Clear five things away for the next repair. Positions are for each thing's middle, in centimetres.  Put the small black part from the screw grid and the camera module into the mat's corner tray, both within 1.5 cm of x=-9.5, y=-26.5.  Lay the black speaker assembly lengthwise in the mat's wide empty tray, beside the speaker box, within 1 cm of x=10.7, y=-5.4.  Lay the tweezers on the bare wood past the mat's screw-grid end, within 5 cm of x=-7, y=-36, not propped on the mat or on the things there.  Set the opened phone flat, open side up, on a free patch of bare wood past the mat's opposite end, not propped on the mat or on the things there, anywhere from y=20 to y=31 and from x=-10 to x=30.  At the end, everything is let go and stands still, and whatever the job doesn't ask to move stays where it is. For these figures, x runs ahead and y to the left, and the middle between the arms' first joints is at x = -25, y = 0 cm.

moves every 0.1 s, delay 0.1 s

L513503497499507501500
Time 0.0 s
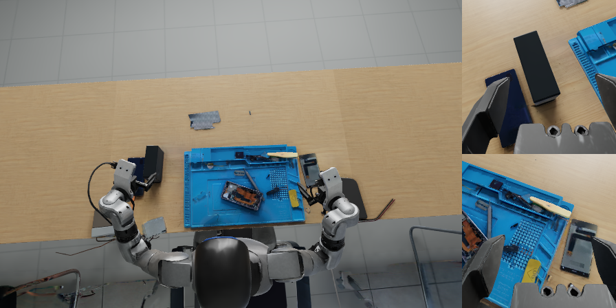C573 R565727296464560571591504542084e572724235 L428734304527562574595496468084e428726239

L526505495498513501500
L538506493497520502500
L542506492496522503500
L529505494497516502500
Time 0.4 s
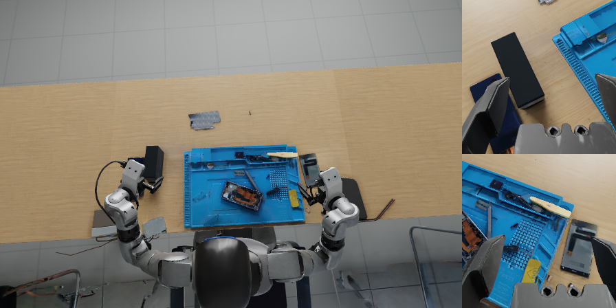C573 R565727296464560571591504542084e572724235 L438736302539565565587496451084e428726239

L529505494497515503500
L534505494497518503500e496492503
L528503495498514503500e495492501
L530505494497515503500
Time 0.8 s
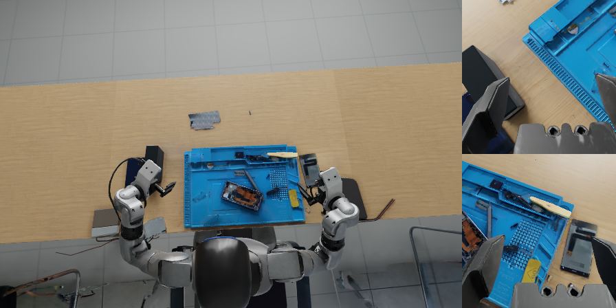C573 R565727296464560571591504542084e572724235 L447738300547569555578496438084e427725240

L535506494497518503500
L526505495498514503500
L527507494497515504500
L532508493497517505500
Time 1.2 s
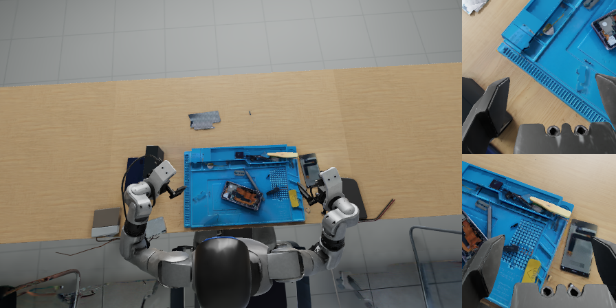C573 R565727296464560571591504542084e572724235 L457740298553573543565497424084e427723243

L526506495498514504500
L527508493497514505500
L532509493497517506500
L525507495498513504500
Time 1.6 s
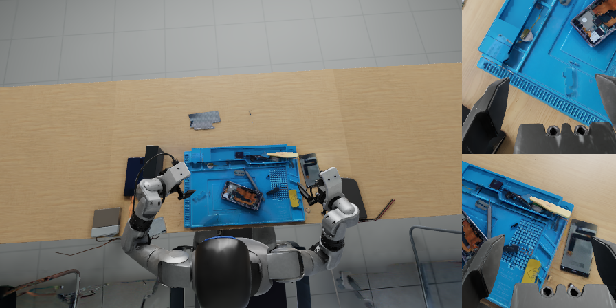C573 R565727296464560571591504542084e572724235 L467742296556577531551498414084e428722247

L525510494497514505500e505493515
L530511494498516507500e508492520
L525508495498513505500
L525512493497513505500
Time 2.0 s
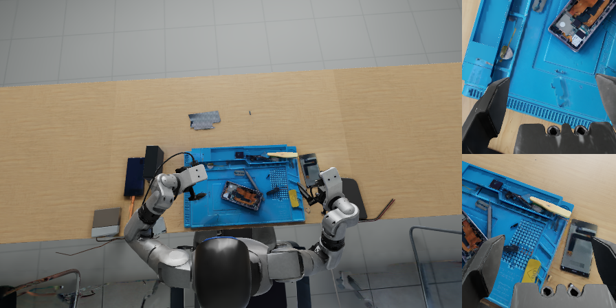C573 R565727296464560571591504542084e572724235 L477745294555581519534499406084e431720253

L529513494498516506500
L523509497499513505500
L522512497500513507500
L527513497500515508500
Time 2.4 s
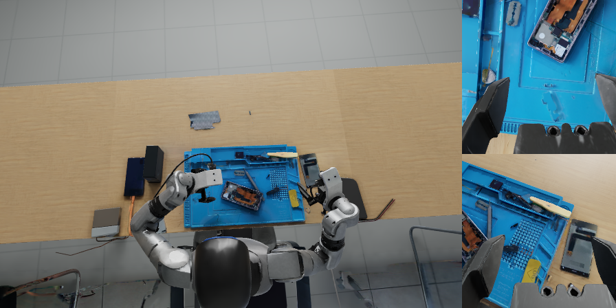C573 R565727296464560571591504542084e572724235 L486750291551586506516497401084e436719260

L522509498501512506500
L520512498501512507500
L526514497502516508500
L522510500502513506500
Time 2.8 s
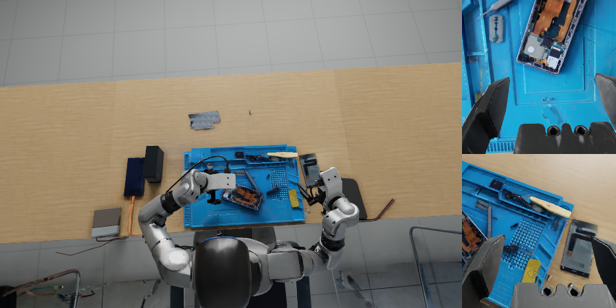C573 R565727296464560571591504542084e572724235 L495753289546589498500497400084e442719265

L517512500502511506500
L518512500502511506500
L522511499503513506500
L513506502503508504500
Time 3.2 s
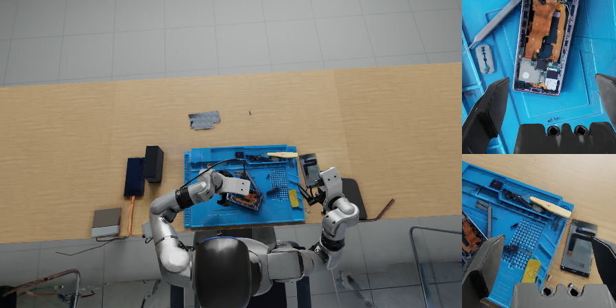C573 R565727296464560571591504542084e572724235 L503758288538592491484497401084e450718269

L510505502503506503500
L510504502503506502500
L512504502503507502500
L510503503503506502500
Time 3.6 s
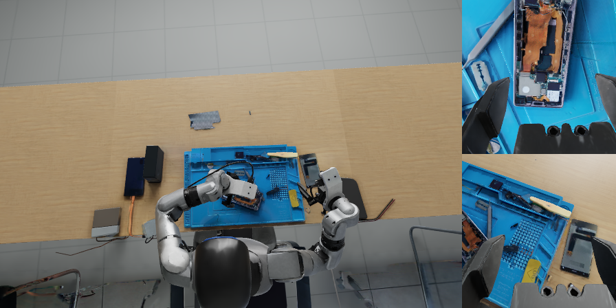C573 R565727296464560571591504542084e572724235 L506762287534594489476497403084e454718271

L509502504503505502500
L509501503503505502500
L508501503503504501500
L509502502503504501500
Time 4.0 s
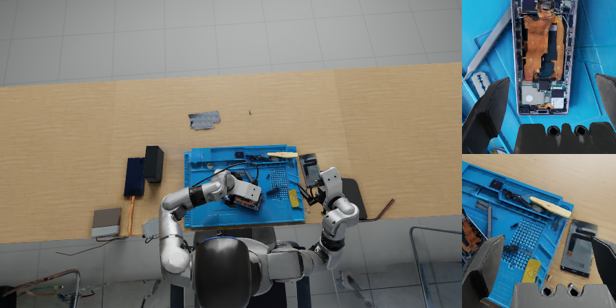C573 R565727296464560571591504542084e572724235 L509764287530595488471497404084e458718272

L507500503502503501500
L504498504
L503496504
L503496503
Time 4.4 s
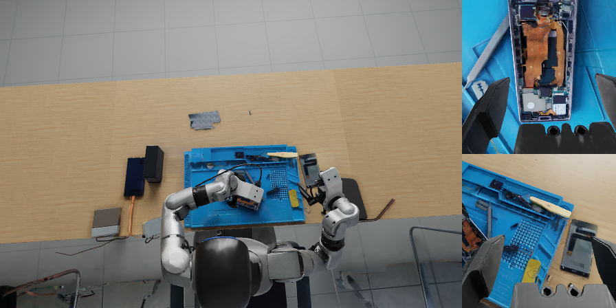C573 R565727296464560571591504542084e572724235 L510765286528595488468497405084e460718272

L503496503
L503496503
L503497503
L502498502
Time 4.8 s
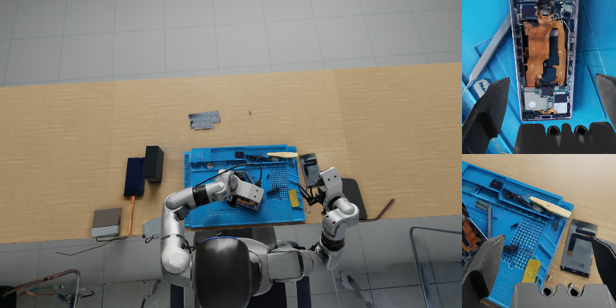C573 R565727296464560571591504542084e572724235 L510764287528595489468498405084e460718272

L501498502
hold
hold
hold
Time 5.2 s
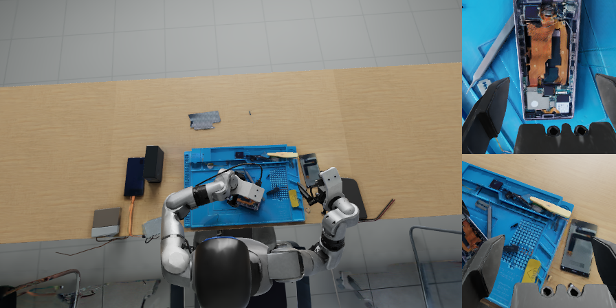C573 R565727296464560571591504542084e572724235 L510764287528595489468499405084e460718272

hold
L502509501500501500500
L505519501501502500500
L504522500
L500520500
L499515500
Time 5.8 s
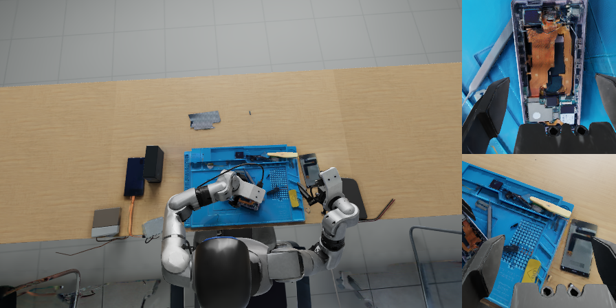C573 R565727296464560571591504542084e572724235 L512769288529595489466499406084e462720271

L499512499
L500508499
L500507498
L500505498499501500460
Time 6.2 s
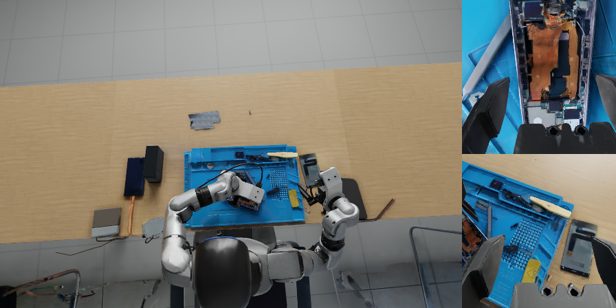C573 R565727296464560571591504542084e572724235 L512772288528595489466500406084e462721270

L499504497499501500460
L499503497499501500460
L500502498499500500460
L500502497499500500460
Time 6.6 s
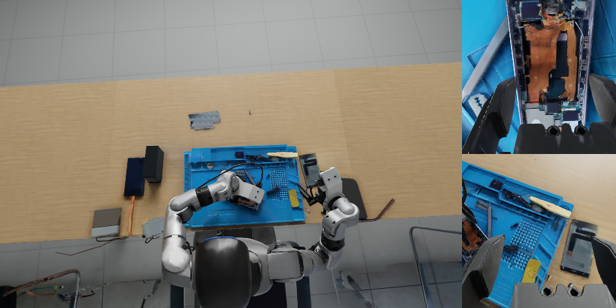C573 R565727296464560571591504542084e572724235 L512772288529595489465500406070e462722270

L499497498
L499491498
L501482497
L502474499
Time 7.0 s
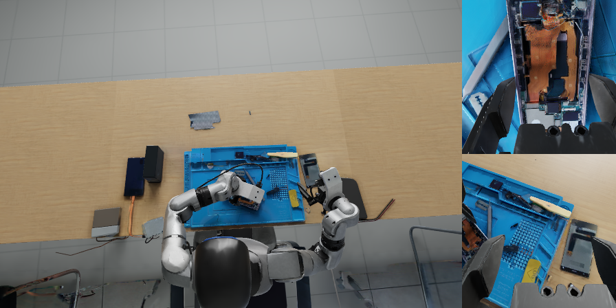C573 R565727296464560571591504542084e572724235 L511771288528595489465500406071e462721271

L502480499
L502490498
L501497498
L501497499
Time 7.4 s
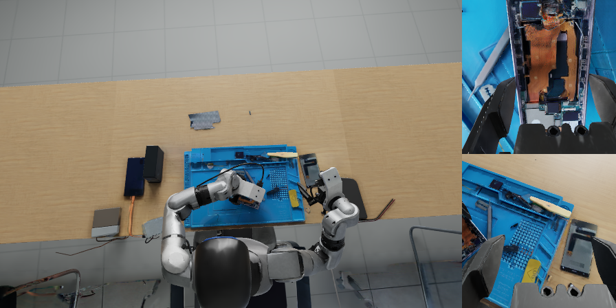C573 R565727296464560571591504542084e572724235 L511766288528595490465500406071e461719272

L502497499
L502498499
L501498500
hold
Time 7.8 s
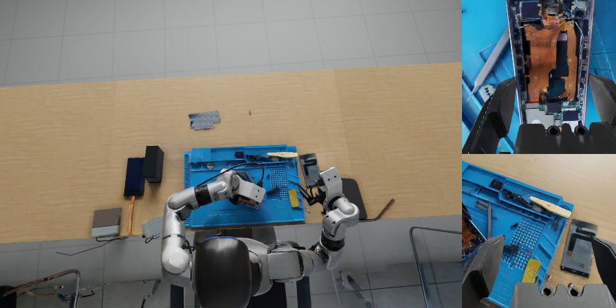C573 R565727296464560571591504542084e572724235 L512766288528595489466500406071e461719272

hold
hold
L488500499500496500490
L475499498500492500490
L465500497500489500490
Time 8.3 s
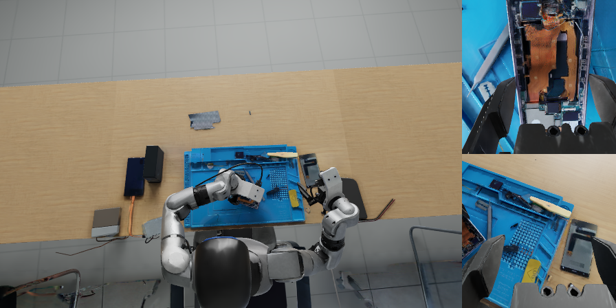C573 R565727296464560571591504542084e572724235 L507765288528595490470499405071e457719271

L464499496500488499490
L466499496500489499490
L466498497501489499490
L465498497501488499490
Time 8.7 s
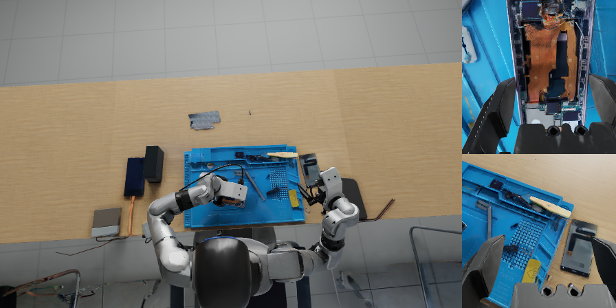C573 R565727296464560571591504542084e572724235 L493765287530595494484499401071e445720266

L464498497501488499490
L464498497500488499490
L464498498500488499490
L465499498501488499490
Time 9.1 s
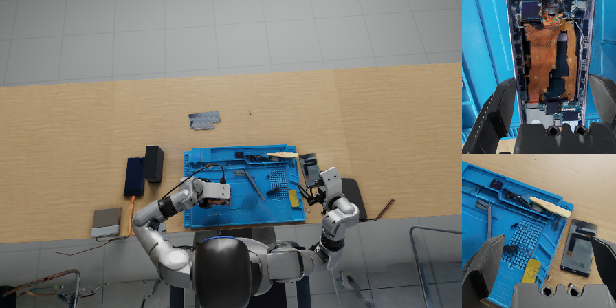C573 R565727296464560571591504542084e572724235 L481765286530595498499499400071e435719259

L464498498501488499490
L463498498501488499490
L463498499501488499490
L463498500501488499490
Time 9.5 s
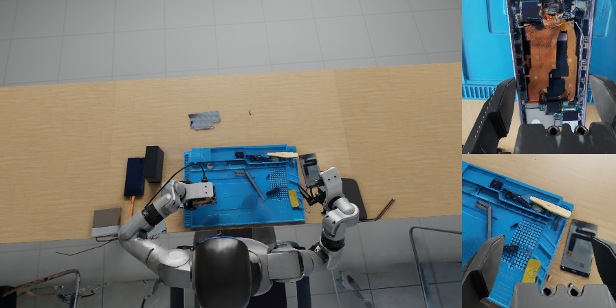C573 R565727296464560571591504542084e572724235 L467765285530595503515498401071e427717250

L461498500501487500490
L461499500501487500490
L461501500501487500490
L460503500501487499490
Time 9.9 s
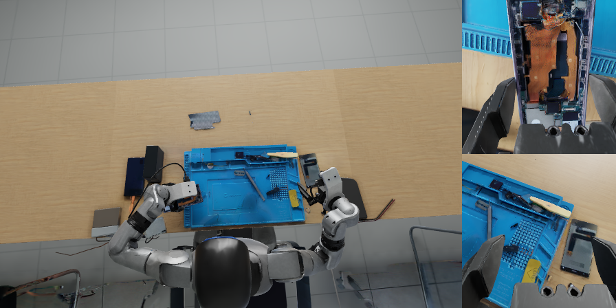C573 R565727296464560571591504542084e572724235 L453765284529595508530499405071e422714242

L459503500501487500490
L462505500501488500490
L467507501501489500490
L471508500500490500490
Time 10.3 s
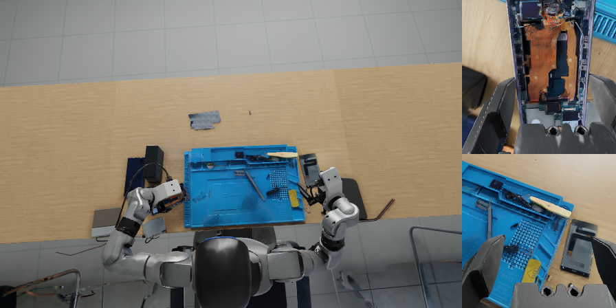C573 R565727296464560571591504542084e572724235 L441766284529595512543499410071e420711236

L474507499500492501490
L478506498500493502490
L482505497499494502490
L488507497499496501490
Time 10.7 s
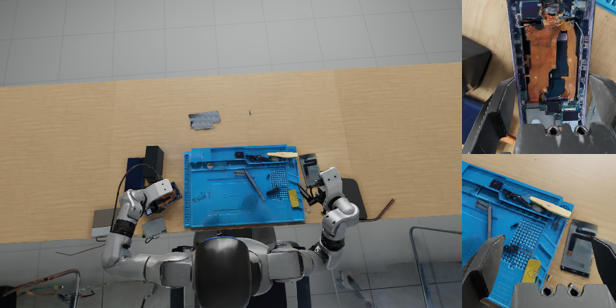C573 R565727296464560571591504542084e572724235 L434769284528595515551499414071e420711235

L491509497
L494510497
L493511496
L494511496
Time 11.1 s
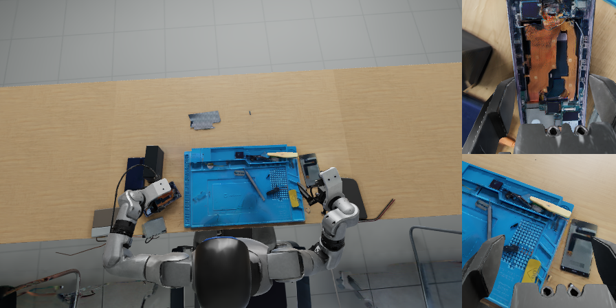C573 R565727296464560571591504542084e572724235 L434771284529594516553498415071e420713235

L493510496
L493507495
L493505496
L493504495
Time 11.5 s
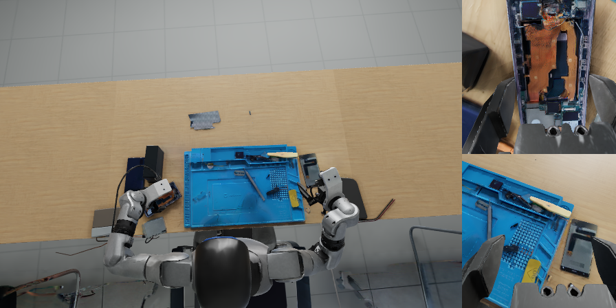C573 R565727296464560571591504542084e572724235 L434773284529594516553498415071e421714235

L493503495
L494503496
L494502496
L495502496
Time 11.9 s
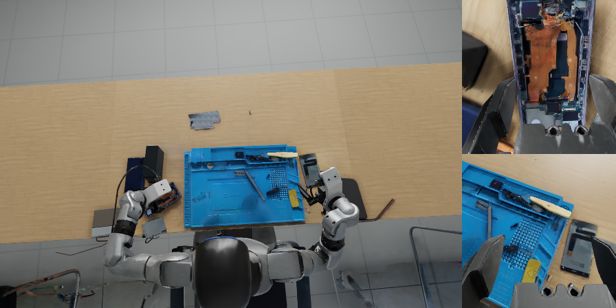C573 R565727296464560571591504542084e572724235 L433773284528595516553498415071e421714235

L496502497
L498501498
hold
hold
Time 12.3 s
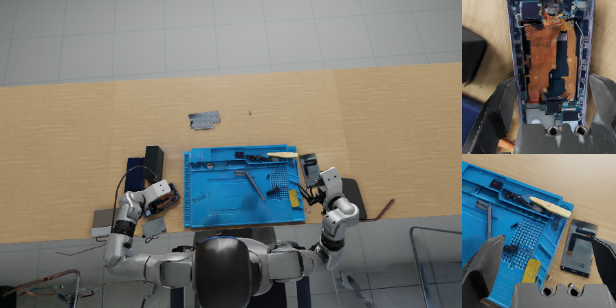C573 R565727296464560571591504542084e572724235 L432773283527595515553498415071e421713235

hold
hold
R495504502499492499500 L500501500500500500514
R491508504498484499500 L500501500500500500514
R487511505497479498491 L500500500500500500511
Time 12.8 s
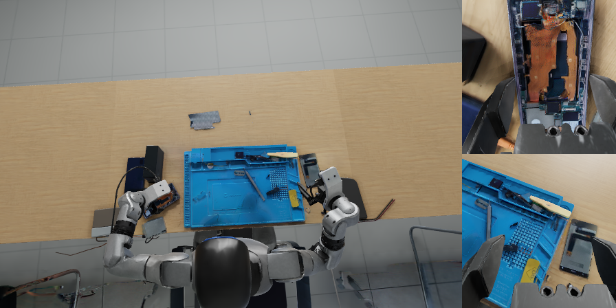C573 R565728296462561570589503546084e573724235 L432773283527595515553498415077e421713235

R486511505496478497491
R486512505496477496491e510484504 L501496501
R486512505496477496495e511482505 L501492501
R485512505496477497493 L501482501
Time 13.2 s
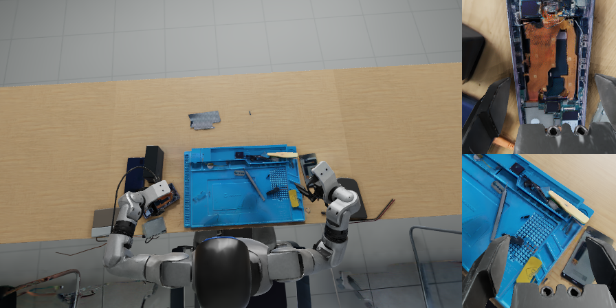C573 R560733298447567552572503570072e574720238 L432773283526595515553499415083e420712234

R485512506496478497495 L501473502
R488512504497480496493 L503464502
R489512503497481495495e504485512 L504459502
R493509502498486496500e505484509 L504465502
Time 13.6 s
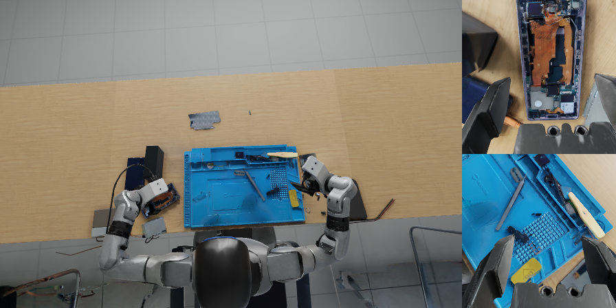C573 R556737300440571536554503584064e576716242 L431764283524596515553500415083e419708234

R491508503498484496495 L504480502
R488510504498482496495 L504492502
R489511505498480494493 L502496502
R492514504498480492495 L502497502
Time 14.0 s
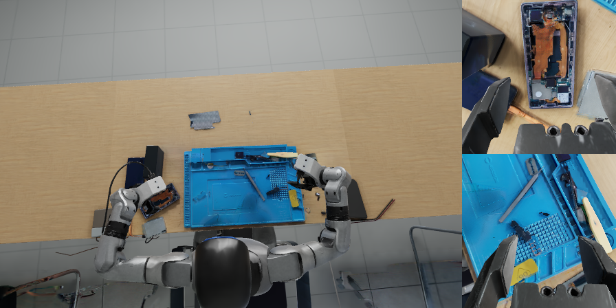C573 R552740301438575522536503593058e576712247 L431758283525596515553499415083e419704233

R492515503498479492493e494490521 L502497502
R492515503498479492495e493489521 L502497502
R491515502499479493494 L501497501
R490515502499479493500
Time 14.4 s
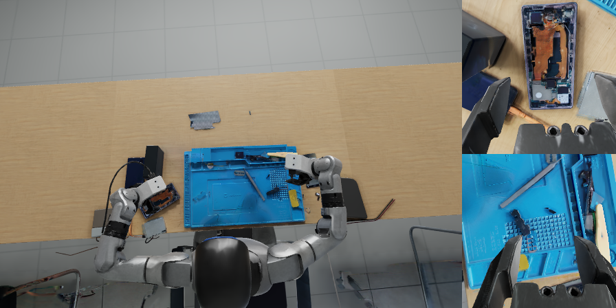C573 R548746303443582503508502600049e573710256 L431758284526595516553499415083e419704233

R493514503501479491493
R494514503501480491495
R493515503501480491493
R493514503502479491495
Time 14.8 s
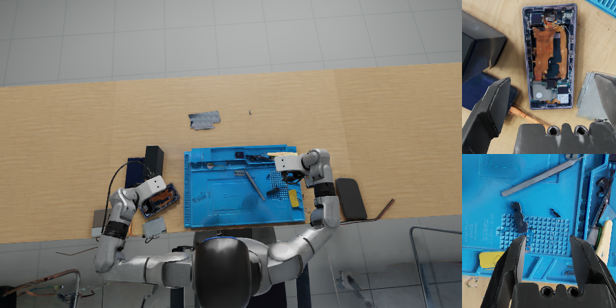C573 R546751304452587491486502599042e569709262 L431757284526595516553499415083e419704233

R494513503503479491493
R494513504504479492495
R494513505505480492493
R494513505505480492495
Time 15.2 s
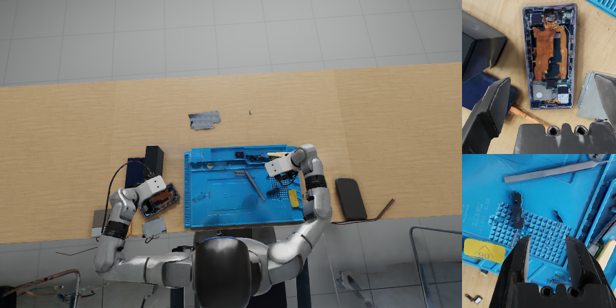C573 R543757304464592482461503592033e564709267 L431757284526595516553500415083e419704233

R495512505506480492494e487493512
R495512506507479492500e487493511
R497507503504487495500
R496507502504488496495
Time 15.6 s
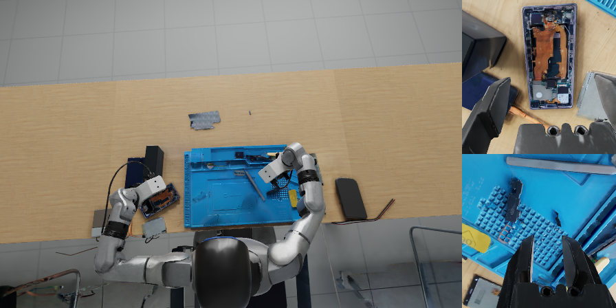C573 R541762305478596481441502580027e559708271 L431757284526595516553499415083e419704233

R496505505505488496495
R494505506505487497500
R496502505504492498500
R498501505504494498495
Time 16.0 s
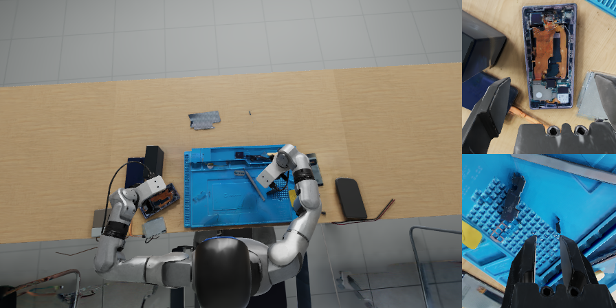C573 R540765305485597482430502572022e557709272 L431757284526595516553499415083e419704233

R497501505504493498495
R496502504504491498500e496493504
R495502505505491498500e496493504
R496502504504492498500
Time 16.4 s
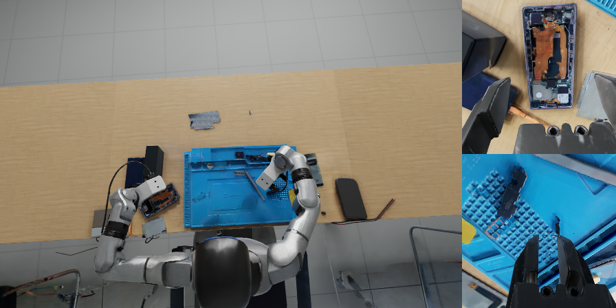C573 R540767305490598484424502565017e556709273 L431757284526595516553499415083e419704233

R495501503503495500500
R497498504502497500500
R497496505
R498495505
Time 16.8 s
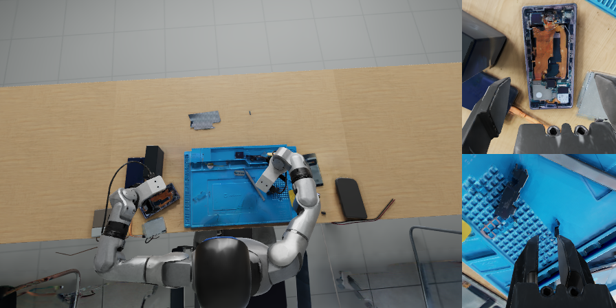C573 R540769305491598485420502561017e555708273 L431757284526595516553499415083e419704233

R498495505
R497495505
R498496504
R499498503
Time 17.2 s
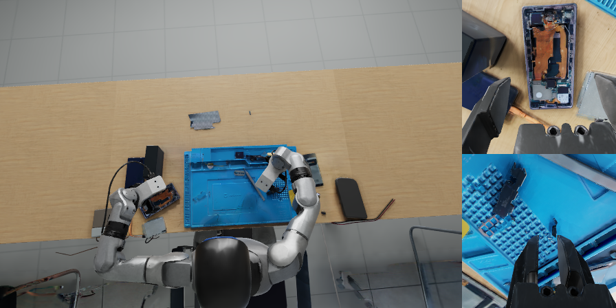C573 R539768306491599486420501560017e555708274 L431757284526595516553499415083e419704233

hold
hold
hold
hold
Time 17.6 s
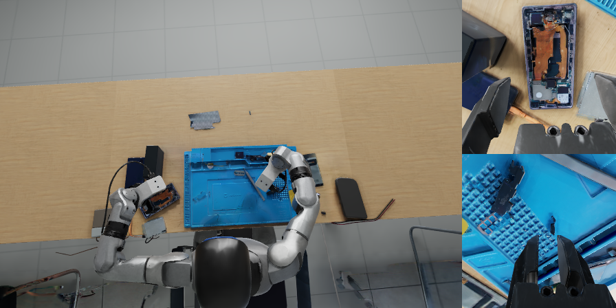C573 R539768306491599486420501560017e555708274 L431757284526595516553499415083e419704233

R498507503503499498500
R497515505506499496500
R500517504505499495500
R501516501503499496500
R502512500
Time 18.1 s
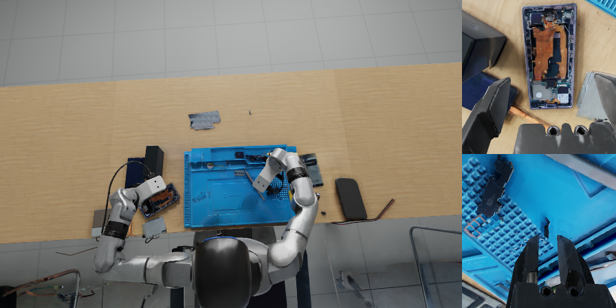C573 R538771308494599492420500560017e554709274 L431757284526595516553499415083e419704233

R504510500
R504507499
R504506498
R503504499
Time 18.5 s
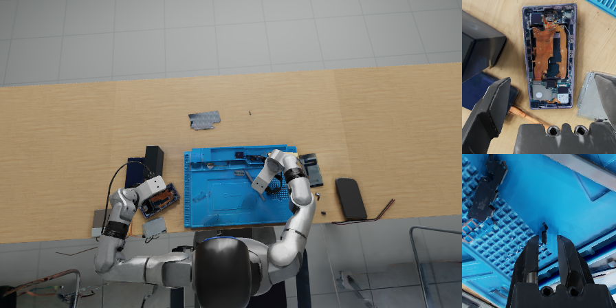C573 R537774308495600493420500559017e552710274 L431757284526595516553499415083e419704233

R504504498
R503503498499500499483
R502503498499500499483
R504504497499500498495
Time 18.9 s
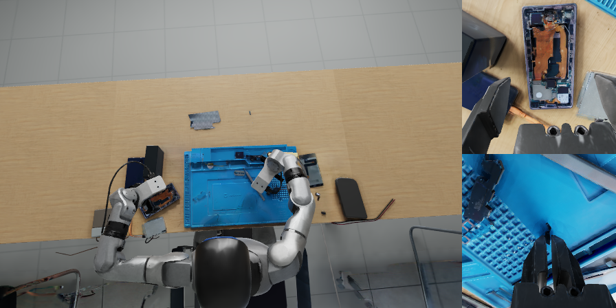C573 R537774308493600493419498559005e552710274 L431757284526595516553499415083e419704233

R505504497
R504503497
R505503497
R504489497
R505475497
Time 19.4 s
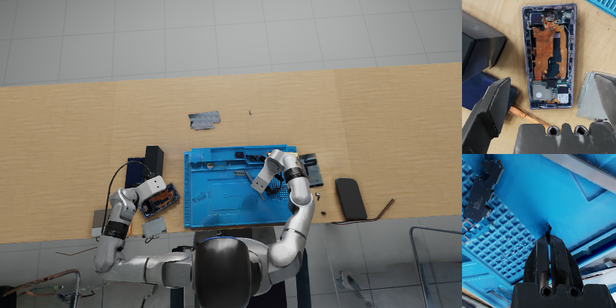C573 R538774308495600493420500559003e552710274 L431757284526595516553499415083e419704233

R497477499
R488486503501499505498
R489493504502499504498
R492494505502499504498
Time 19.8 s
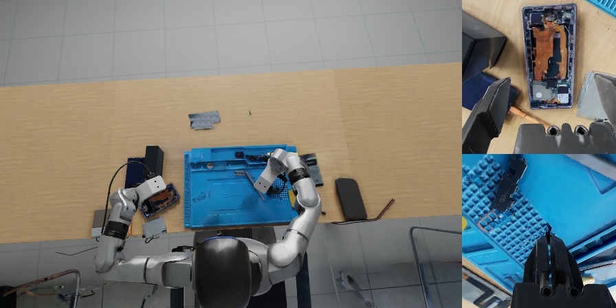C573 R540770307498600491420504560003e556708273 L431757284526595516553499415083e419704233

R492494505502500503498
R493495505502500503498
R494496504
R496497502
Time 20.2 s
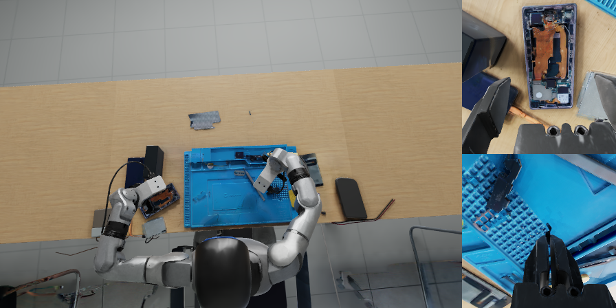C573 R539769307496600492420502560003e556708273 L431757284526595516553499415083e419704233

R498498501
hold
hold
hold
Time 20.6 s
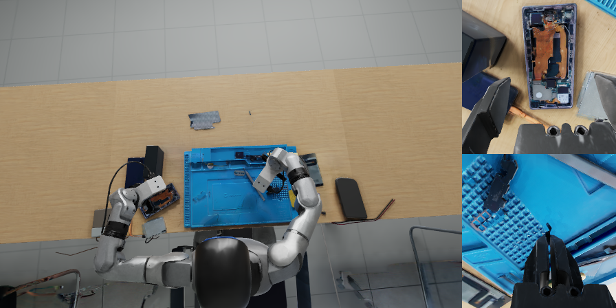C573 R539768308496600492420501560003e557707272 L431757284526595516553499415083e419704233

R507499491500504500498
R514499482500508500498
R519500472499512500498
R517500469499513501498
R513499473500512501498
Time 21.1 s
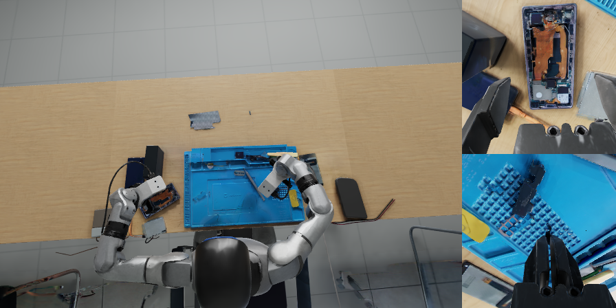C573 R547768299496600493429502570003e566706265 L431757284526595516553499415083e419704233

R513498473501512501498
R515499471501513501498
R515500473500512501498
R514501473500512502498
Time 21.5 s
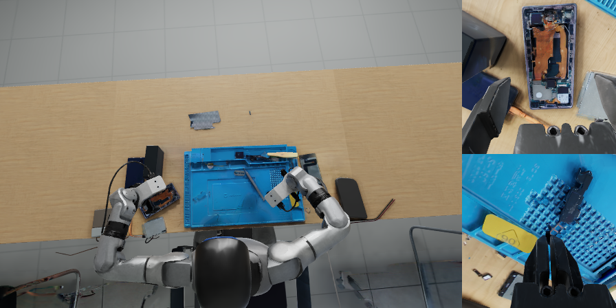C573 R553767290495600494440502580003e574702257 L431757284526595516553499415083e419704233

R516503473500512502498
R517503473500511501498
R508502484500507501498
R507503486500506500498
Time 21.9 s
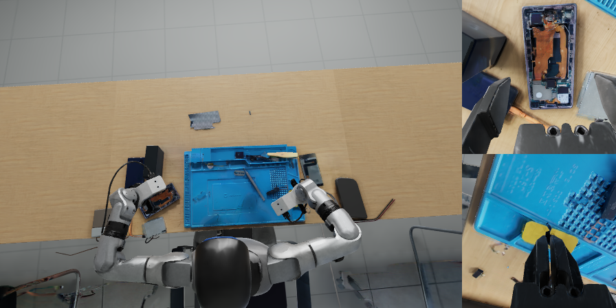C573 R559768282493600495452501588003e578698249 L431757284526595516553499415083e419704233

R508505486500506500498
R510506484499506500498
R508506487499505500498
R508506487498504500498
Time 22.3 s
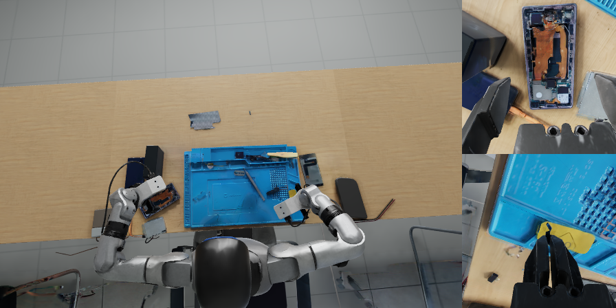C573 R561769278492600497458500591003e579696246 L431757284526595516553499415083e419704233

R507505488498504500498
R506505488498503500498
R506504489498503499498
R506504489498503499498
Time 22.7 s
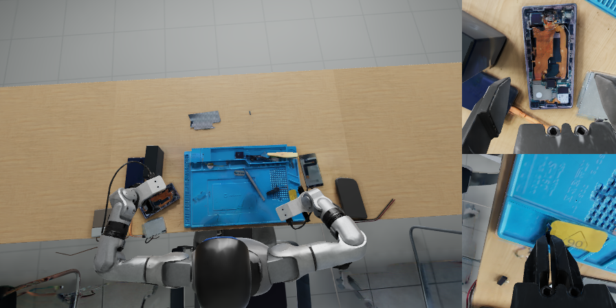C573 R563769276492600497462499592003e580695245 L431757284526595516553499415083e419704233

R506505488498503499498
R505504490
R504503492
R503503493
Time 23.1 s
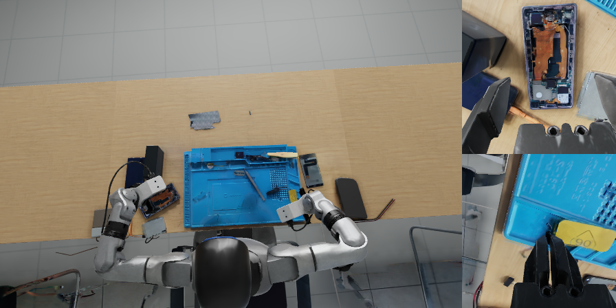C573 R564770275492600498464499593003e580694244 L431757284526595516553499415083e419704233

R503503493
R503503493
R503503493
R502502495
R502501497
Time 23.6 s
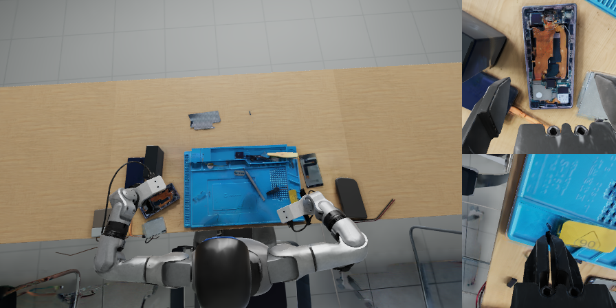C573 R564770274492600497464500593003e580694244 L431757284526595516553499415083e419704233

R501501498
hold
hold
hold
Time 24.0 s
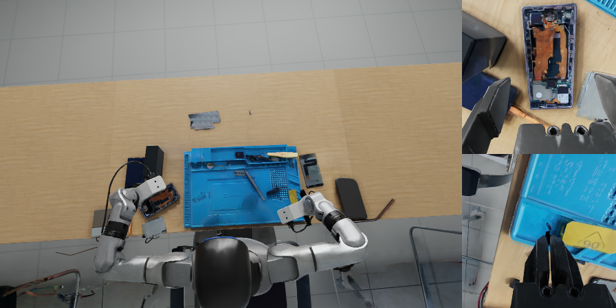C573 R564771273492600496465501594003e580694244 L431757284526595516553499415083e419704233

R500502501
R499505501
R499507502
R501507502
R502507501
R501504501
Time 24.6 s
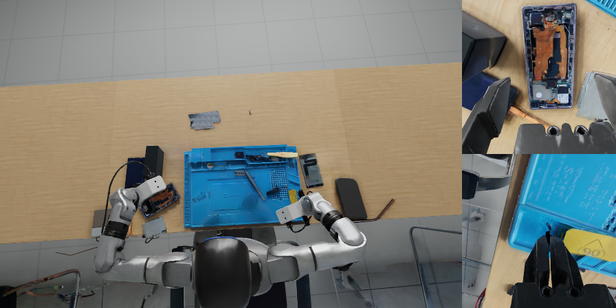C573 R564773273492600495464501593003e580696244 L431757284526595516553499415083e419704233

R500502501
R501501501500500500514
R500501501500500500509
R500500501500500500505
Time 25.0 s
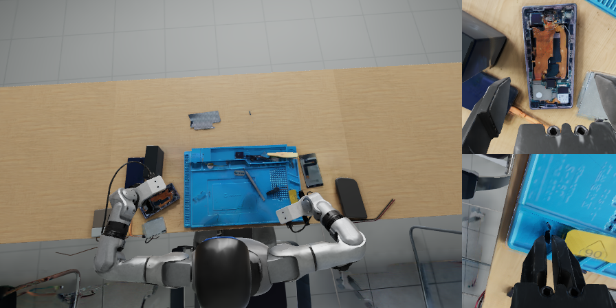C573 R564773273492600495464501593010e580696244 L431757284526595516553499415083e419704233

hold
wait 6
R500494500
R500489500
R508484500500506503500
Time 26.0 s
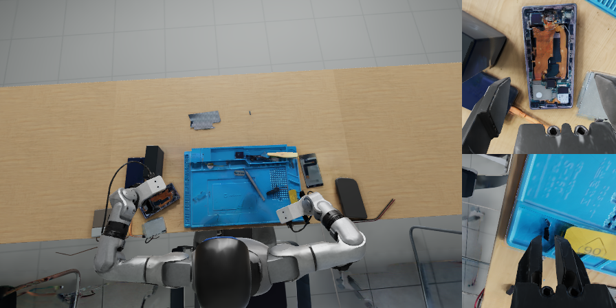C573 R565773273493600496464501593012e580696244 L431757284526595516553499415083e419704233

R513482499499513506500
R520487498498518508505
R524492499499520509505
R526497499500521509507
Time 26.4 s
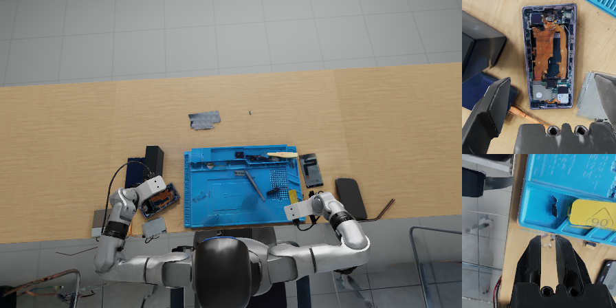C573 R570768272487599495478502598015e580691242 L431757284526595516553499415083e419704233

R529498499500522509505
R519499499500515506500
R517499499501513505500
R517500498500513505500
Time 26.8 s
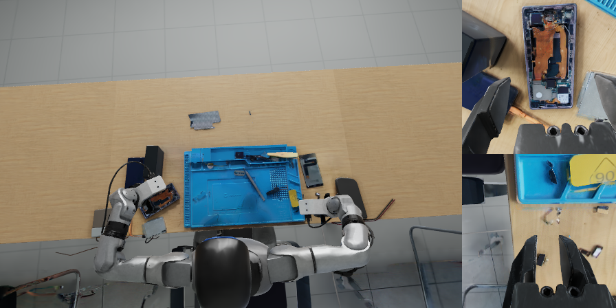C573 R579768272477597500501501600021e581693241 L431757284526595516553499415083e419704233

R520501498500514505500
R513500499500509503500
R512499499500508502507
R511499498500507502507
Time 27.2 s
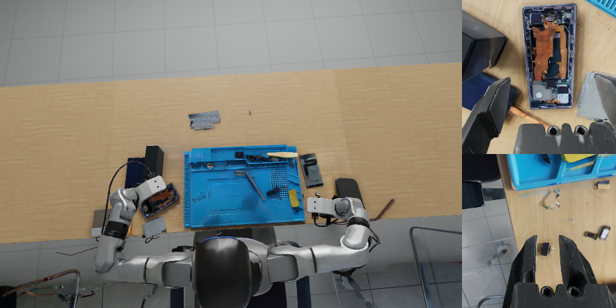C573 R583768272473596502512501599022e581695241 L431757284526595516553499415083e419704233

R512500498501508502500
R511499498501507502500
R509499499501507502500
R509499500501506502500
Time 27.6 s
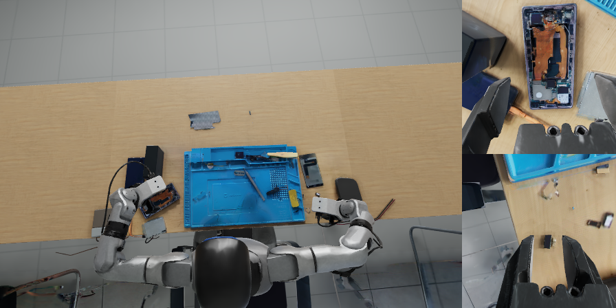C573 R586769271470595505520502598027e581697241 L431757284526595516553499415083e419704233

R510499500501506502500
R509499499500505501500
R507498499500504500500
R504498499
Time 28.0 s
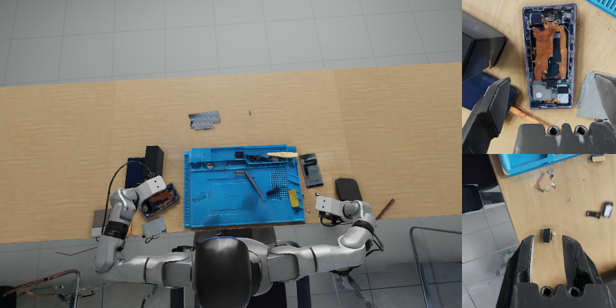C573 R588769271468595506525502597027e581699241 L431757284526595516553499415083e419704233

R503498499
R503499499
R503499499
R503499499
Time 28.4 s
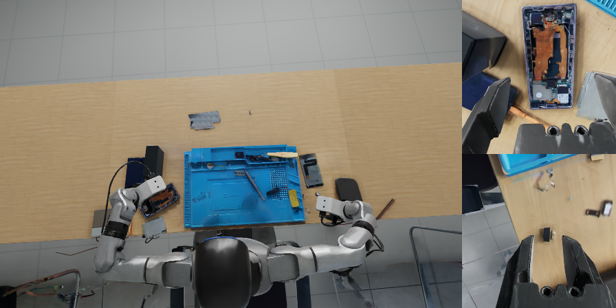C573 R588769271468595507526502597027e581699241 L431757284526595516553499415083e419704233

R502499499
hold
hold
hold
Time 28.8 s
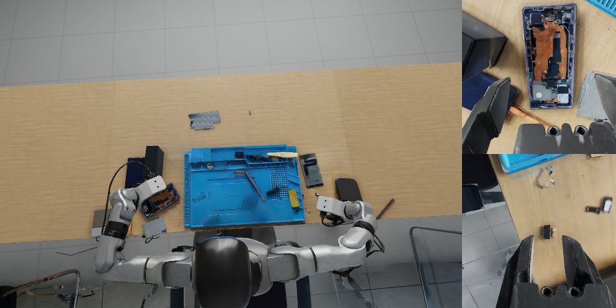C573 R589768271469595507527502596027e581700241 L431757284526595516553499415083e419704233

hold
R502508501
R504515502
R505516502
R505513500
R503509500
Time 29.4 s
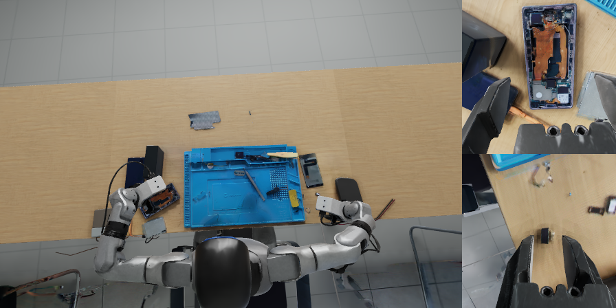C573 R589773272468594507527502596027e580705242 L431757284526595516553499415083e419704233

R501507500
R500505500
R500504499
R499504499
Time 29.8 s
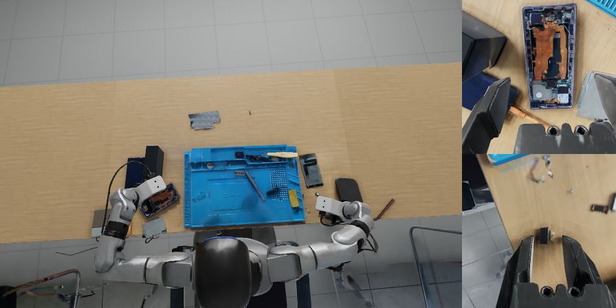C573 R590775272468595507527501596027e579707243 L431757284526595516553499415083e419704233

R499504499
R499504499500500500473
R498504499499500500473
R498504498498500500486
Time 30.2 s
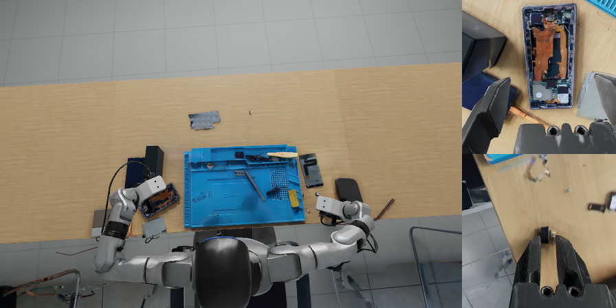C573 R590775272469595509527500596013e579708243 L431757284526595516553499415083e419704233

R497504497498499500489
R497503497499499501489
R497503497499500501489
R498489498
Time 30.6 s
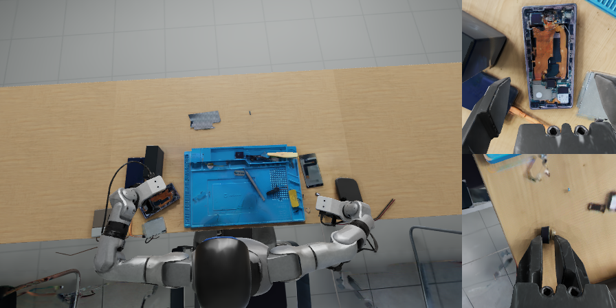C573 R590775272469595508527500596012e579706243 L431757284526595516553499415083e419704233

R498474497
R496478499
R494490503
R495498504
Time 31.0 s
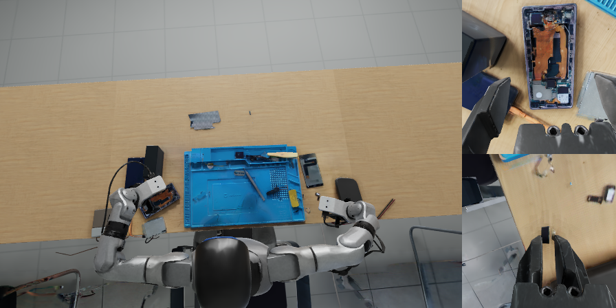C573 R591769271470595506527503596012e580701241 L431757284526595516553499415083e419704233

R499497504
R500497503
R501498503
R501498502
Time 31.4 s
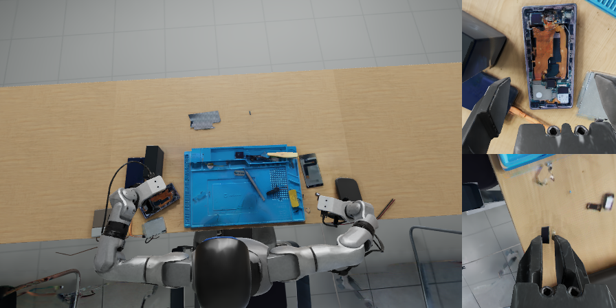C573 R590769271468595506527503596012e580701241 L431757284526595516553499415083e419704233

R501499501
hold
hold
R493499500500507500490
R486499499500514500490
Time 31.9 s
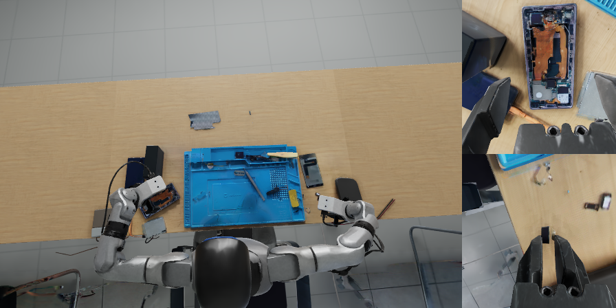C573 R590768272469595508528502596012e581700241 L431757284526595516553499415083e419704233

R480501497499519501490
R476504496499520502490
R477504496499521501490
R477504495499521501490
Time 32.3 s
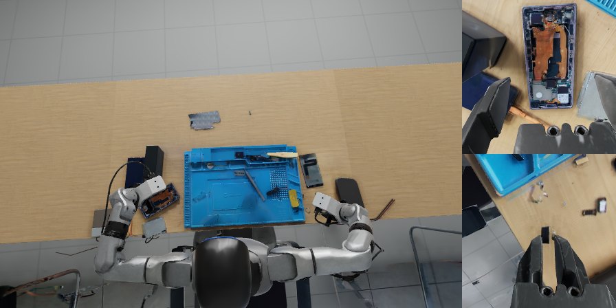C573 R584767271472595516551500586012e581691238 L431757284526595516553499415083e419704233

R477505494498521501490
R478505493498521501490
R478505493498521501490
R479504493498521501490
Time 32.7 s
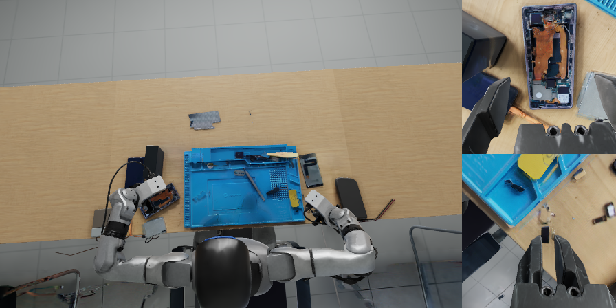C573 R577768271477595522569500572012e580686237 L431757284526595516553499415083e419704233

R485504493498514501490
R487504493498512501490
R487504495499512501490
R487504494498512501490
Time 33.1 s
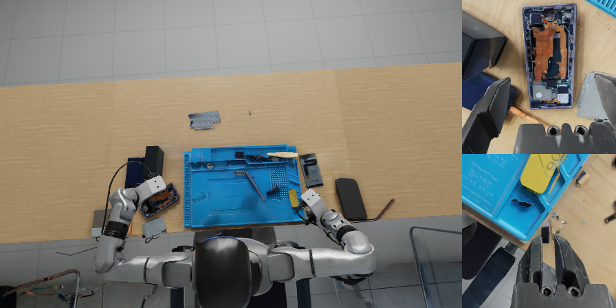C573 R573769270482595526582500558012e580685237 L431757284526595516553499415083e419704233

R490503494498508501490
R492503495499506500490
R491503497499506500490
R490504496499507501490
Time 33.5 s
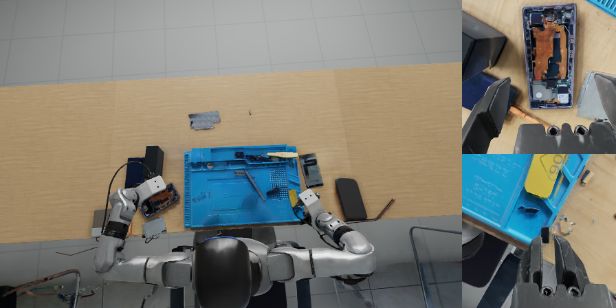C573 R571769270485595527588500548012e580685237 L431757284526595516553499415083e419704233

R490504496499507501490
R489504497499507501490
R490504496498505501490
R492502496499502502490
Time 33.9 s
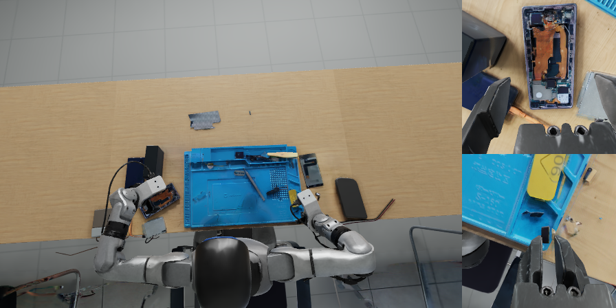C573 R569770269488595528592500540012e580685237 L431757284526595516553499415083e419704233

R495501497
R495501498
R496502498
R496502497
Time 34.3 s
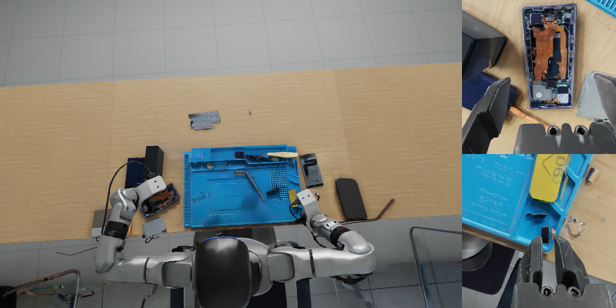C573 R568770269488595529593500538012e580686237 L431757284526595516553499415083e419704233

R497501497
R498501498
hold
hold
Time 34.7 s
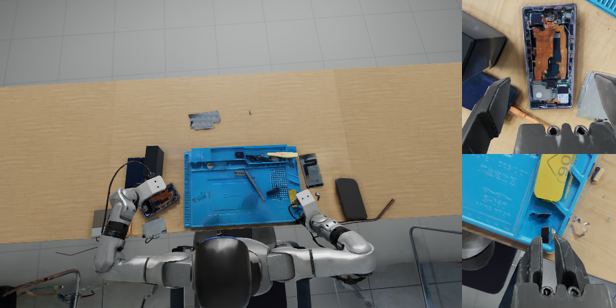C573 R567770269487595528592501538012e580686237 L431757284526595516553499415083e419704233

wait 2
R499503500
R498505500
R498506501
R500504501
R501504501
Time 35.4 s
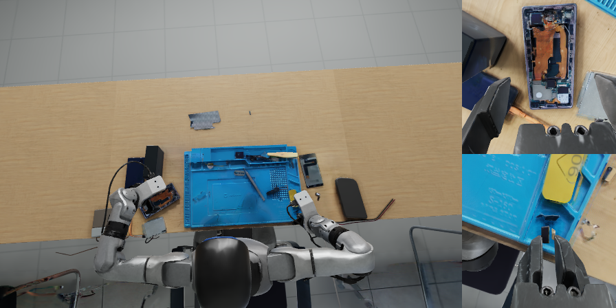C573 R565772268485595527592503539012e581688237 L431757284526595516553499415083e419704233

R501505502
R501504501
R502502501
R502500502
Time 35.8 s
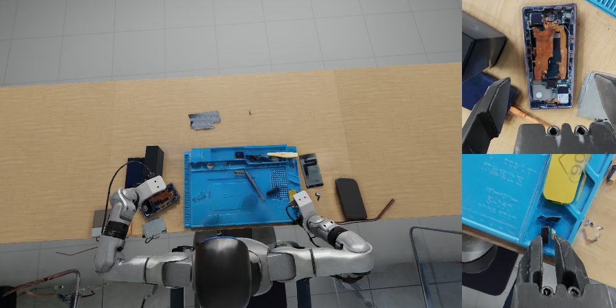C573 R565774268486595527592503539012e581689238 L431757284526595516553499415083e419704233

R501500502500500499514
R500500501500500499508
R500499501500500500505
R500499502
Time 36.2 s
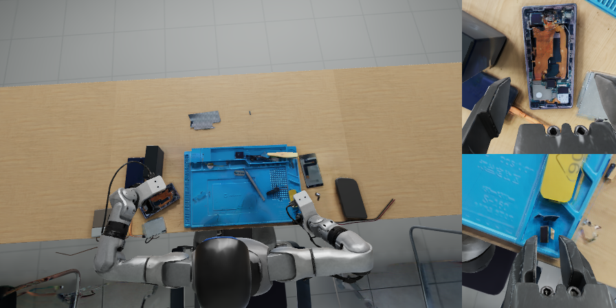C573 R566774268487595527592502539020e581690238 L431757284526595516553499415083e419704233

R501499502
hold
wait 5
R500494500
R500489500
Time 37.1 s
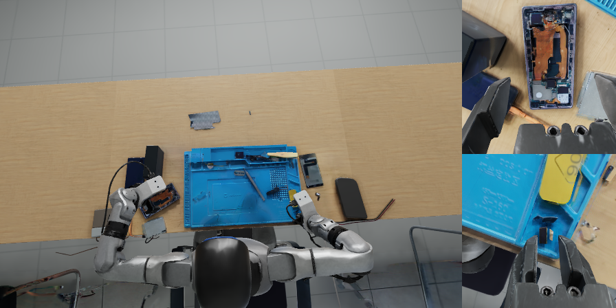C573 R566773269487595527592502539020e581689238 L431757284526595516553499415083e419704233

R488481507501500500500
R474477514502499502500
R465484518502498503500
R464493518502498502500
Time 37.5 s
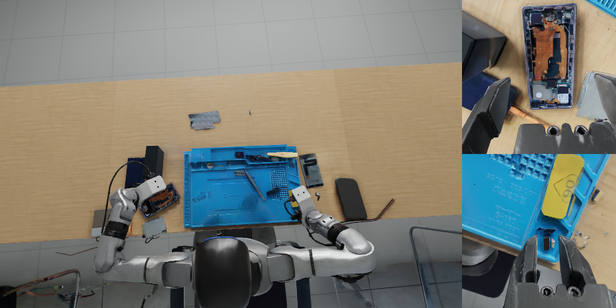C573 R562767273487594531592500540020e580686239 L431757284526595516553499415083e419704233

R464498518501497502500
R466500518501497501500
R466501519501498501500
R467502519502498501500
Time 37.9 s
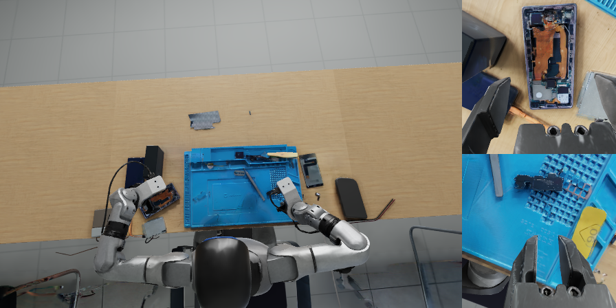C573 R549766281483593533590501543020e580693243 L431757284526595516553499415083e419704233

R469502520502498501506
R469502521502498501506
R471501520502498500500
R481502512e490520512
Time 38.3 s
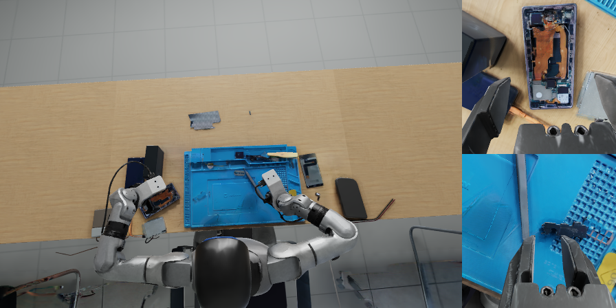C573 R536766289480591536589501546025e577703251 L431757284526595516553499415083e419704233

R485501509501499500500e491518508
R485498512
R484496514503499501500
R485498512
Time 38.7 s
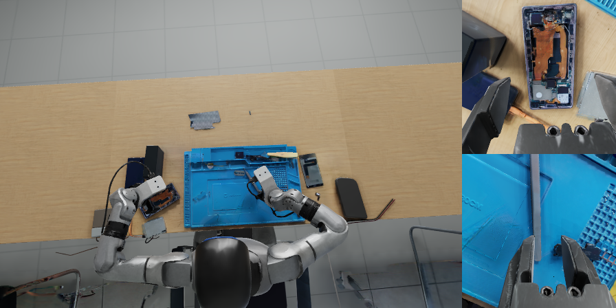C573 R531767293480591536588501547025e574709255 L431757284526595516553499415083e419704233

R487498508502499501500
R489499506
R490498505
R490498506501498501500
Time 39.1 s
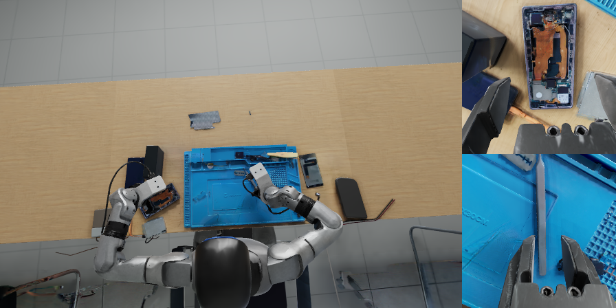C573 R527767295480590537588500547025e571711258 L431757284526595516553499415083e419704233

R490498505
R490498505e494509502
R491497505e495510501
R494496505
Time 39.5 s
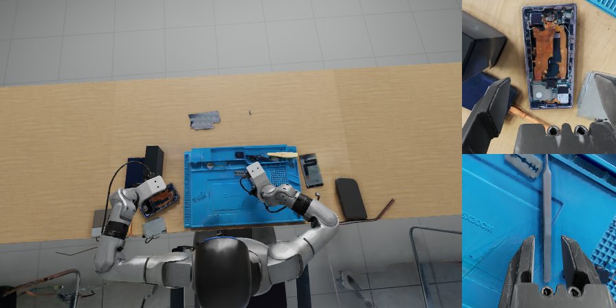C573 R524768296478591536588502548025e569713259 L431757284526595516553499415083e419704233

R498495505
R497496503
R496496502
R496497502
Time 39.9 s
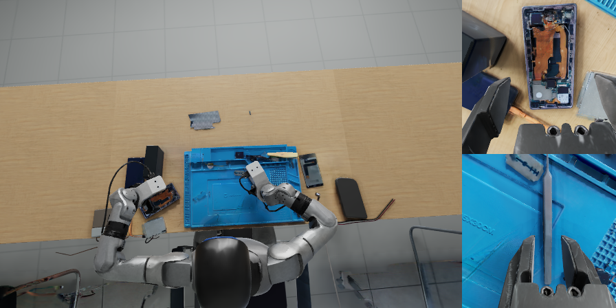C573 R525768297479591537588501548025e569714259 L431757284526595516553499415083e419704233

R496497502
R497498501
R498498500
R498499500
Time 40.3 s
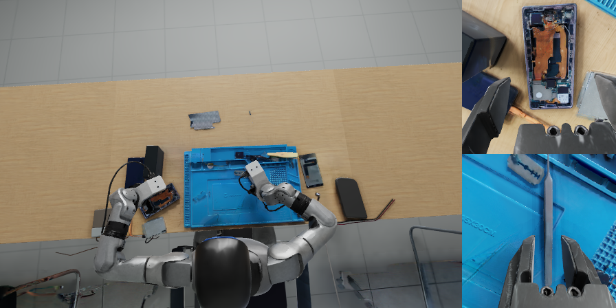C573 R524767297478590537588501548025e569714259 L431757284526595516553499415083e419704233

hold
hold
hold
R502508501501499501500
R503516501501497501500
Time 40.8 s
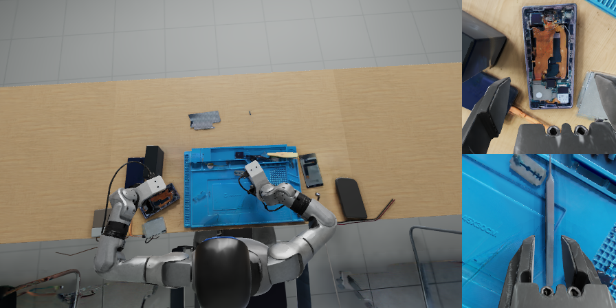C573 R524767297478590538587501549025e568714259 L431757284526595516553499415083e419704233

R503519501
R503517500
R502512499
R502510499
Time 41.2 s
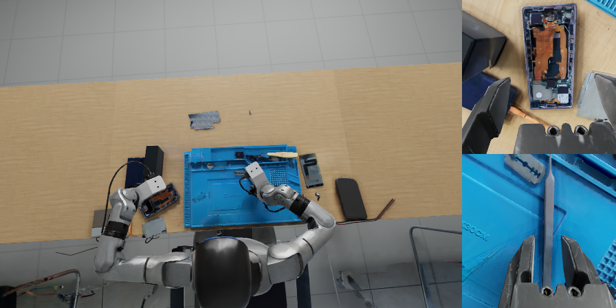C573 R524773298476589538586501551025e568716258 L431757284526595516553499415083e419704233

R501508498
R502507498
R501505498499500499475
R501503498499500499475
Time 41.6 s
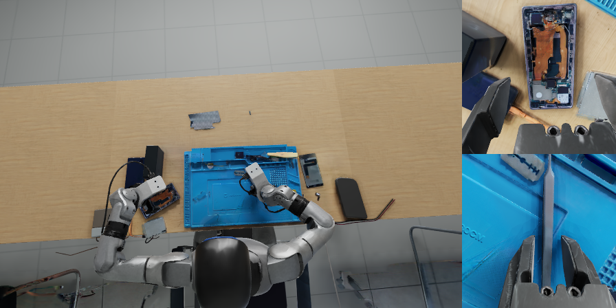C573 R525774299477589539586500551013e568717258 L431757284526595516553499415083e419704233

R501503496498500500488
R501503496498500500492
R501503496498500500492
R501503497498500499492
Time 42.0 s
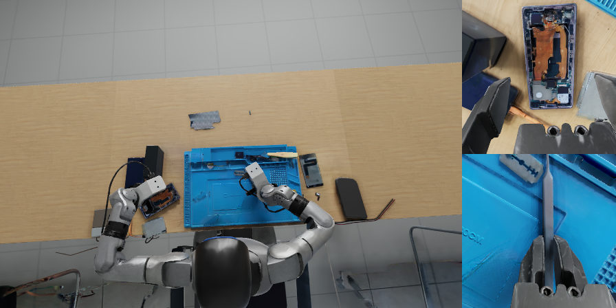C573 R524774299477589539586500551009e568717258 L431757284526595516553499415083e419704233

R501497497
R501492497
R500482497
R498472501
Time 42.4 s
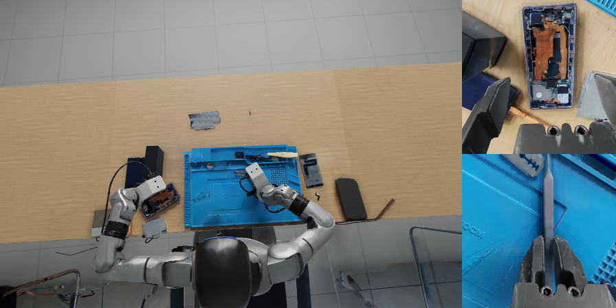C573 R525772297478591536586500551009e568716259 L431757284526595516553499415083e419704233

R497477503
R496488502
R497494502
R498495504
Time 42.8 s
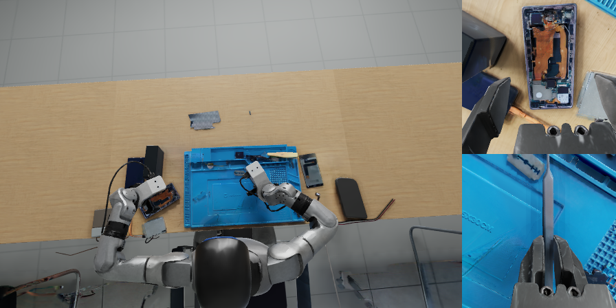C573 R525768297478591536586501551009e569714259 L431757284526595516553499415083e419704233

R498495503
R498495504
R498496503
R499498502
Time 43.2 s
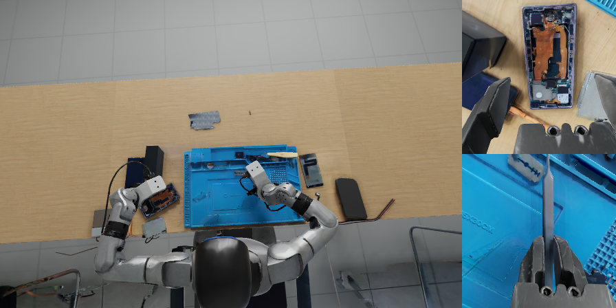C573 R525767297477590537586501551009e569713259 L431757284526595516553499415083e419704233

hold
hold
hold
R513500498500502500492
R526499495500505500492
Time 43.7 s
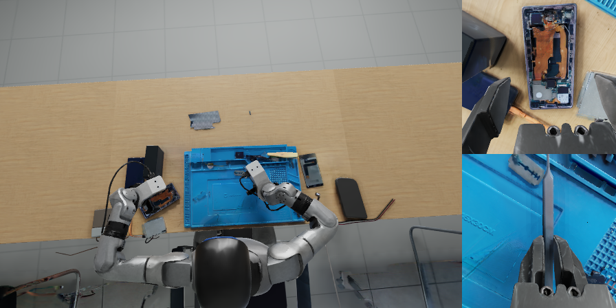C573 R526767297477590537586501550009e571712257 L431757284526595516553499415083e419704233

R536499493501507500492
R536498493501507501492
R535498494501507501492
R535498494501508501492
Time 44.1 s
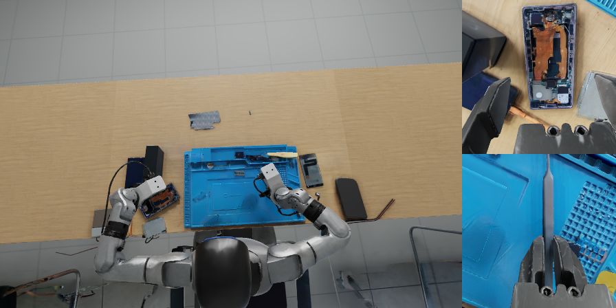C573 R538767294481590538591501542009e576708251 L431757284526595516553499415083e419704233

R536498494501508501492e511487476
R538498494502508501492e509486477
R539497497502508500492
R542496499503508499492
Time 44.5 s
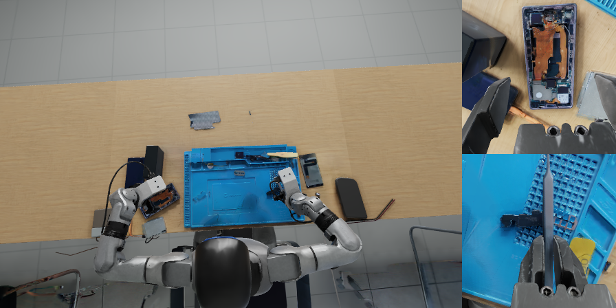C573 R553767290485590540595502531009e580702242 L431757284526595516553499415083e419704233

R541498496502508500492
R542498495501509500492
R542498495501509499492
R543499495501509499492
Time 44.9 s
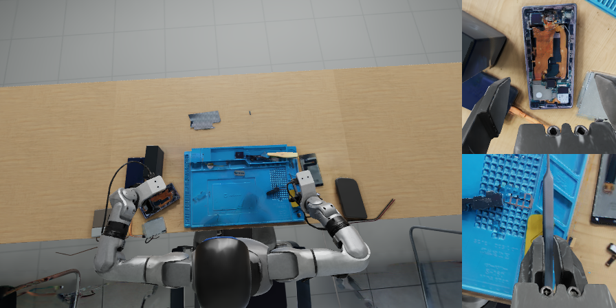C573 R565766288488590542597502523009e581696238 L431757284526595516553499415083e419704233

R544501493501509499492
R545503493501509499492
R546503492500509499492
R544507492500509498492
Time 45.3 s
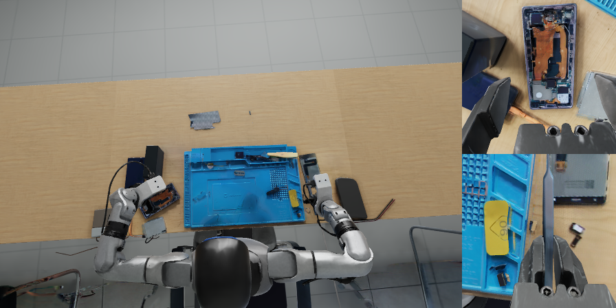C573 R578766286491589544599503513009e581693235 L431757284526595516553499415083e419704233

R539510490499508498492
R533511489498507498492
R529510489497505497492
R524508490498504497492
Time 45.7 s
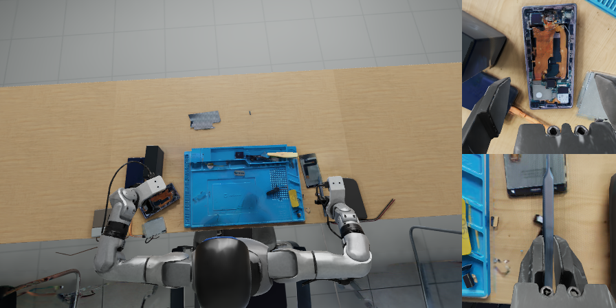C573 R589769285495589546600504504009e582696235 L431757284526595516553499415083e419704233

R521507490498504497492
R517505491498503498492
R513507492497502498492
R509508493497501498492
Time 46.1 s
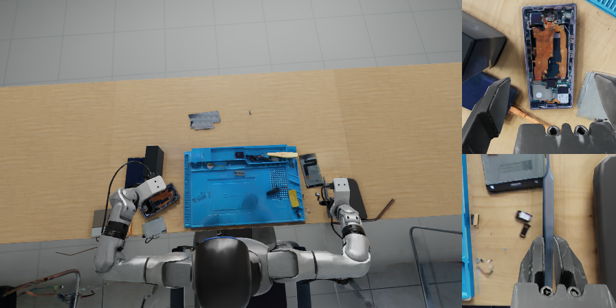C573 R593771284496589546600504502009e582698235 L431757284526595516553499415083e419704233

R508510492497501498492
R509510491497501497492
R509509492498501497492
R508507493498501497492
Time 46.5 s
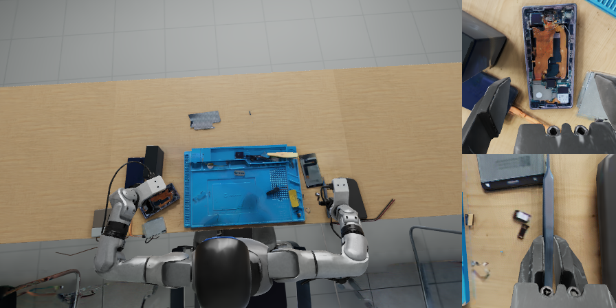C573 R593773284496589546600504502009e581700235 L431757284526595516553499415083e419704233

R508505494498501498492
R508503493498501498492
R509503492497501498492
R508502492497501498492
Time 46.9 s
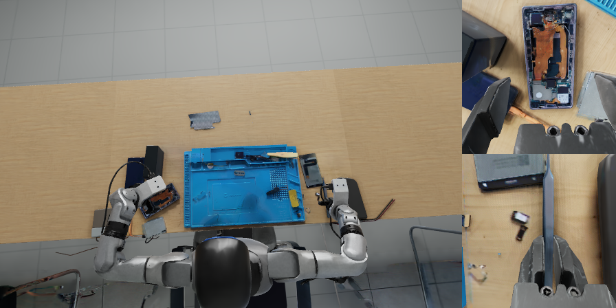C573 R593774284496589546600504502009e581701235 L431757284526595516553499415083e419704233

R508502492497501497492
R505502494
R504502496
R502500498
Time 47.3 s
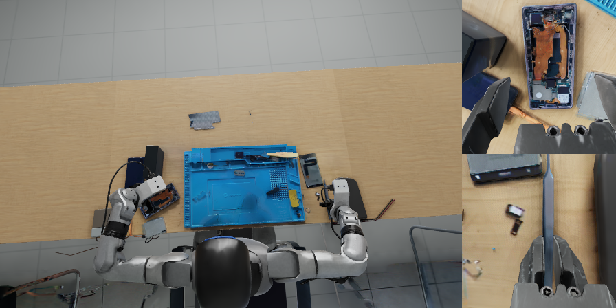C573 R594775283497590544600502502009e581701235 L431757284526595516553499415083e419704233

R502500499
hold
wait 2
R500500500500500500514
R500500500500501500514
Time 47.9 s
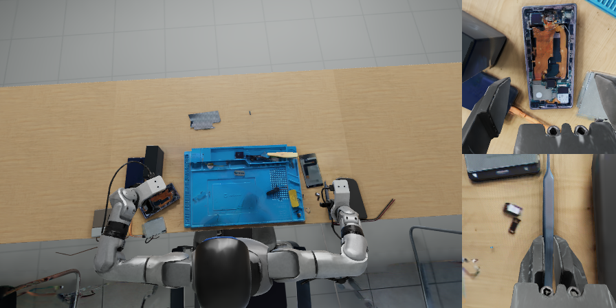C573 R595775282498590544600502501011e581701235 L431757284526595516553499415083e419704233

R500500500501500500511
hold
hold
hold
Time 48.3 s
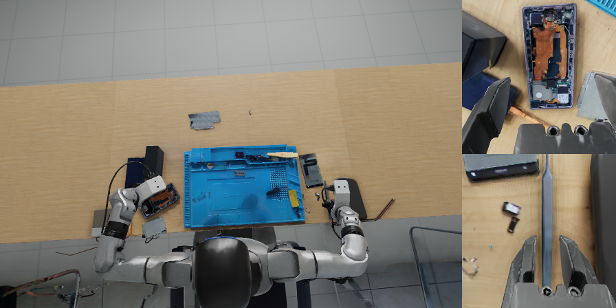C573 R595775282498590544600501501022e581700235 L431757284526595516553499415083e419704233

hold
R499494500
R499488500
R494482502500493501500
R488480504500487501500
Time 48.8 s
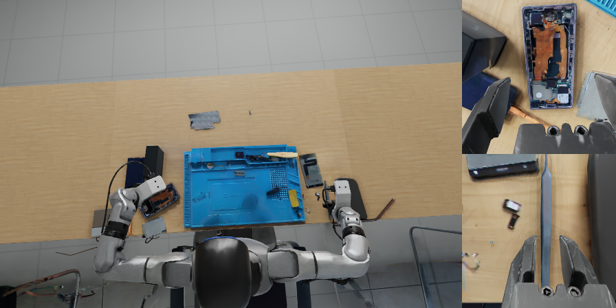C573 R595772282498590544600501503022e582698234 L431757284526595516553499415083e419704233

R482484505500481501500
R479489504499478500500
R478494504499476500500
R479495503499476499500
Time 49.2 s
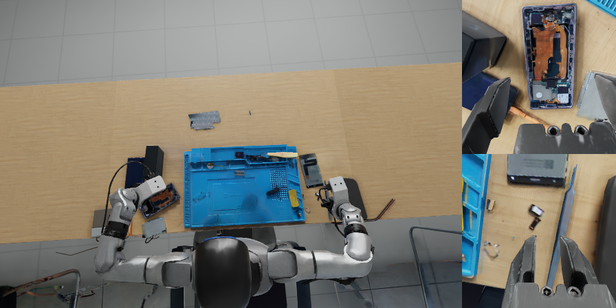C573 R589767283488590542597502524022e581694235 L431757284526595516553499415083e419704233

R479498502499476499500
R478499502499476499500
R478500503499476499500
R477501502499476499500
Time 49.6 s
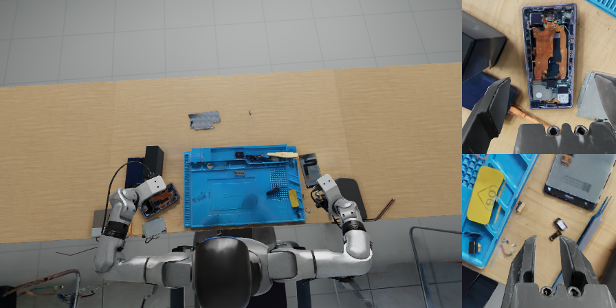C573 R582766285477590536586502551022e581694237 L431757284526595516553499415083e419704233

R478501502499476499500
R478501502499476499500
R477502502499477499500
R477502502499477499500
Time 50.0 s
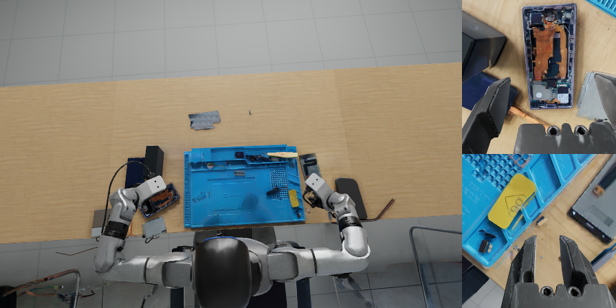C573 R573766287468591527566501575022e581696239 L431757284526595516553499415083e419704233

R477501502499476499500
R478501502499476499500
R478501501500476499500
R478502502500476499500
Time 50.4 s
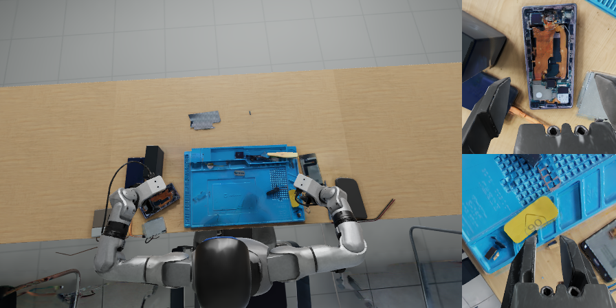C573 R565766288462591516542501591022e580699242 L431757284526595516553499415083e419704233

R478501502500476499500
R478501503500476498500
R480501502500477498500
R479501503500477498500e494514512
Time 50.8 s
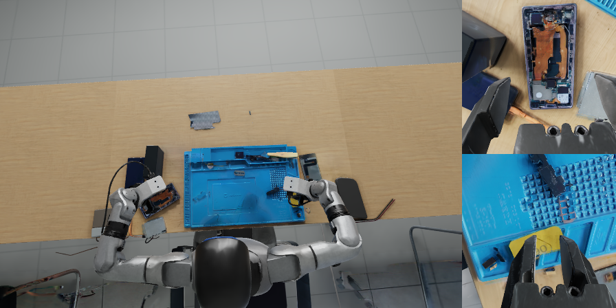C573 R557766289459591506517501598022e579702246 L431757284526595516553499415083e419704233

R479501503500477498500e493515513
R479499506501476498500
R481497507502478499500
R484499504501481499500
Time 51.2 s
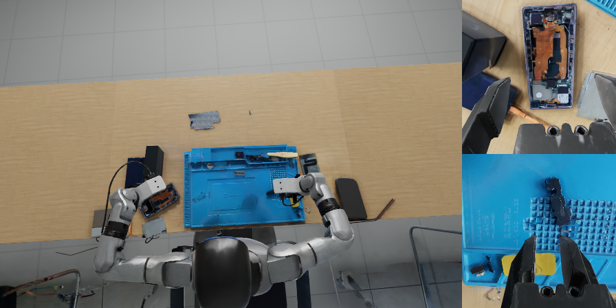C573 R550767290461592495490501599022e576707251 L431757284526595516553499415083e419704233

R486500502500484499500
R490499502501490499500
R492498502501492500500
R491498502501492500500
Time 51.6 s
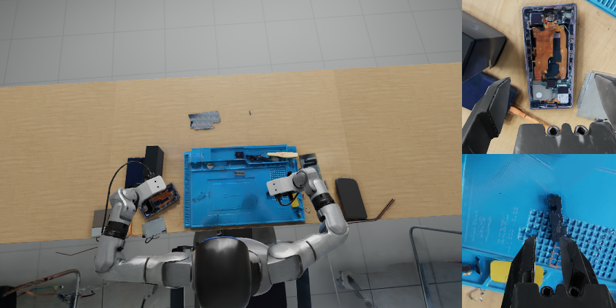C573 R546767290463592489474502597022e574709254 L431757284526595516553499415083e419704233

R489498503501491501500
R490498503501491500500
R491498503501491500500
R491498504501492500500
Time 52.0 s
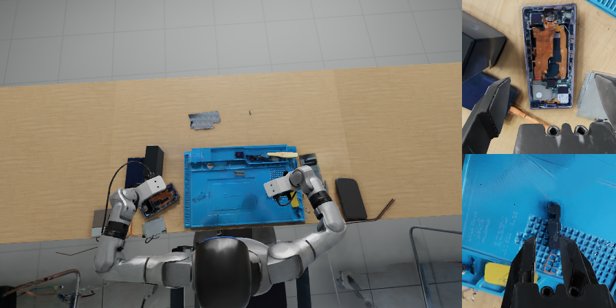C573 R544767290465592485465502594022e573710256 L431757284526595516553499415083e419704233

R492498503501494501500
R495498503501496501500
R496497502
R496497503
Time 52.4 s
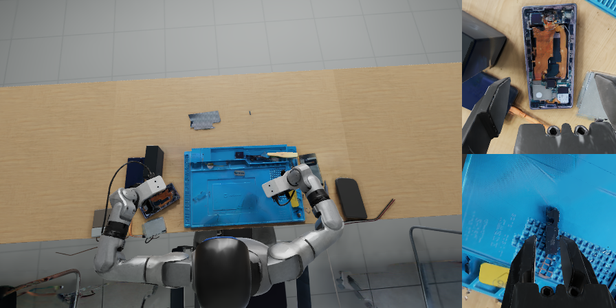C573 R543768290466592483460502592022e572710257 L431757284526595516553499415083e419704233

R496497503
R496497503
R497498502
R498499501
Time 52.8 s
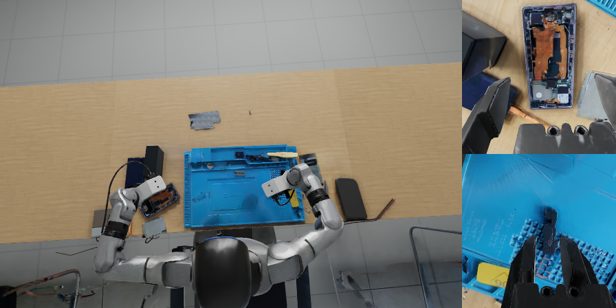C573 R542767291465592484459501591022e572710258 L431757284526595516553499415083e419704233

R498499500
hold
hold
hold
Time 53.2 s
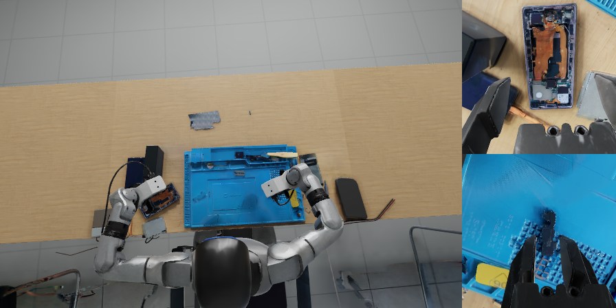C573 R542767291465592484459501591022e571710258 L431757284526595516553499415083e419704233

R500507501
R500514502
R502517502
R503515501
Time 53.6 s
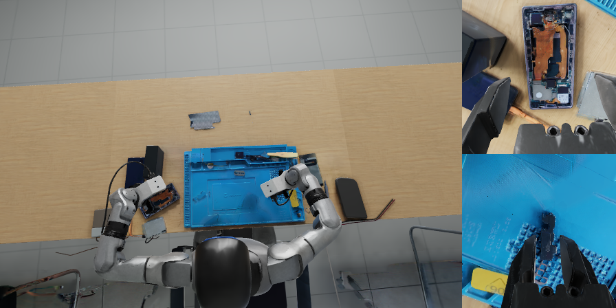C573 R541770291465592483458501591022e570712259 L431757284526595516553499415083e419704233

R503511500
R503508499
R503506499
R502506498
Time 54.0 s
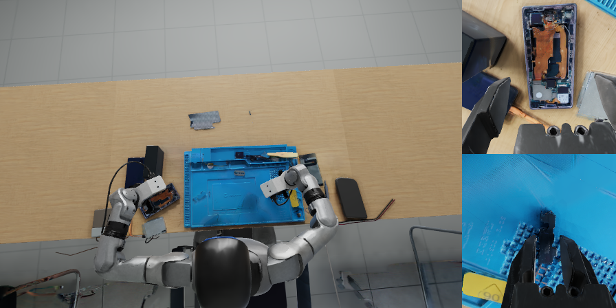C573 R541773292465592484458500591022e569713259 L431757284526595516553499415083e419704233

R501504498499500499478
R501503498499500499478
R502502498499500499488
R501502499500500499488
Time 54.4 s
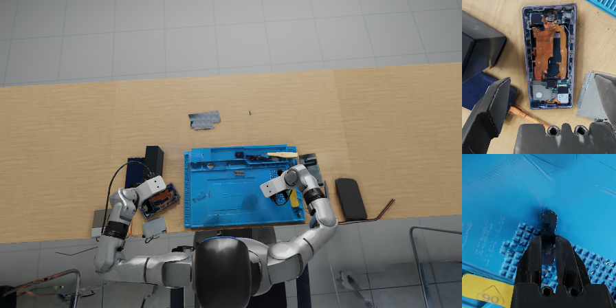C573 R541774292465592484458500591013e569713259 L431757284526595516553499415083e419704233

R501502499500500500488
R501488499
R501473499
R498476499
R495486501
R496495501
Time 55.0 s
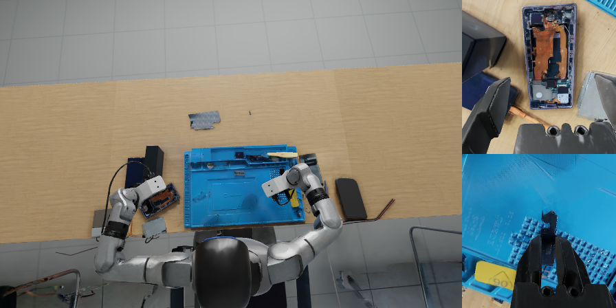C573 R542768291467593483458501591013e571710258 L431757284526595516553499415083e419704233

R498496502
R499497502
R499497502
R499497502
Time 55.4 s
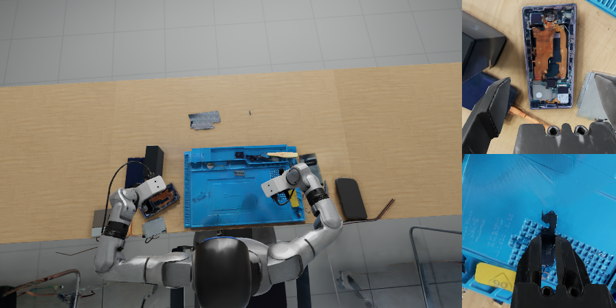C573 R542768291466593483458501591013e571710258 L431757284526595516553499415083e419704233

R499498501
hold
hold
hold
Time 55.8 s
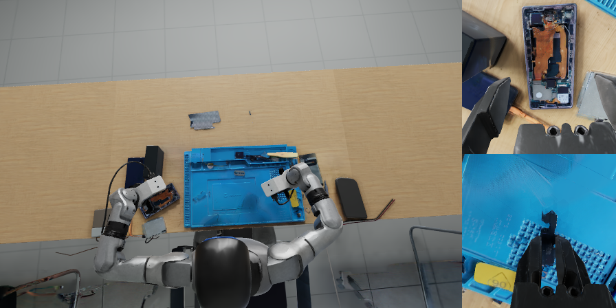C573 R542767292465592484458500591013e570711259 L431757284526595516553499415083e419704233

R489500510501504500490
R478499519503507501490
R471500525504510501490
R472501525504510500490
R471501526504511500490
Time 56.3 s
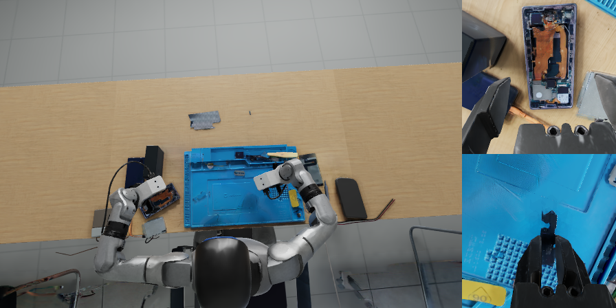C573 R532766299462592491467496594013e567712263 L431757284526595516553499415083e419704233

R483502518503508499490
R484503519503508499490
R479504522504509499490
R473504525504509500490
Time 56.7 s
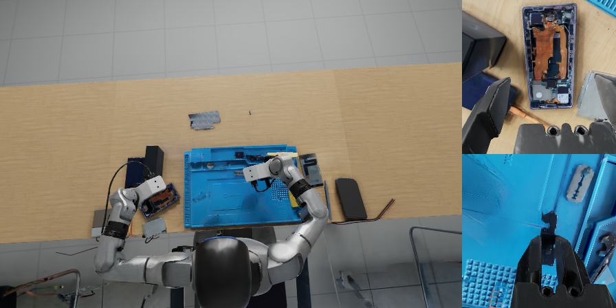C573 R524766305460592497475492597013e562714266 L431757284526595516553499415083e419704233

R483504519503508498490
R487505516503507498490
R488506515503506498490
R487506514503505499490
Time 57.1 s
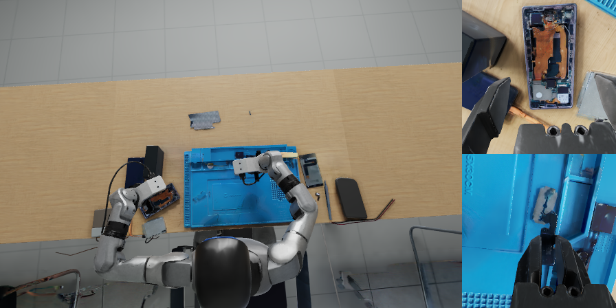C573 R516767312460591504484489598013e555715270 L431757284526595516553499415083e419704233

R491505512502504498490
R493505510502503498490
R494504508502502498490
R495503506502502499490
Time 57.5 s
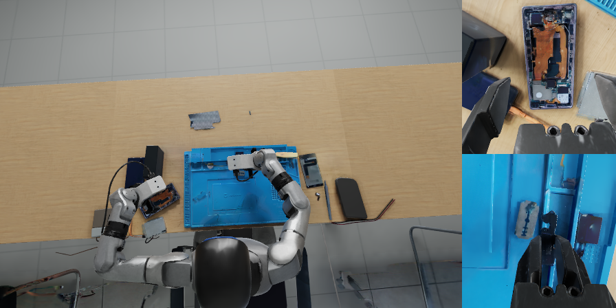C573 R512768316460591508489487599013e550716272 L431757284526595516553499415083e419704233

R495502506
R494502506502501499490
R494502506
R495502505502501498490
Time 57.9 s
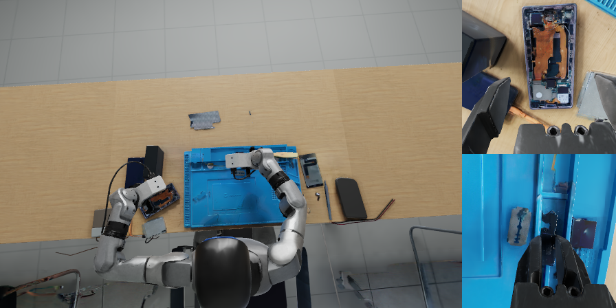C573 R511769318460591510492486599013e548716273 L431757284526595516553499415083e419704233

R497501504
R499501502
hold
hold
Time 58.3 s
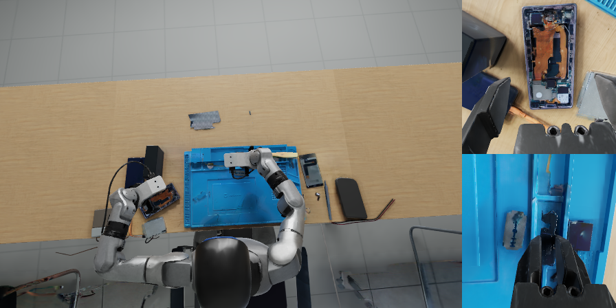C573 R510770319460591511494485599013e546716274 L431757284526595516553499415083e419704233

hold
hold
hold
hold
hold
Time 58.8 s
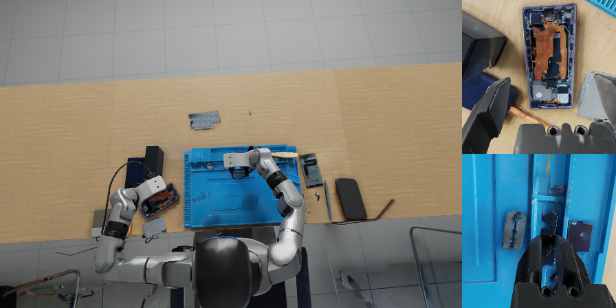C573 R510770319461592512493484599013e546716274 L431757284526595516553499415083e419704233

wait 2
R498502501
R497504501
R497506501
R499505501
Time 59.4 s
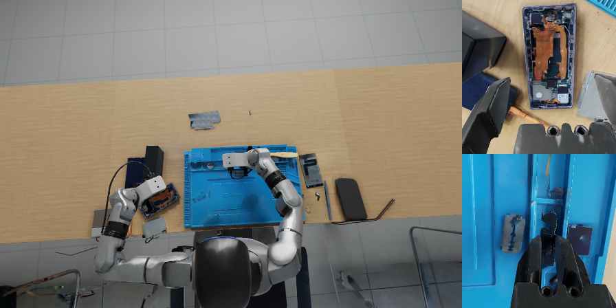C573 R509771319462592512493484599013e545716274 L431757284526595516553499415083e419704233

R500506501
R500506500
R500505500
R501503500
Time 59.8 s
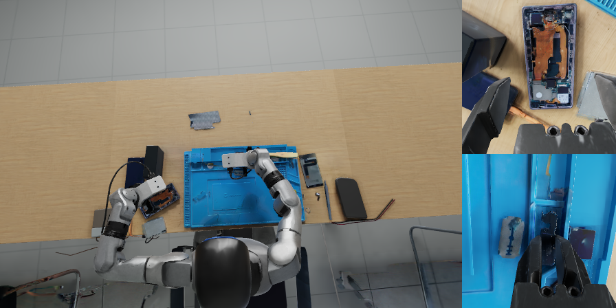C573 R508772319462592512493484598013e543717274 L431757284526595516553499415083e419704233

R501502499
R500500499500499500514
R500500499500499500508
R500500499500500500505
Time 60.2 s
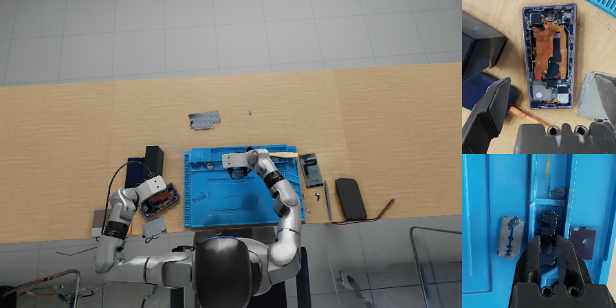C573 R509773319462592512493484598018e543717274 L431757284526595516553499415083e419704233

hold
hold
hold
hold
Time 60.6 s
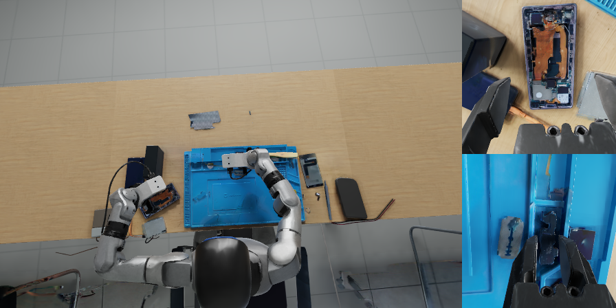C573 R509773319462592512493484598020e544717274 L431757284526595516553499415083e419704233

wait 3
R500495500
R500490500
R500476499499504502500
R500464500499508505500
R504456497498513509500
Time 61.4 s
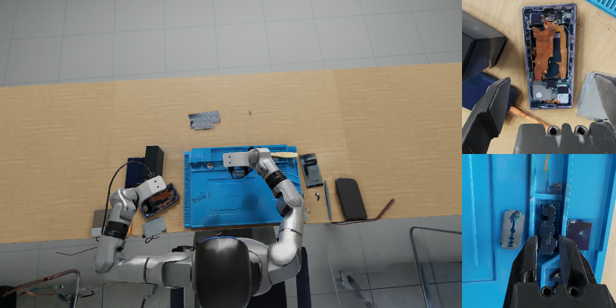C573 R510768319463592513495485599020e547715273 L431757284526595516553499415083e419704233

R509456493497516511500
R516459489498518512500
R520462488499519512500
R524465487500519512500
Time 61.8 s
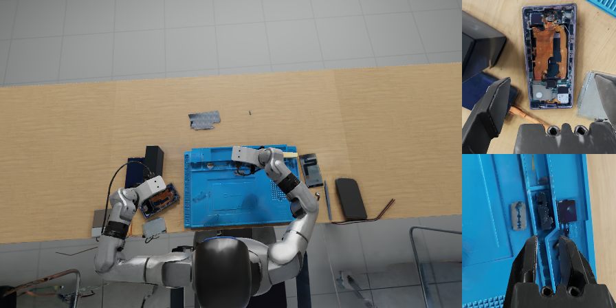C573 R517755316457588518517488598020e557713270 L431757284526595516553499415083e419704233

R527466488501519512500
R528470488502518512500
R528471489503518511500
R519478494503512508500
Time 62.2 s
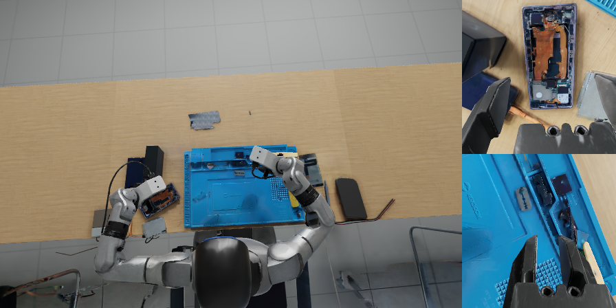C573 R529746310452583529544494590020e569713260 L431757284526595516553499415083e419704233

R521478495504513508500
R527480492504515509500e511508475
R523483494504513507500e508507480
R524480496506513507500
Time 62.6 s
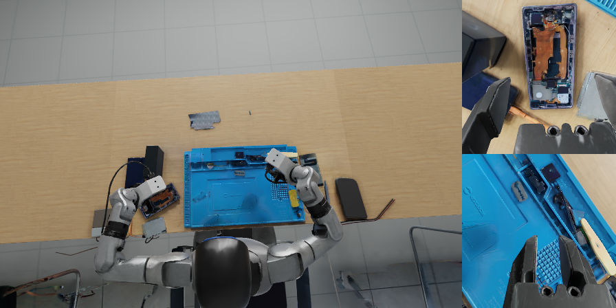C573 R536742307450578537556497583020e573714252 L431757284526595516553499415083e419704233

R530480493506516507500
R525484493504513506500
R525481494505513506500
R530481492505516506500
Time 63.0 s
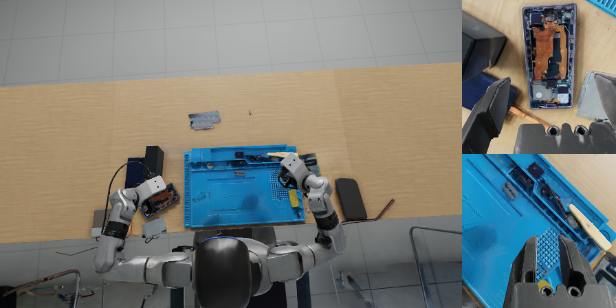C573 R545736303452573549570499571020e575716244 L431757284526595516553499415083e419704233

R525485493504513505500
R523484494506512505500
R524486492505512505500
R525487491504513505500
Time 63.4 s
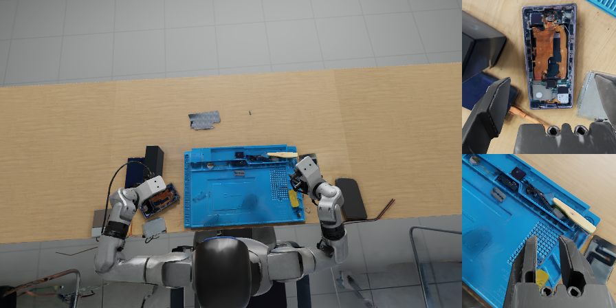C573 R553733301456568558580500560020e576717238 L431757284526595516553499415083e419704233

R517490495504508503500
R514492495503507502500
R513494495502506502500
R513494495502507502500
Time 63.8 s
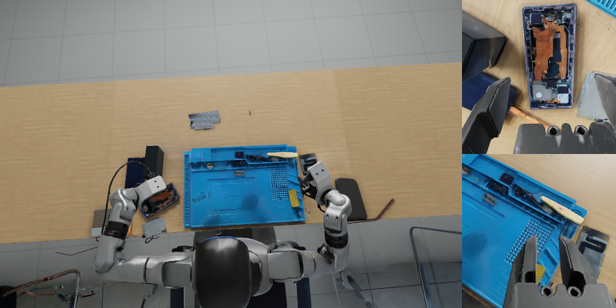C573 R559730298460564566586501552020e576719234 L431757284526595516553499415083e419704233

R512496495502506502500
R510496496501505501500
R509497496501504501500
R509497496501504501500
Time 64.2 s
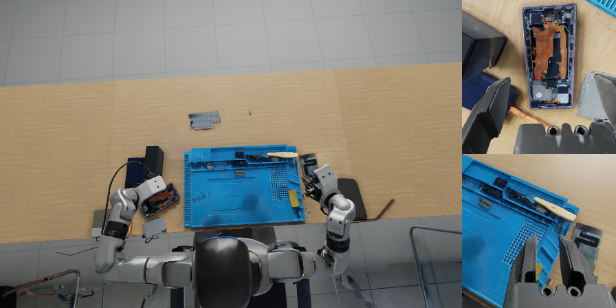C573 R562728297462561569589502546020e576719232 L431757284526595516553499415083e419704233

R509497496501504501500
R508497497501504501500
R506499497500503501500
R504501497
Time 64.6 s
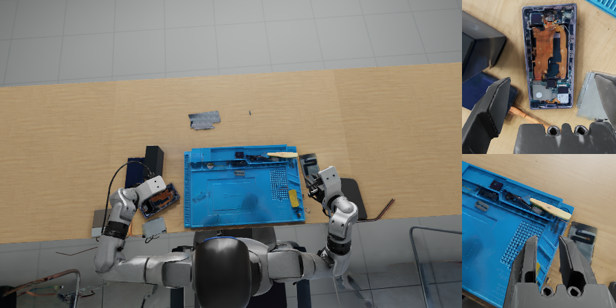C573 R565727296464560572590503543020e576719231 L431757284526595516553499415083e419704233

R503501498
R502501498
R502501498
R502501499
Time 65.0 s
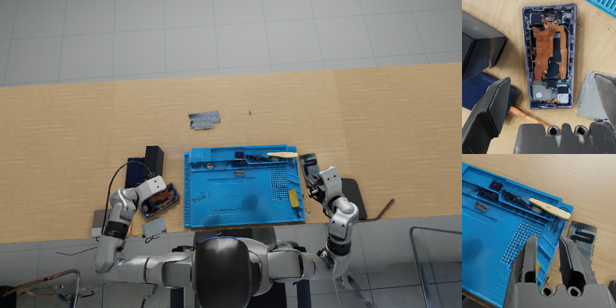C573 R565727296465560572591503542020e576720231 L431757284526595516553499415083e419704233

hold
hold
hold
hold
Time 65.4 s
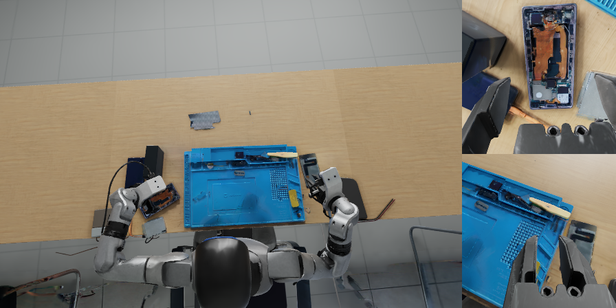C573 R565727296465560572591503542020e576719230 L431757284526595516553499415083e419704233

hold
hold
hold
hold
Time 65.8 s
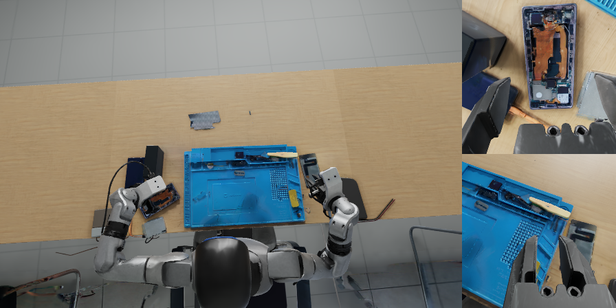C573 R565727296465560572591503542020e576719230 L431757284526595516553499415083e419704233

hold
hold
hold
hold
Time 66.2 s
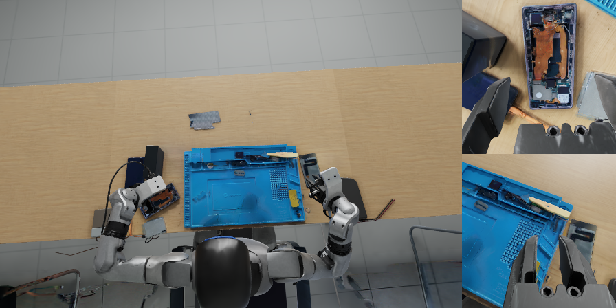C573 R565727296465560572591503542020e576719230 L431757284526595516553499415083e419704233

done
